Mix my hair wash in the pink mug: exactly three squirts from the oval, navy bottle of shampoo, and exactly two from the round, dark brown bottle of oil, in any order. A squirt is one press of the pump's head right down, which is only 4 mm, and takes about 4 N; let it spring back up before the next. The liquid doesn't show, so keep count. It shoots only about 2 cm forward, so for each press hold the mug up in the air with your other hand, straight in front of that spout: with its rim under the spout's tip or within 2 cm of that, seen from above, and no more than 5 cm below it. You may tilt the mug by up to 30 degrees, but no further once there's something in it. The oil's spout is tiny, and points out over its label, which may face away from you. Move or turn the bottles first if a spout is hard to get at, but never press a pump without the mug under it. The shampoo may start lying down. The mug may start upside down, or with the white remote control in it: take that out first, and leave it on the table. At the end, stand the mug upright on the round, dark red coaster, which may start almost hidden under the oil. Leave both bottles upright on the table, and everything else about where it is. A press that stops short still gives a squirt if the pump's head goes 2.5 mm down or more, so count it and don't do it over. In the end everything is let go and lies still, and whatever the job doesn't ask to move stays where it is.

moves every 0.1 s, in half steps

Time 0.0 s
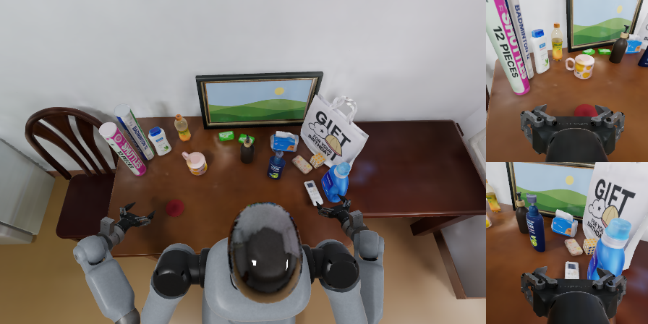C562 R597782353477557579595495531102e594748205 L396786341530558575594497465102e425757212

R482504500500502506500
R462508501502504510500
R428512503504506520500e476490484
R405514504509506526500e475484480
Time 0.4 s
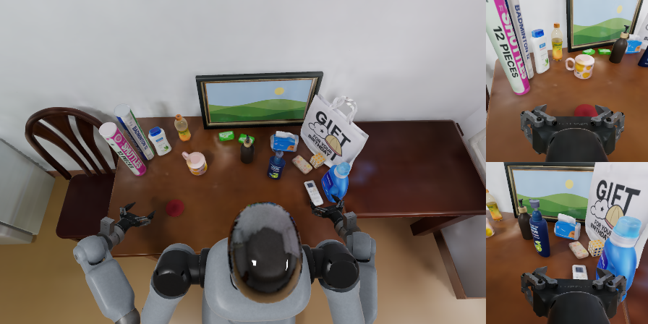C562 R588783353475552582596503527102e590747203 L396786341530558575594497465102e425757212

R381518498506506529500
R372518499505510534500
R366500506506508532500e462494488
R367490508506508529500e485494492
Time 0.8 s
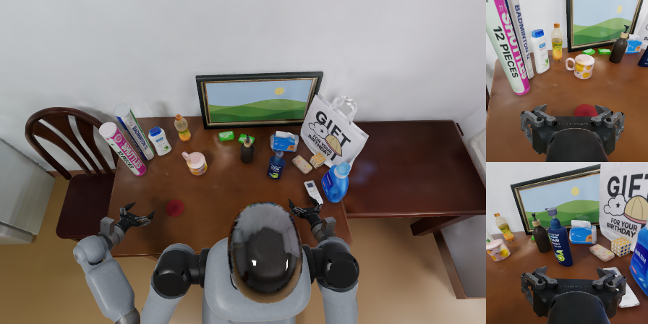C562 R564786354471543586595521521102e580747201 L396786341530558575594497465102e425757212

R369470506504502522500
R374456509502502518500
R388434529502502510500e496542531
R395426540501500501500e509572559
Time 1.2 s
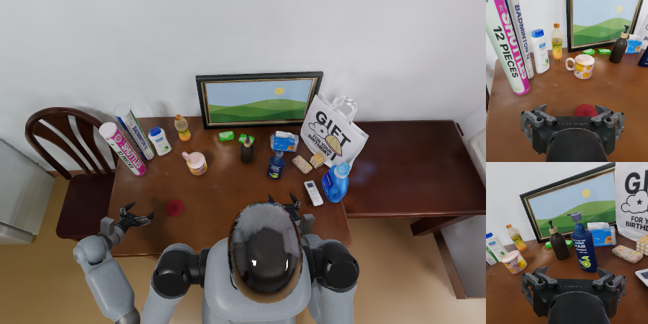C562 R544780356471541586594530518102e577750202 L396786341530558575594497465102e425757212

R403448569502496491500
R412480593501498490500
R427510609501500487500e482618658
R433528609499500486500e585600705
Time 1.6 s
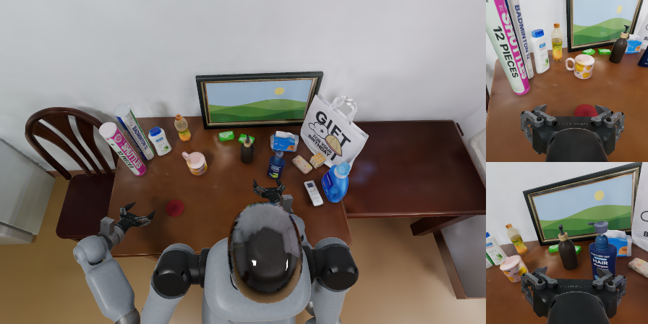C562 R526777375475545586596522517102e574773230 L396786341530558575594497465102e425757212

R444546608499498480500
R448552609500496476500
R455558607499500480500
R459562606499500480500
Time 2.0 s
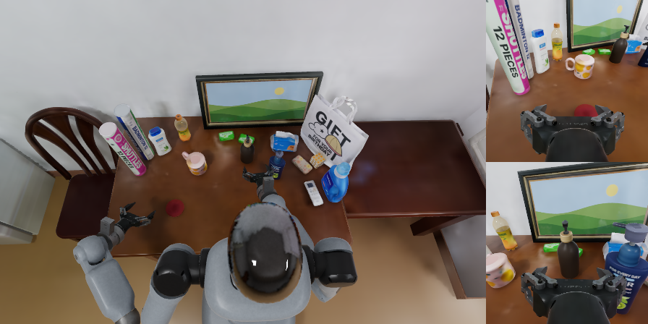C562 R517787397481548585598509517102e583783264 L396786341530558575594497465102e425757212

R464560594496500483500e484506614
R471554584496502486500e495498608
R482536562499500489500
R485528541500500492500
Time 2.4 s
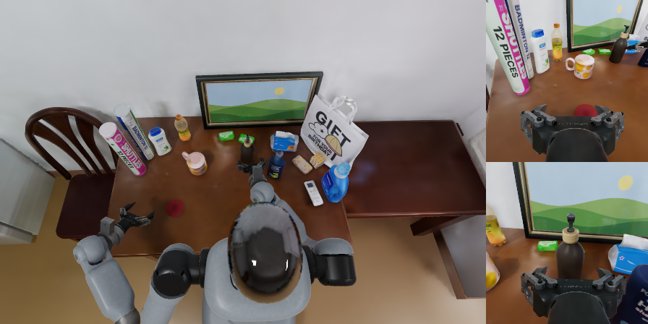C562 R512796411486551585599501516102e580783281 L396786341530558575594497465102e425757212

R491512519
R495504506e511496521
Re516496515
hold
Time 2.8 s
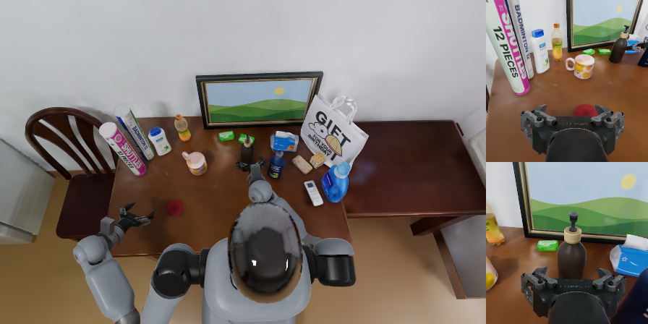C562 R511797412486551585599500516102e581783285 L396786341530558575594497465102e425757212

hold
hold
R498508517
R496518534500502500500
R493526550500504500500
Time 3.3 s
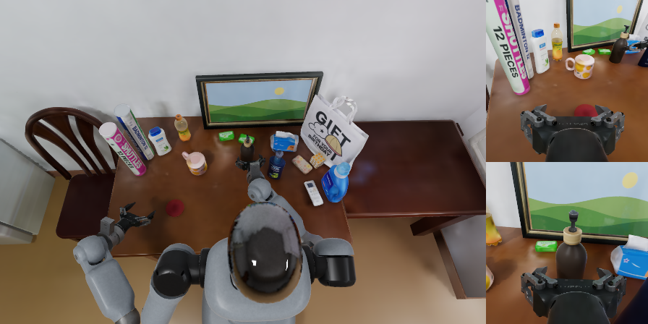C562 R511800417487551585599499515102e580782288 L396786341530558575594497465102e425757212

R492532557e505484566
R494528551500504500500e515480570
R501520544
R497512521
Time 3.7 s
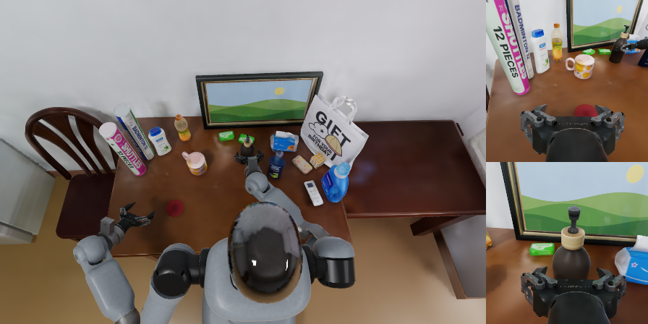C562 R510804426489551585599499513102e580780298 L396786341530558575594497465102e425757212

R497506506
R496502499499500501460
R496500499499500501460
R497500500500500500460e506496508
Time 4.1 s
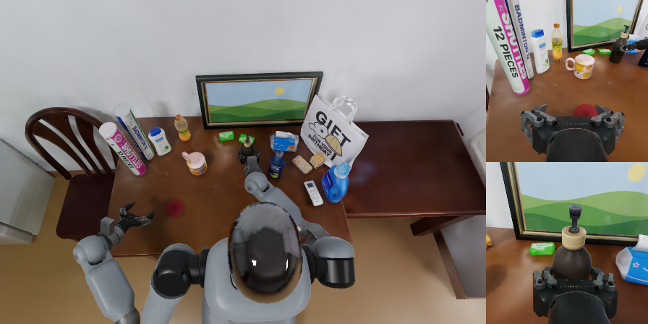C562 R509805426489552585599500513074e580779298 L396786341530558575594497465102e425757212

R500500500500500500460e506496508
R500500500500500500460
R500500500500500500460
R500480500
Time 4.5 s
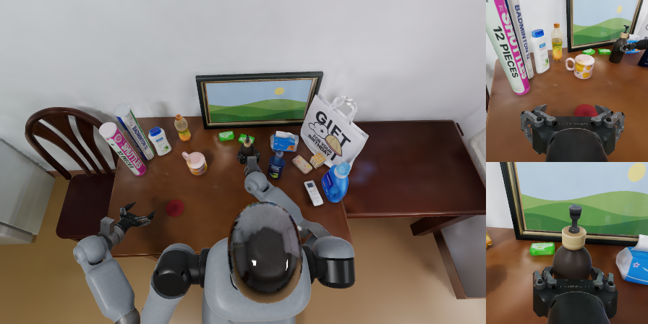C562 R509805426489552585599499513074e582779299 L396786341530558575594497465102e425757212

R500462497
R489460479501480501490e564480522
R478464462503462503490e608464524
R481478449504452498490
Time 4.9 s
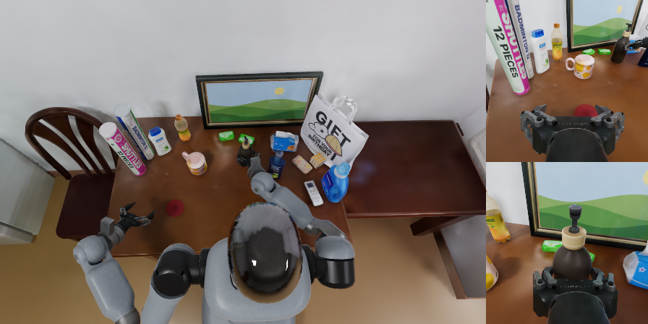C562 R506801420474553581595500531074e594775301 L396786341530558575594497465102e425757212

R473484441504448498490
R469488435503446500490
R474488439503446500490e602426530
R477486442504446501490e590422537
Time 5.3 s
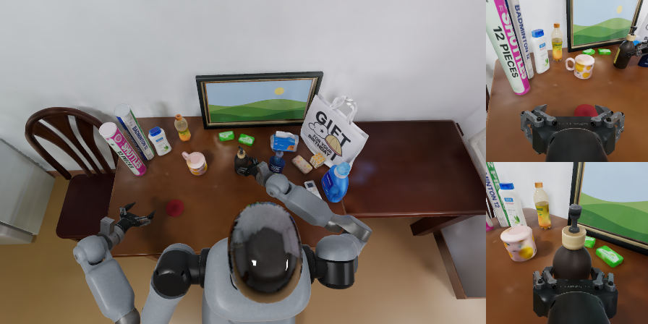C562 R499801406444553564576501565074e613764304 L396786341530558575594497465102e425757212

R477488442506446500490
R480492447503452500490
R483496456501458499490
R487498475503472500490
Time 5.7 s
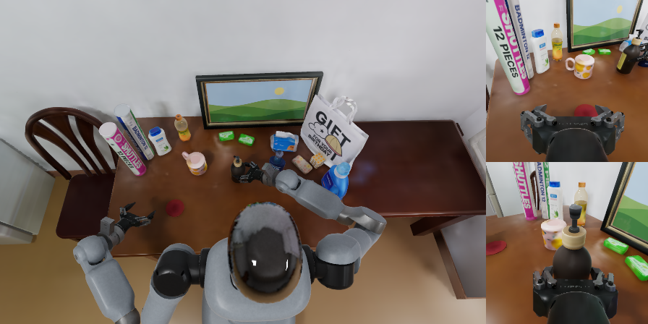C562 R495801395426553542550500587074e622754309 L396786341530558575594497465102e425757212

R492502488503484500490
R496502496501492501490
R499494501
R500490506
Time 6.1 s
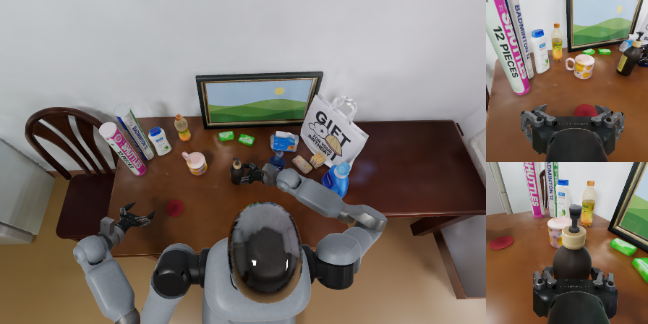C562 R494803393424553538545500589074e623752311 L396786341530558575594497465102e425757212

R499490504
R496490504
R496490504
R497492503
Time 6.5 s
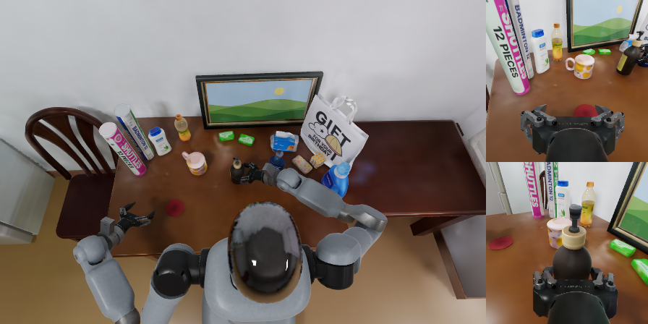C562 R494802394424552539545500589074e623752311 L396786341530558575594497465102e425757212

R499494501
R497496500
hold
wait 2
R500506500
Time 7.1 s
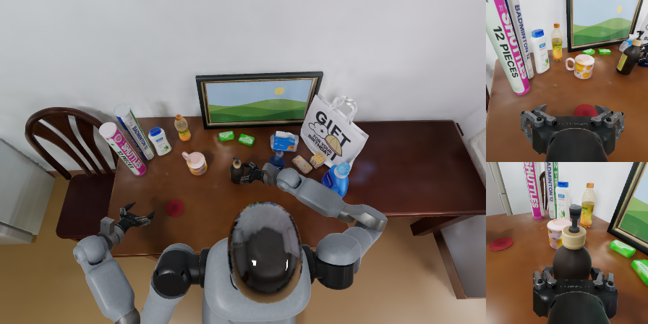C562 R494802394424552539545500589074e623752311 L396786341530558575594497465102e425757212

R500514500
R500522500
R500524497
R500516497
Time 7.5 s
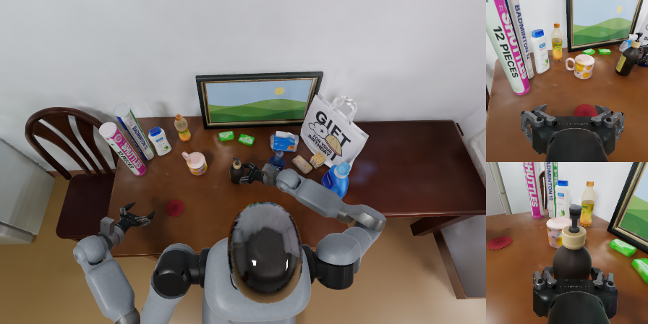C562 R494804394424551539545499589074e622753311 L396786341530558575594497465102e425757212

R500510497
R500506497499500499528
R500506497499500499528
R500504497500500500525
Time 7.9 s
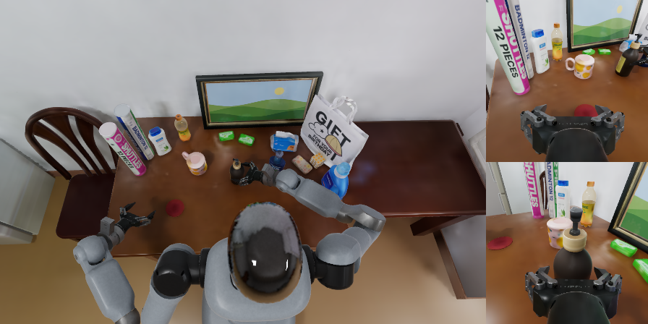C562 R493804394423551539545499589096e622753311 L396786341530558575594497465102e425757212

R504508498499500499508
R505510497
R504508498
R501504499
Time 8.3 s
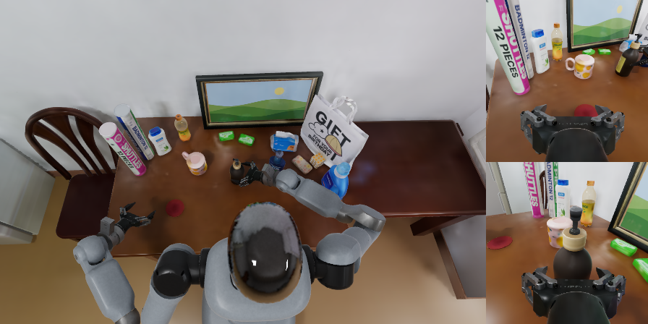C562 R494804394424552539545500589101e622753311 L396786341530558575594497465102e425757212

R501504499
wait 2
R515492492
R527482484
R545468476
R553458467
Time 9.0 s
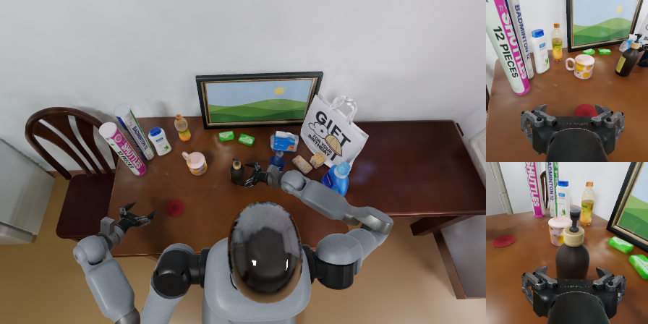C562 R500801390424552538545500589101e628750307 L396786341530558575594497465102e425757212

R538476440
R511494413
R481512389
R469518381
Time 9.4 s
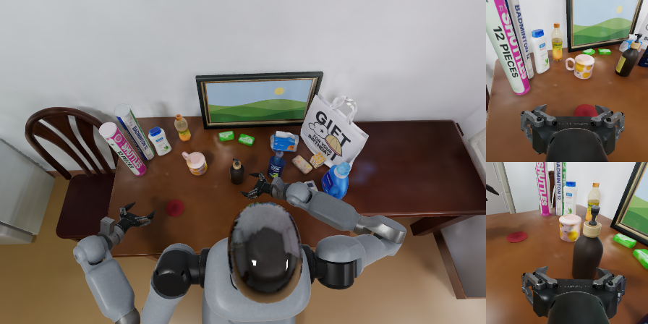C562 R503801374424552540546499589101e634748298 L396786341530558575594497465102e425757212

R443514387502502504500e487538451
R423508400502504504500e468556458
R395492425500504508500
R383480454503506508500
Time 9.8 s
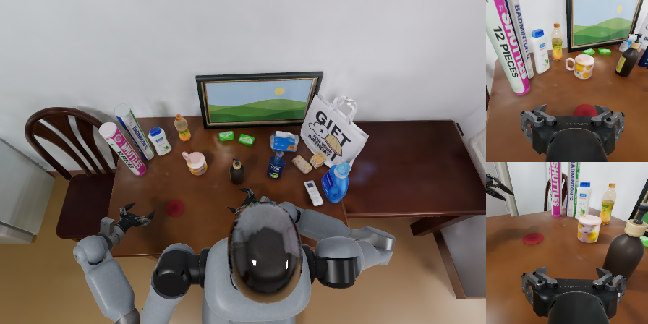C562 R490803359425550543548498588101e629756292 L396786341530558575594497465102e425757212

R376476486505508510500
R376474504505508510500
R395486546505508507500
R408494573505506507500
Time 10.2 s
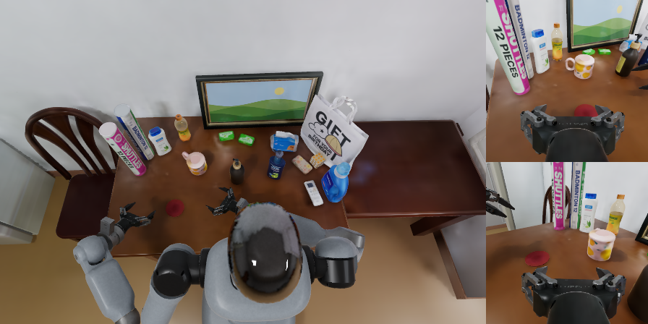C562 R466799359424545548553499585101e609770295 L396786341530558575594497465102e425757212

R437506607504508504500
R450510616503506503500
R467514624504506501500
R476516626504506501500
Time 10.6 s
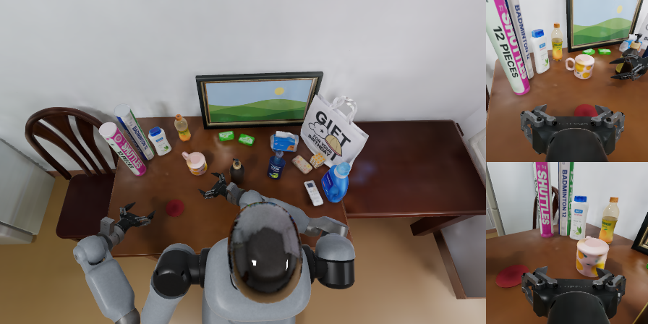C562 R455801382425541552556498583101e594773307 L396786341530558575594497465102e425757212

R487518611
R492516600
R494510573
R496504553
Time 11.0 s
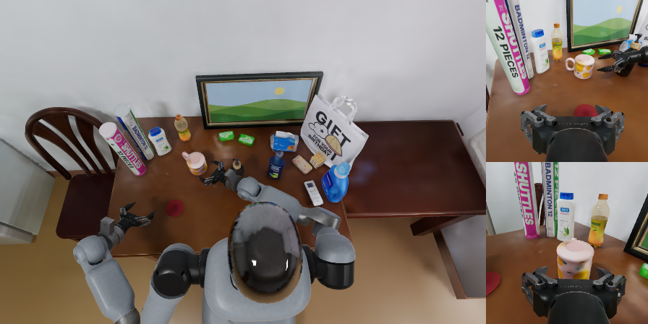C562 R453805399426541553557498582101e587771315 L396786341530558575594497465102e425757212

R497500524
R498496511
R497496503
R497494503
R497494503
R497494503
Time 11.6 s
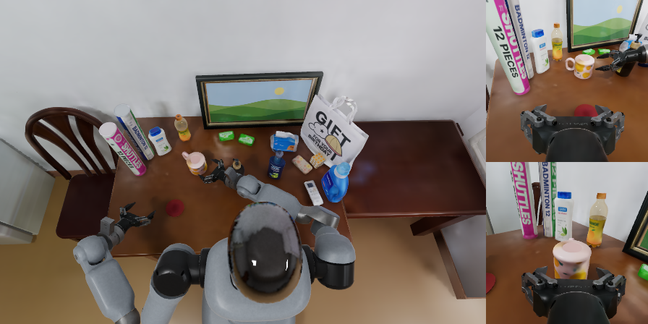C562 R453805401426541553558498582101e586770316 L396786341530558575594497465102e425757212

R499496501
hold
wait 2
R491504508499502499500
R480510517497504497500
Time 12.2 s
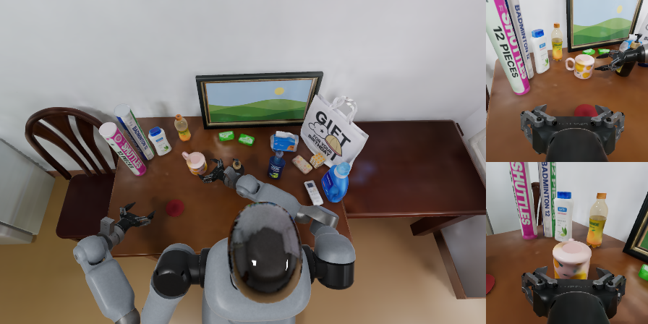C562 R452805401426542553558498582101e585770316 L396786341530558575594497465102e425757212

R469516526495506493500
R465520530494506492500 Le485478484
R461520532494506492500e447480538 Le482472481
R462522533494506489500e449476543 L501504496
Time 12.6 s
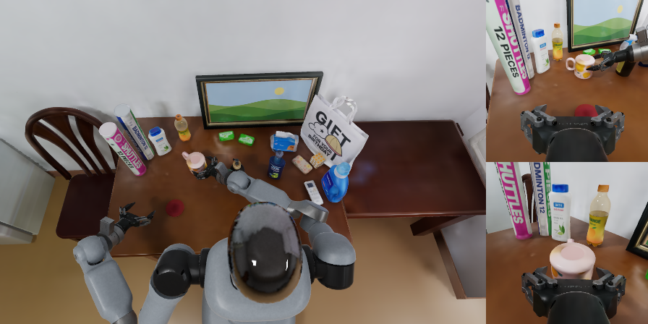C562 R444809408431548554561499579101e574768322 L396786341530559575594497465102e423754210

R472520526497504489500
R477516520497502495500
R492514509
R500508503e498490511 Le490484491
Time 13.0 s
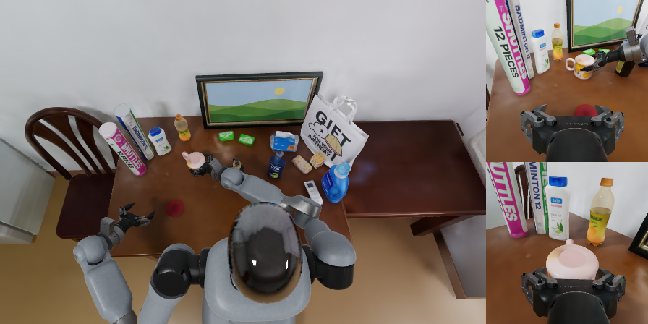C562 R440811411433551554562499578101e568766325 L396786341530558576594497465102e423754210

R501504499500500500460e503492508 Le491486492
R503504503501500499460
R501504499500500497460
R503504500500500497460
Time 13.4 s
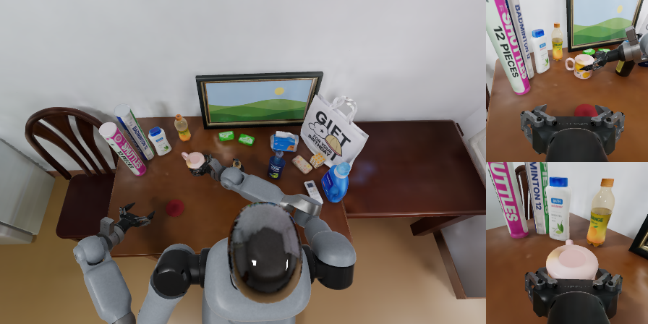C562 R440810411433551554562498578094e569765327 L396786341530558575594497465102e422753209

R503504500499502499460
R501484499 L518494510501502496500
R501464499 L534488519500502492500
R503422500499502504490 L563478535501504484500
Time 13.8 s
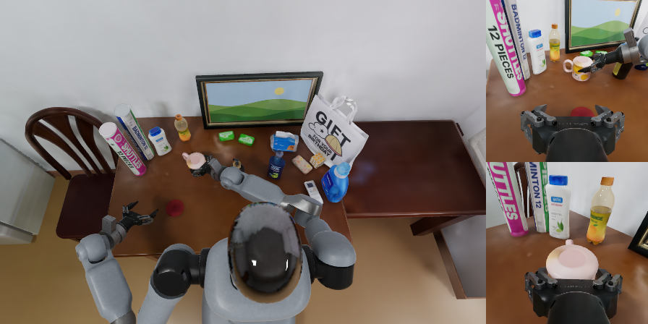C562 R441809410435554554563499578094e570765327 L401785343533557575593492464102e421753210

R504384504498502511490e530476527 L583468545500506479500
R521358500490510532490e551490508 L602464554501508474500e475506526
R544358496481518545490 L610460557503508473500e471506530
R559370488473522554490 L614464556498510472500
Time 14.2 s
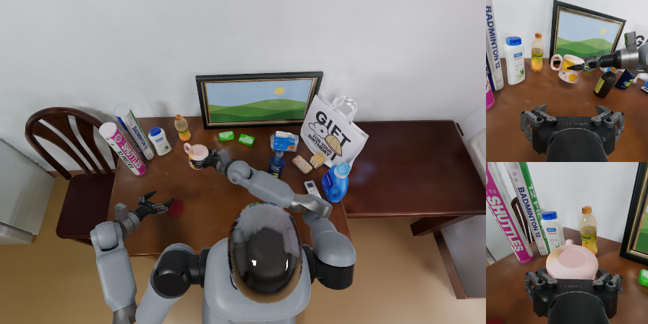C562 R448786409429545554568522570094e579765325 L421778354547549573588475460102e416755216

R561368485471524557490 L612462557498510472500
R564368488468526560490e546528445 L612466555500510473500
R567370490468526563490e542522447 L613470550498510472500
R573382496469524561490 L614466553498510472500e449496557
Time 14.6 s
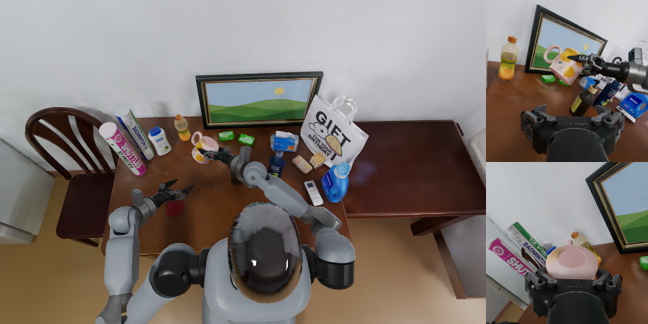C562 R461764407424528559560565547094e587772312 L443771366561538570578457455102e405752224

R576392496468526563490 L612464555500510473500e460508566
R581406502467528561490 L612464555501510472500
R578416505467526561490e496526432 L611464556500508470500
R581436508467526561490e499522432 L608466556498508469500e499538582
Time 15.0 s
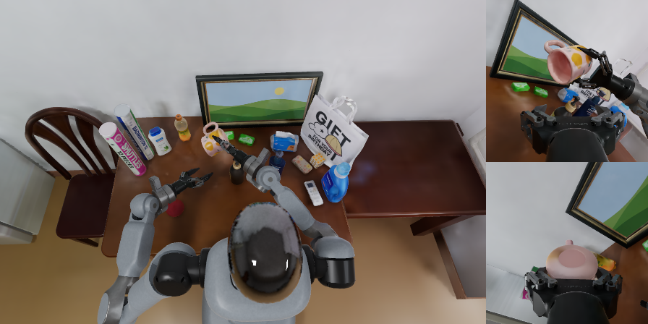C562 R477749407428512568531594517094e586779296 L466763377572523566564442451102e402758239

R587454508468526560490 L609466555500508470500e499532585
R592482502467526561490 L605468559500508473500
R595492499467526564490 L607466558498508472500
R602516494467526561490e504508405 L595468553499508475500e525534584
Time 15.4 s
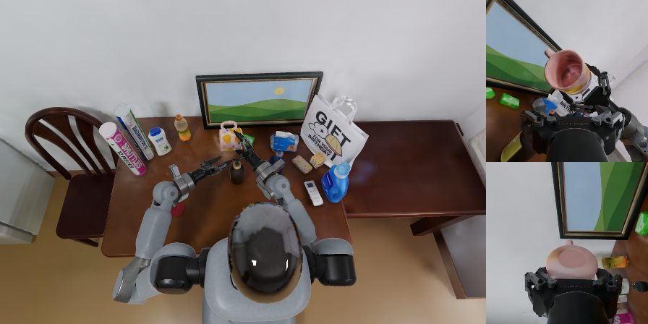C562 R495748407439501579488599489094e583783278 L488755388579508561548430447102e406766255

R606528493467528561490e513500410 L585474546499506477500e514518574
R597540490470524551490 L557486535499504486500
R587540489473520545490 L541492523499502489500
R565526493482516535490e510494453 L516496515e480486525
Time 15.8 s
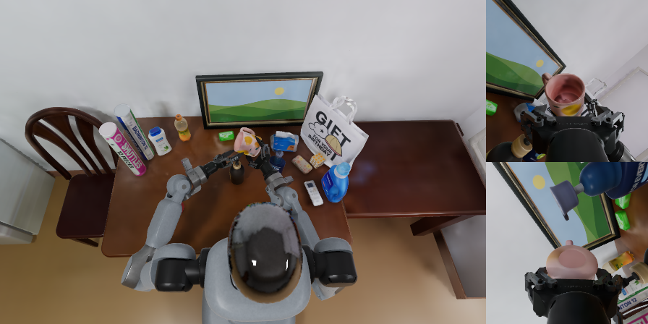C562 R512757405452500588452584474094e584783262 L500752394581499559539425446102e409769265

R548512497489512525490e527492479 L505500507e457470518
R520500496496504510490 L497506503
R505492497
R503486500
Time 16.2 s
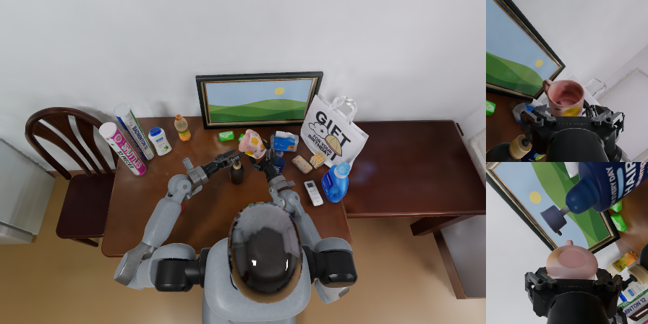C562 R516760405455501589445579472094e587782260 L500752394581499559539425446102e404766267

R501486501 L497500503
R501486501
R500486500
R500488500
R500492500
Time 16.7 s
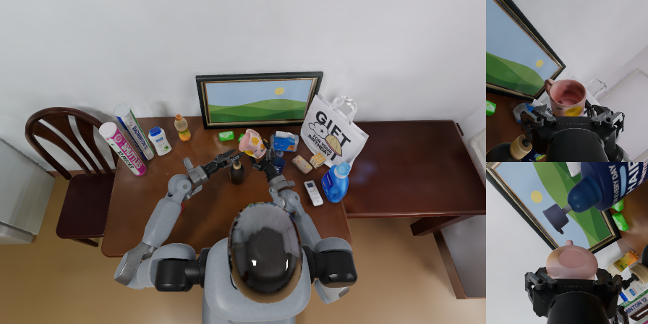C562 R516759404455500590445579473094e587782260 L500752394580500559539425446102e404766267

R500494500
R501496501
hold
hold
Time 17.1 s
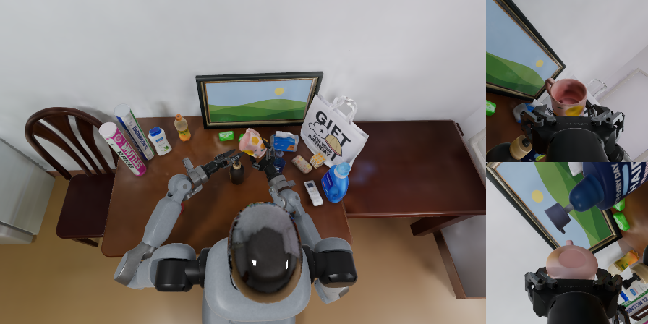C562 R516758405455499590445579473094e587782260 L500752394580500559539425446102e404766268

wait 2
L510502509
L524502518
Re531494514 L540504525e498496544
Re538492518 L546506530e497494551
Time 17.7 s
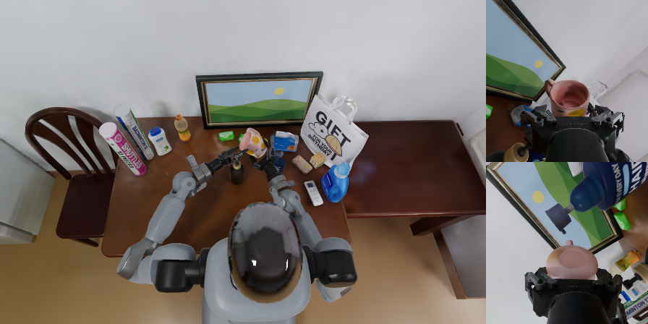C562 R517758405456499590444578473094e589781261 L505752399580499560539425446102e406767273

R496502499 L546508530
R497502497 L547506531
L538504526
Re532492515 L529504518e502494531
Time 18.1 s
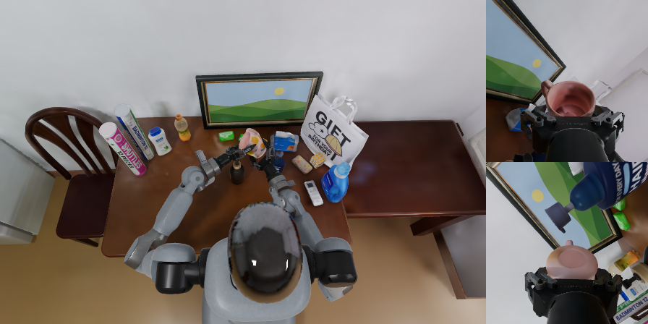C562 R516758405456499590444579473094e591781262 L513753405580499560539425446102e409768281

Re529492515 L515506508e491490519
L506506500
L503504500499500499460
L504502498499500499460
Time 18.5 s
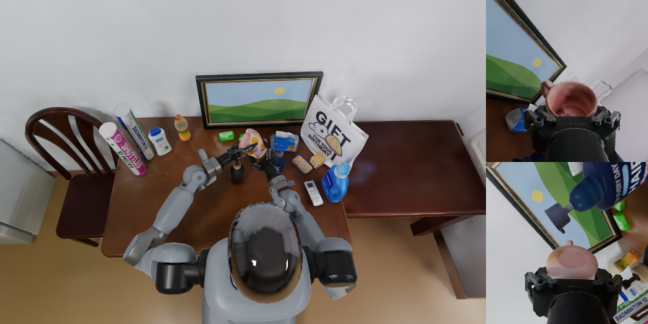C562 R516758405455499590445579473094e593780263 L514753405580499560539425447094e408767283

L503502497499500499460
L503500497499500499460
L501500499500500500460
R500498500500500500514
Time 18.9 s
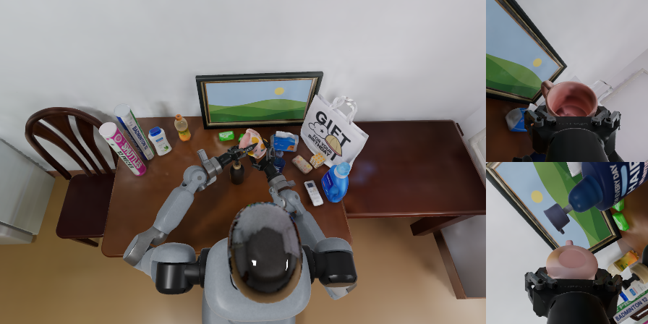C562 R516758404455500590445579473094e594780263 L514753405580500560539425447094e408767283

R500498500500500500509
R500498500500500500507
hold
R500506500
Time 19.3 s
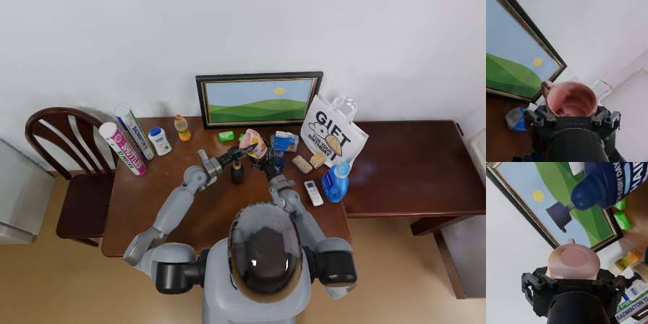C562 R516757404456499590444579473101e594780263 L514754405580500560539425447094e408767283

R500504500
R500504500
R509504484
R517504466
R531504442
R538504424 Le482486508
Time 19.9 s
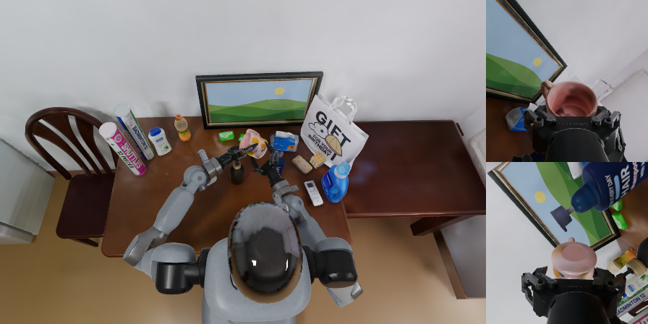C562 R520757396455498589444579474101e599777256 L514754405580500560539425447094e408767283

R541508424508494488460 Le479482508
R540510431517490475460 L501496501
R544516451527484460460 L501504511507504504490
R539518460534478450460 L498514520513510509490
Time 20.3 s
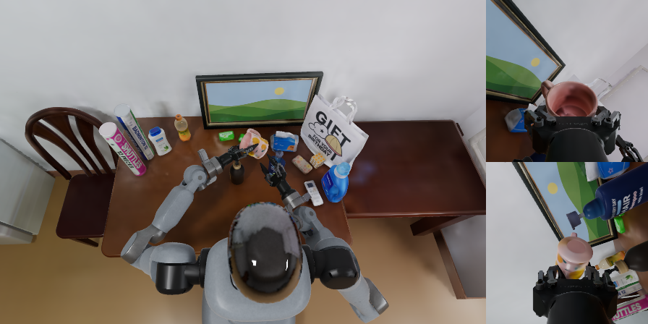C562 R527756384446493584464592484054e615765246 L515754406582499557539428443094e406764286

R542522471538478445460e589430499 L493532534524518518490
R541520472538476445460e577432504 L490546544531524525490
R543514479537478447468 L487550550534526531490
R543508485537478447481 L489548549537528536490
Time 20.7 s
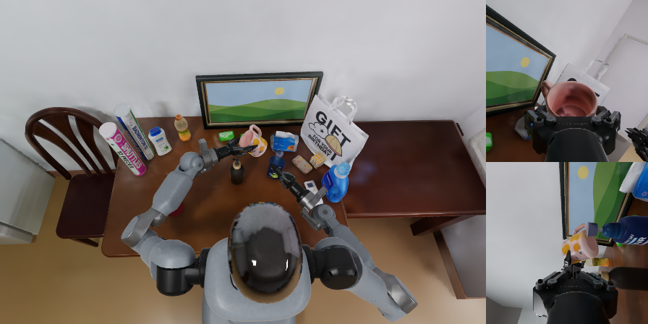C562 R535757379430494571502600510002e632751248 L515761412591504540537452421094e406758300

R541500491537478447500 L498536536536530538490
R544496496539478447500 L501526525532530539490
R541492502539476447500 L505520512528530541490
R540494509538478445500 L506518505527530542490
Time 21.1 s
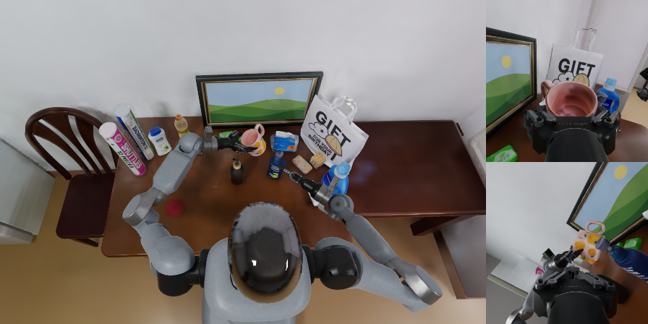C562 R542755377418505557533585540000e644737256 L518766415595525521526481405094e408747317

R542494519539478447500e535444542 L506526503524528543490
R541498523541476448500e529450545 L506532503522528544490
R543504530541478448500 L501540501518526546490
R540510533541478448500 L499542504517524547490
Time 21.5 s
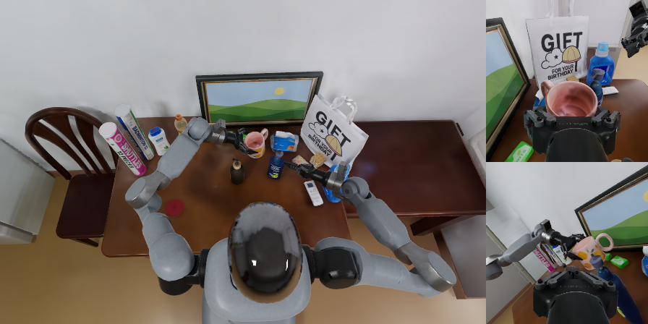C562 R549754381414522546550552569000e649727265 L521774414585552508508502400094e412736329

R540516536540478450500 L496542504514520542490
R542518540540478450500 L495540503511516536490e528468535
R538516539536482454500 L490532505507510528490e521480521
R530514538530484460500 L493520505504506517490
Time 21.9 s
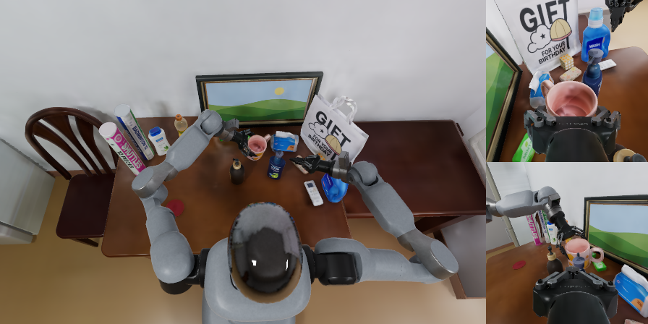C562 R555758388418540541549513586000e651723273 L522780413571570504496509401094e418731336

R520510526522488472500 L489510506503502508490
R514506520515492484500 L486506506
R508506509507496493500 L488504505
R506502505 L488502505
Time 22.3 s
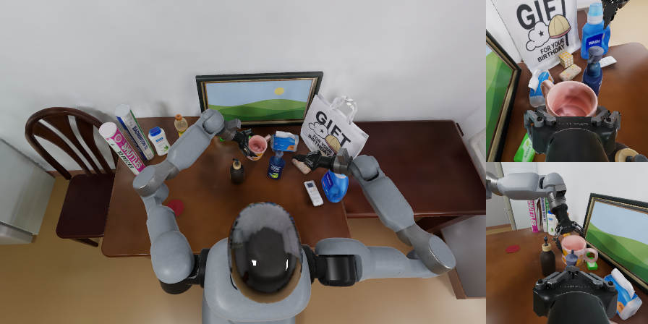C562 R557758391421545540545499589000e651724277 L522781414570572504495510401094e419730337

R501502501 L488502505
R503504500 L492500503
R503504500 L496500502
R503504503
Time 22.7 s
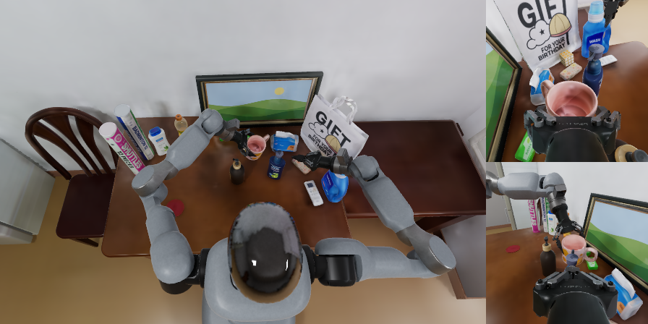C562 R557758391420545540545499589000e651724277 L521782414569572504496510401094e418729337

R503502503
hold
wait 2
R489502506 L511500494
R478502513 L522498487
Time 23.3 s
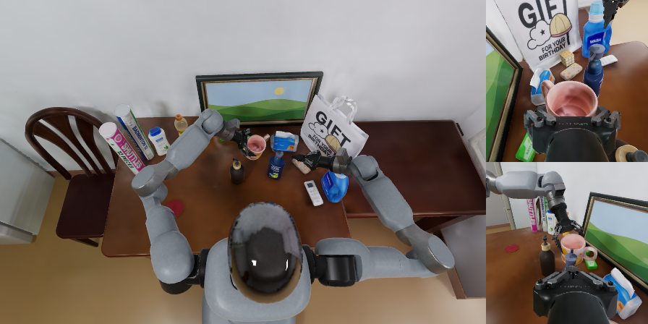C562 R557759392421546540545499589000e650726278 L522781414569572505496511401094e418729337

R459498519 L533500478
R449496527 L541502472
R446496527 L537502474
R450498525 L530502478
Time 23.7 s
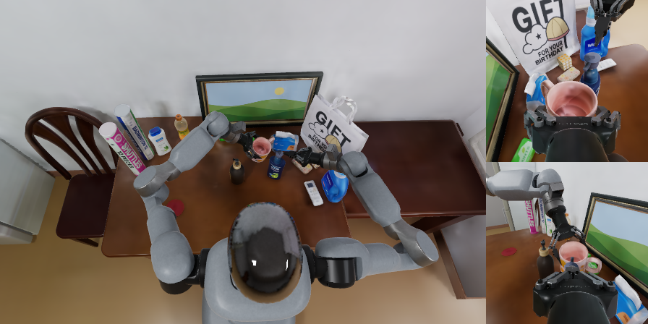C562 R548759396421546541545499589000e646734284 L528781410569572505496511401094e419730337

R468506515 L515502486
R483512507 L507504493
R496516504e503492505 L503504497
R499516501e504488504 L501504496
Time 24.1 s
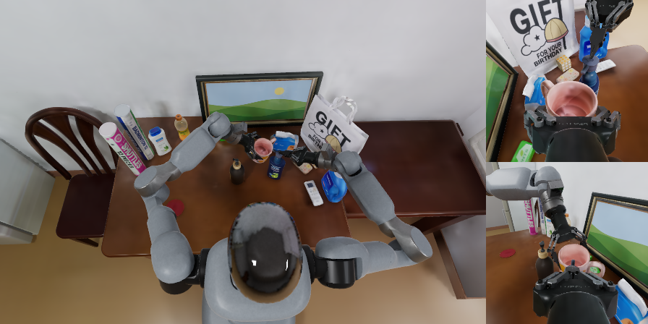C562 R544762398420545541545499589000e644737287 L529781410569572505495511401094e419731337

R503520500 L501504496
R500522500 L501504496
R500516500 L503502497
R500512497
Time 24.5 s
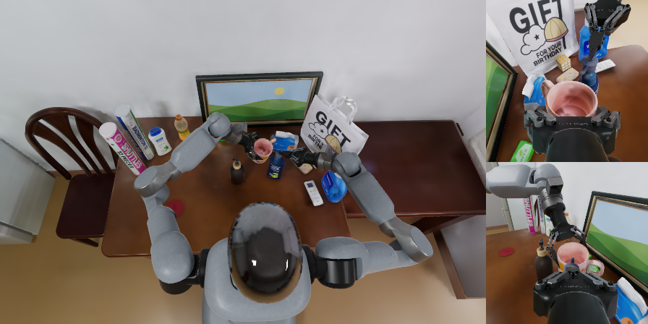C562 R544764398420545541545499589000e644736287 L529781409569572504496510401094e419731337

R500510497
R500508497
R500508497
R500508497
R500508497
R500506497
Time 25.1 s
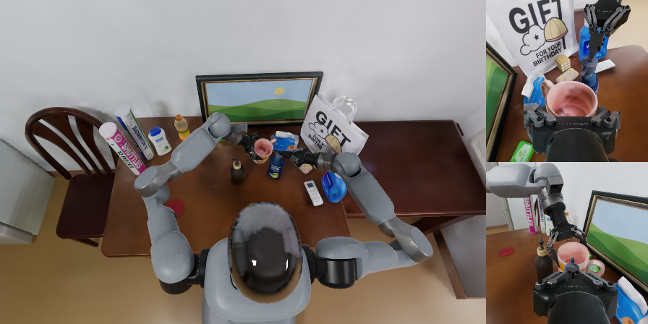C562 R544764398420545541545499589000e644736287 L529781409569572504495510401094e419731337

R501504499
R501504499
R501504499
R501504499
R501504499
R501504499
R501504499
R501504499
R501504499
R501490499
R501478499
R500480500
R500482503
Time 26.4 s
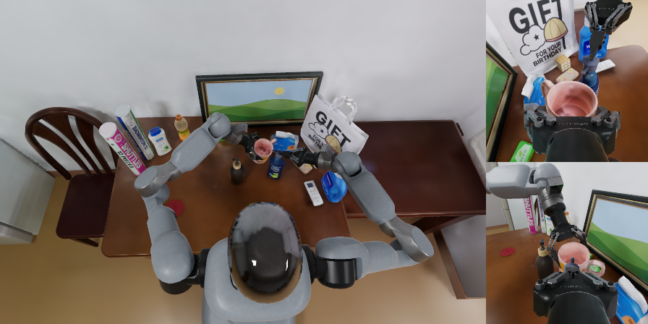C562 R544763398421546540545500589000e644736287 L529781409569572504495510401094e419731337

R500486503
R500488503
R500496503
R499506501
R499512501
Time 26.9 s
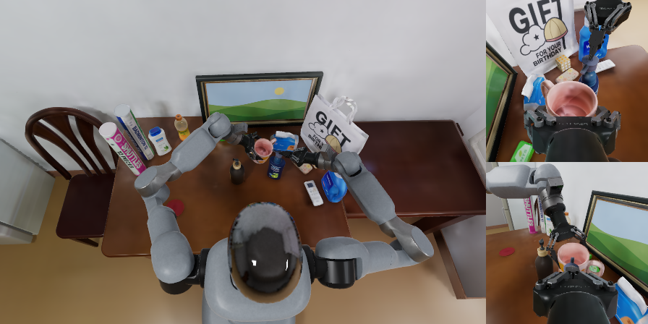C562 R545763398421545541545499589000e644736287 L529781409569572504495510401094e419731337

R500516500
R500514500
R499510499e503492503
R499508499e503492503
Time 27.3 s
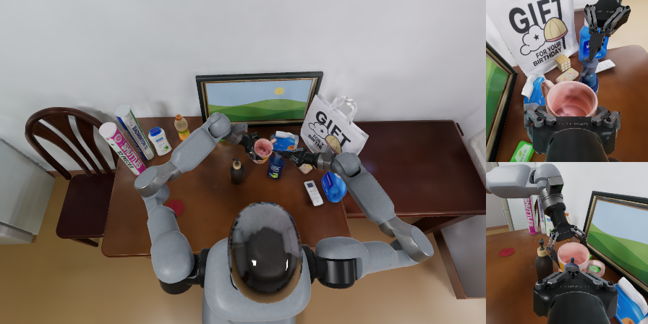C562 R544764398420544541545499589000e644736287 L529781409569572504495510401094e419731337

R501508499
R501494499
R501478499
R501480499
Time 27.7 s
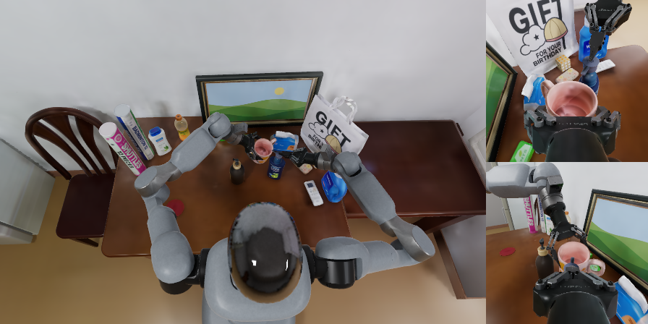C562 R545763398421546540545500589000e645735287 L529781409569572504495510401094e419731337

R499484501
R499490501
R499490501
R499500501
R499508501
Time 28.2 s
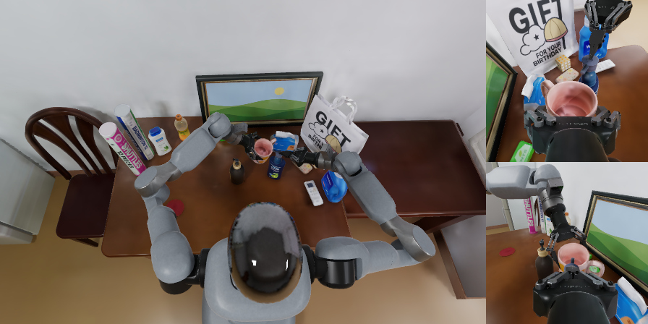C562 R545763398421546541545499589000e645734287 L529781409569572504495510401094e419731337

R499514501
R497516500 Le495488503
R499514499 Le495488503
R500510497 L496500502
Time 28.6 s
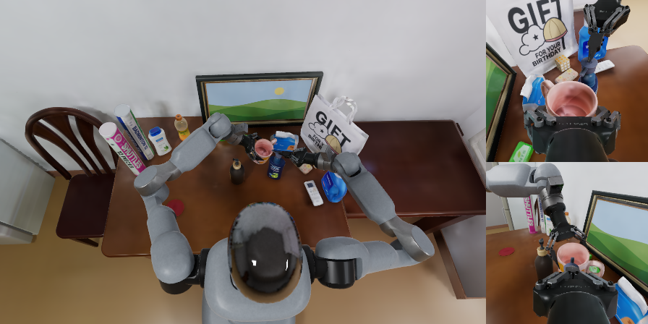C562 R544764398420545541545499589000e645735287 L530781409569572504495510401094e419730337

R501508499 L496500504
R501508499
R501494499
R501480499
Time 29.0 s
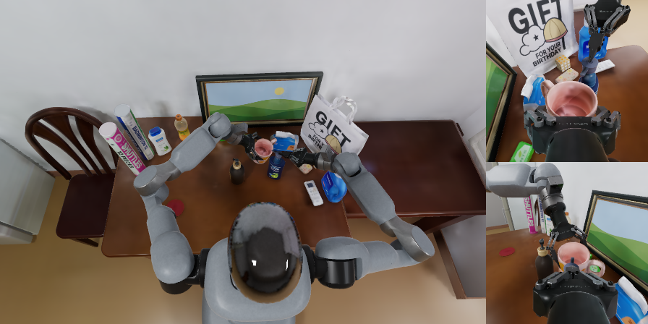C562 R544764398421545540545500589000e645735287 L530781409569572504495510401094e419730337

R496462499
R492448500e508478512
R456470493503490500500e493500529 L482500511
R424500483503482500500 L467498522
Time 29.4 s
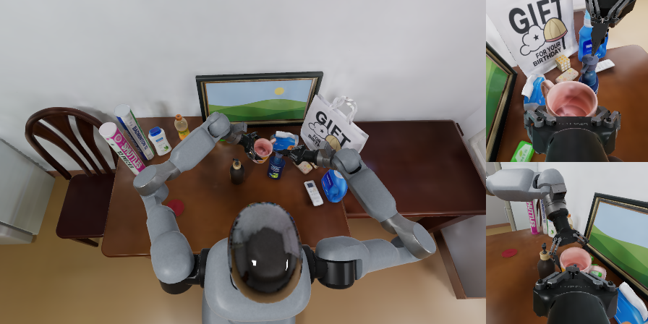C562 R539760396420547537542499591000e644734291 L528781410570572504495510401094e418729337

R391520472500476503500 L446494543500496500490
R384526474500474503500 L437490556501492501490
R392522476500476503500 L411486560503488503490
R405518480501480501500 L396484557503486503490
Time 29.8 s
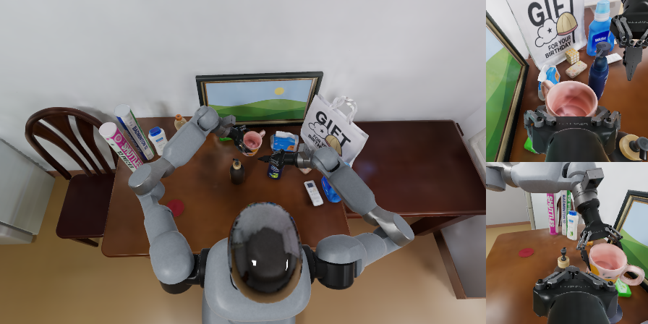C562 R518766391415546523526500596000e636743301 L513779420568572508500512401094e414726336

R436510488501486501500 L378500525503486503490
R453504490500490503500 L375516493503490503490
R479498500 L384534458501492501490
R490494502 L399538442501494501490e426528415
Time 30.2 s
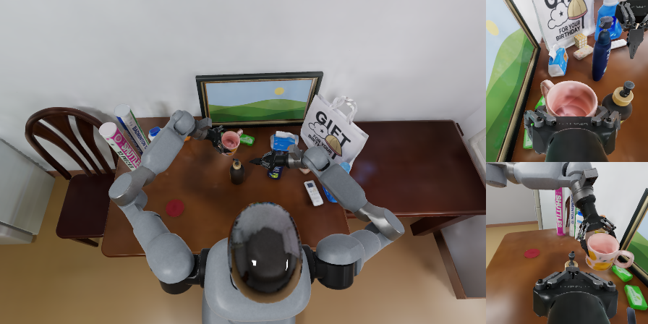C562 R510768389413546518521501598000e632746305 L487783418566574516508514401094e400725325

R499492504e510482506 L418538435503494500490e436526416
R499492501e512480508 L436534437
R503492503 L459524450500498500490
R500492503 L474516466
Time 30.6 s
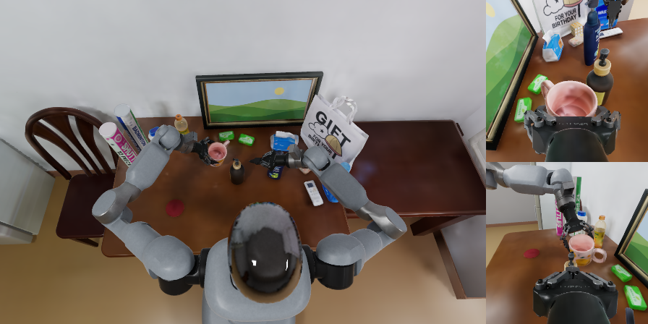C562 R510768390413546518521500598000e633744306 L473790408565574519512514402094e390728312

R499494501 L493504483
R497496500 L501502493
L505498497
L505498497
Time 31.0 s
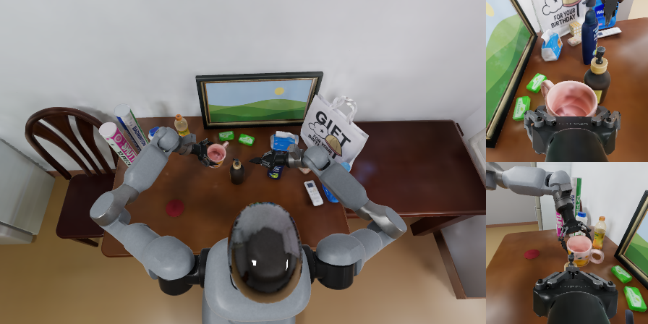C562 R510767389413546518520500598000e633744306 L473790407565574519512514402094e389728310

L504500498
hold
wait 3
R489500503 L511500494
R476500506 L522500487
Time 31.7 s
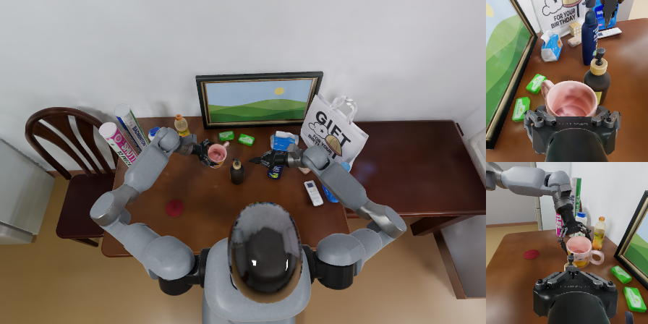C562 R509767390413546518521500598000e632744307 L474790406565574519512515402094e389728310

R455500508 L534498480
R444502512 L538498478
R443502510 L534498480
R448504510 L529498483
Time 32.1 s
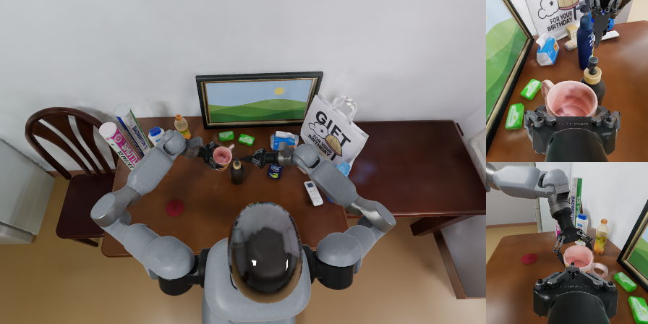C562 R499767392413546518521500598000e626747313 L481790403565574519512515402094e389729310

R466510508e486496522 L515500489
R483516504e498490514 L507500495
R500522503
R501522501
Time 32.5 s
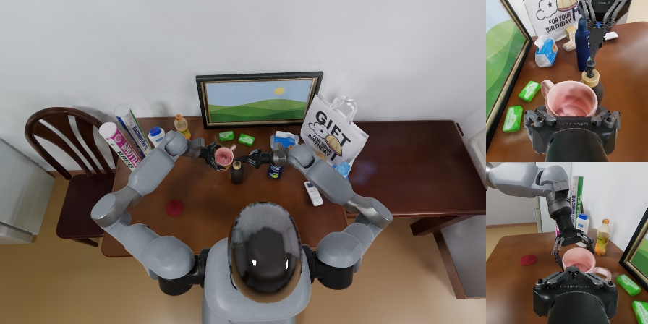C562 R495770393413545518520500598000e624747315 L482790402565574519512515402094e389729309

R501522501
R500526500
R500518500
R501516499e504494501
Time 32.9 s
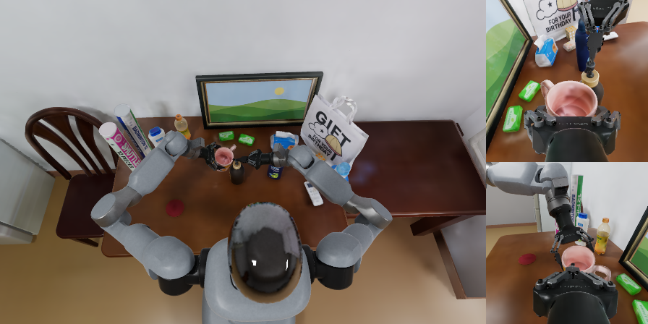C562 R495772393412545518520499598000e624747315 L482790402565574519512515402094e389729310

R501514499e504494501
R504512498
R503510500
R501510499
R501508499
R501508499
R501508499
R501506499
R501506499
R501506499
R501506499
R501506499
R501506499
R501506499
R501506499
R501492499
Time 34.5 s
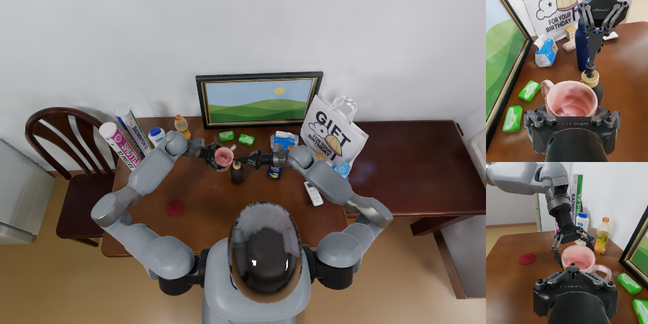C562 R495772393413545518521500598000e625747315 L482790402565574519512514402094e389729310

R501478499
R501478499
R499482501
R499488501
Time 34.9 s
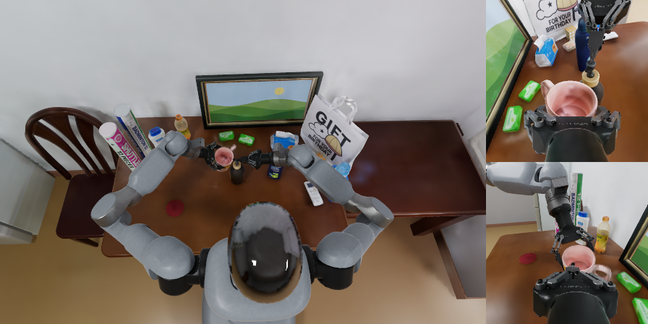C562 R496771393413546518521500598000e625746316 L482790402565574519512514402094e389729310

R499488501
R499496501
R499506501
R497512500
R499516499e504492501
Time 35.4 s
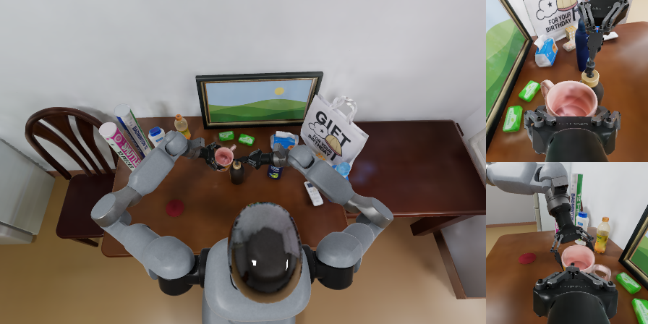C562 R495772393413545518521500598000e625746316 L482790402565574519512514402094e389729310

R499510499e506490503
R503508500
R503508500
R501508499
R501492499
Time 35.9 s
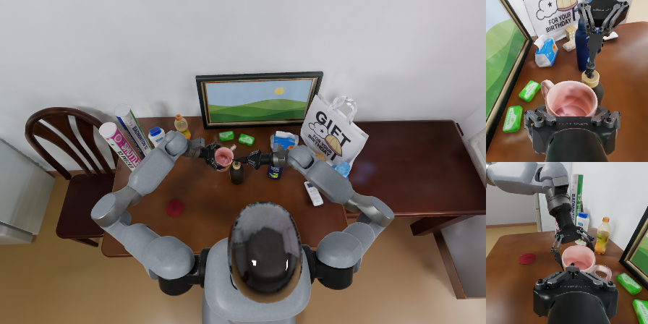C562 R495772393413545518520500598000e625745316 L482790402565574519512514402094e389729310

R501478499
R503464500
R503452500
R528448496503504500540 L483500507
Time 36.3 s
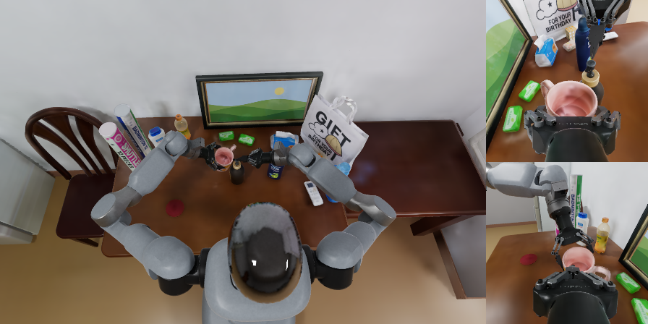C562 R497768392414547518521501598003e628742315 L482790402565574518511514402094e389729309

R552446490503508500540 L468500515
R581448487503514500540e568450445 L446504503501492496490
R595454480501514501540e575440431 L431510487500484494490
R604456477501514499540 L423520448498476490490
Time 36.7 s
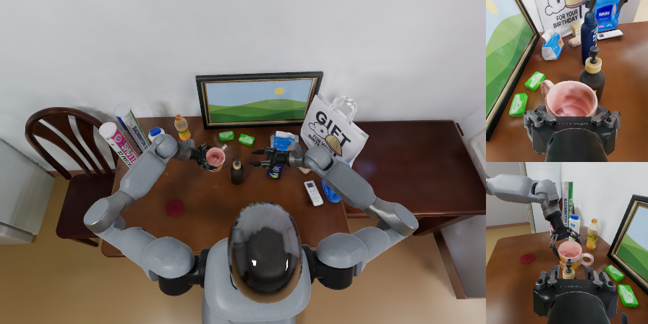C562 R514759389416547526530501595059e639733305 L470791401566571524521514403094e384727301

R604458477501516499540 L430518422498472485490
R602456476501516499534 L427522405495472485490
R602458476503516497521 L430520408495472485490e455438382
R588462479503512497509 L430520411498472485490e464420396
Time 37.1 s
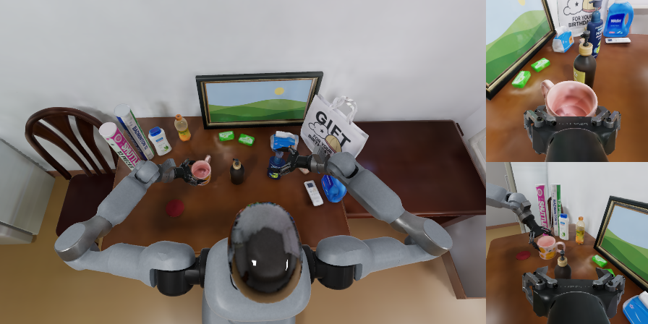C562 R535752385420549535541501591100e651718288 L454795385567564537543507410094e374716278

R574468483501510499500 L428522409496472486490
R550476489500508500500 L437520417495474488490
R535482491 L448520426497478489490
R512488495 L467516444497486492490
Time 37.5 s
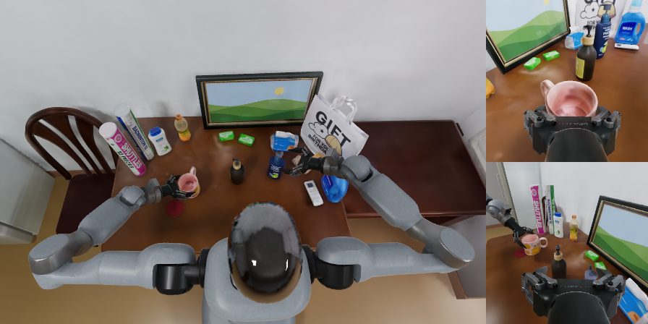C562 R545749382422550539545501589101e654707279 L440799371564559548559502419094e370699267

R503492497 L478512459497492495490
R496492499 L493502481
R496492499 L498502490
R496492499 L503498497
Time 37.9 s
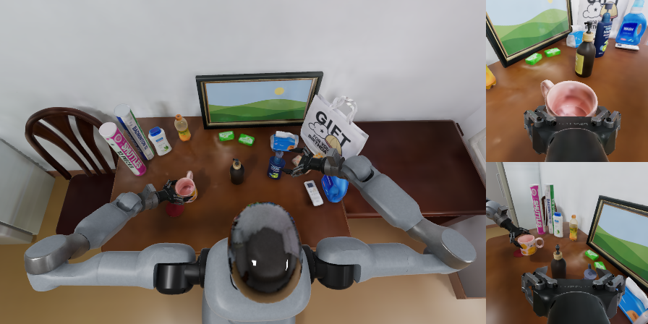C562 R545749382422550539545500589101e654706279 L438800367564559550561500421094e370695266

R496492499 L504498498
R496492499 L503498497
R497496500 L503498497
hold
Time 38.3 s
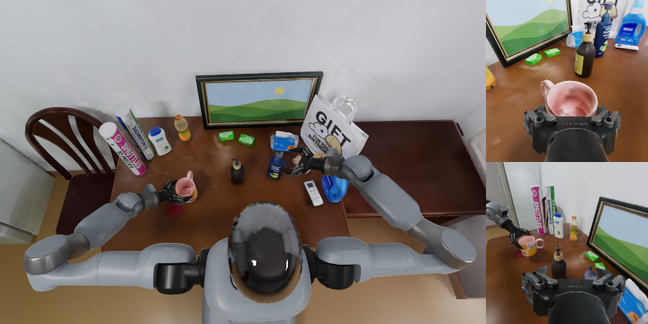C562 R545748382422549539545500589101e654706279 L438800367564558549561500421094e370694266

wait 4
L487504488
L472510478
L447522458
L429528447
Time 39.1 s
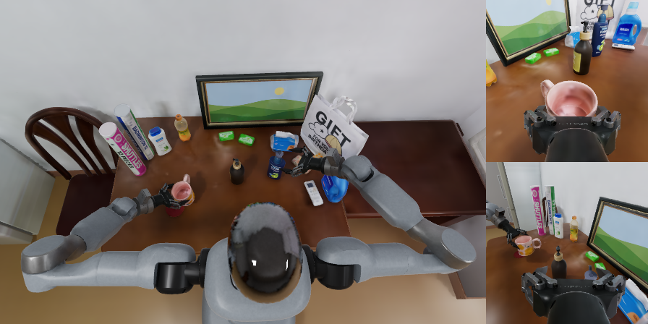C562 R545748382422549539545500589101e654706279 L433801362565557550561500420094e371691265

L425532446
L432532450
L454534467
L471538482
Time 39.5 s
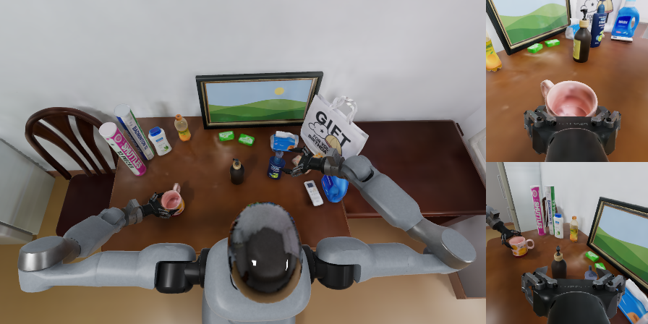C562 R545748382422549539545500589101e654706279 L422807353565558549561500421094e371688265

L488530495
L493526496
L493514499
L496508499
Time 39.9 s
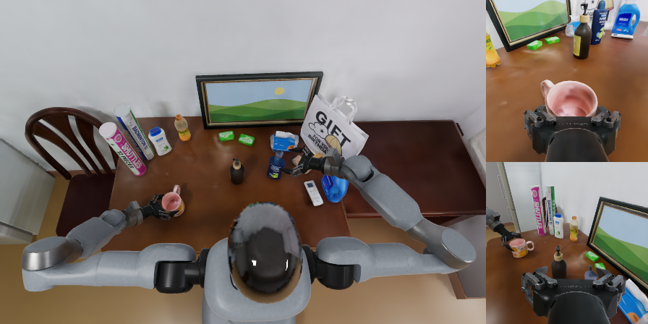C562 R545748382422549539545500589101e654706279 L422810353565558549561500421094e371691265

L496504499499498501514
L496504499499498501509
L497504497499500501508
L498506496
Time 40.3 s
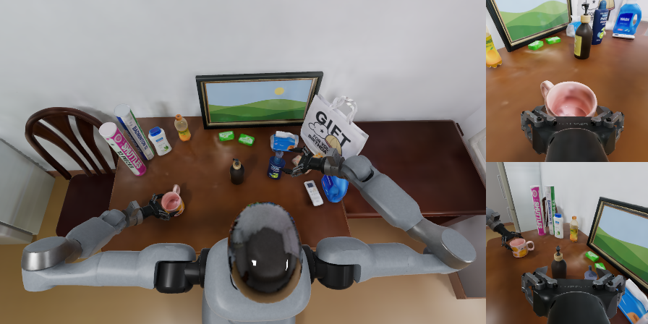C562 R545748382422549539545500589101e654706279 L422810353564558550561500421101e371691265

L498504496
L499504499
hold
L490492491
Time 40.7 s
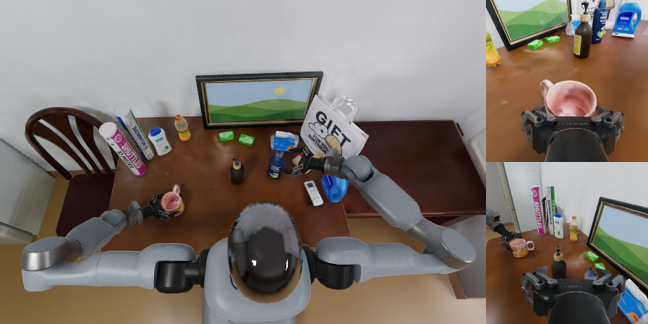C562 R545748382422549539545500589101e654706279 L421810353564558550561500421101e371690265

L479482484
L464468471
L458462463
L452456460
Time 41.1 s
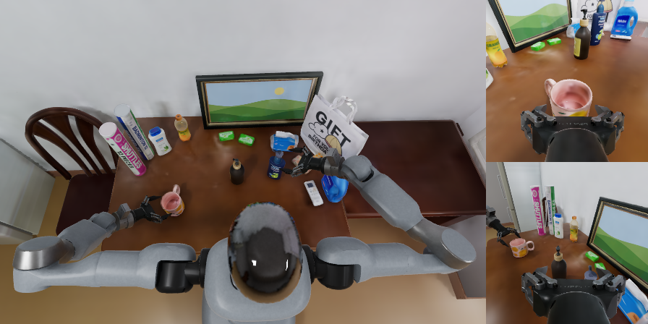C562 R545748382422549539545500589101e654706279 L414803348564558550561500421101e372681264

L454452462
L458436466
L466422469
L476422476
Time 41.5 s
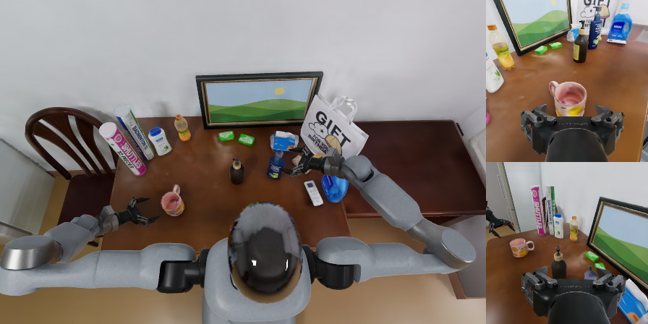C562 R545748382422549539545500589101e654706279 L405790341564559550562500421101e375668262

L483428483
L491448486e514472467
L494464492e508490461
L500484497
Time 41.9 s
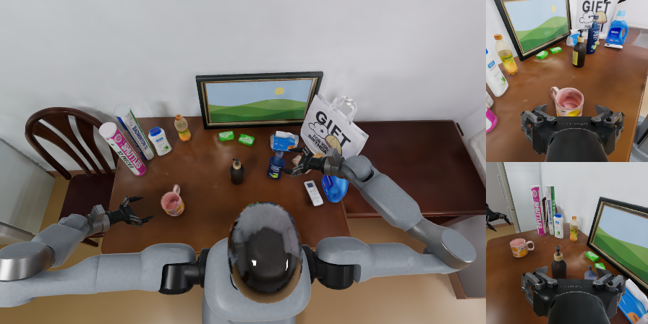C562 R545748382422549539545500589101e654706279 L403781339564559550561500421101e378661257

L500492500
hold
hold
hold
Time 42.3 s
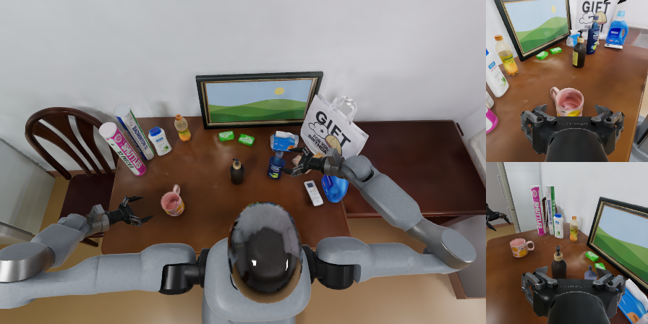C562 R545748382422549539545500589101e654706279 L403780339564559550561500421101e379661256

hold
hold
hold
hold
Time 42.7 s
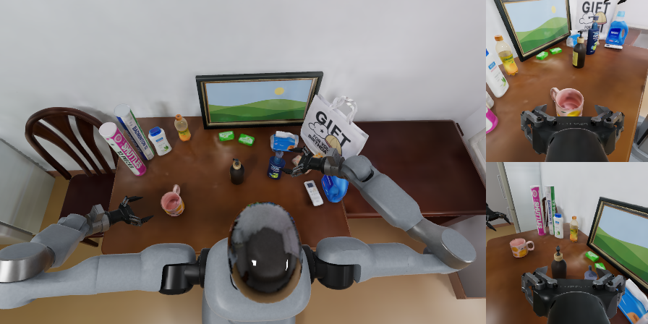C562 R545748382422549539545500589101e654706279 L403780339564559550561500421101e379661256

hold
hold
hold
hold
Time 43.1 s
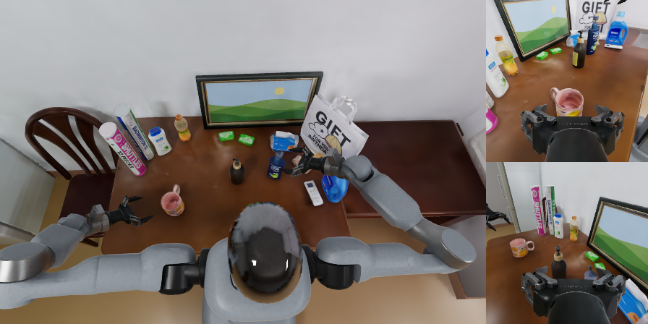C562 R545748382422549539545500589101e654706279 L403780339564559550561500421101e379661256

done
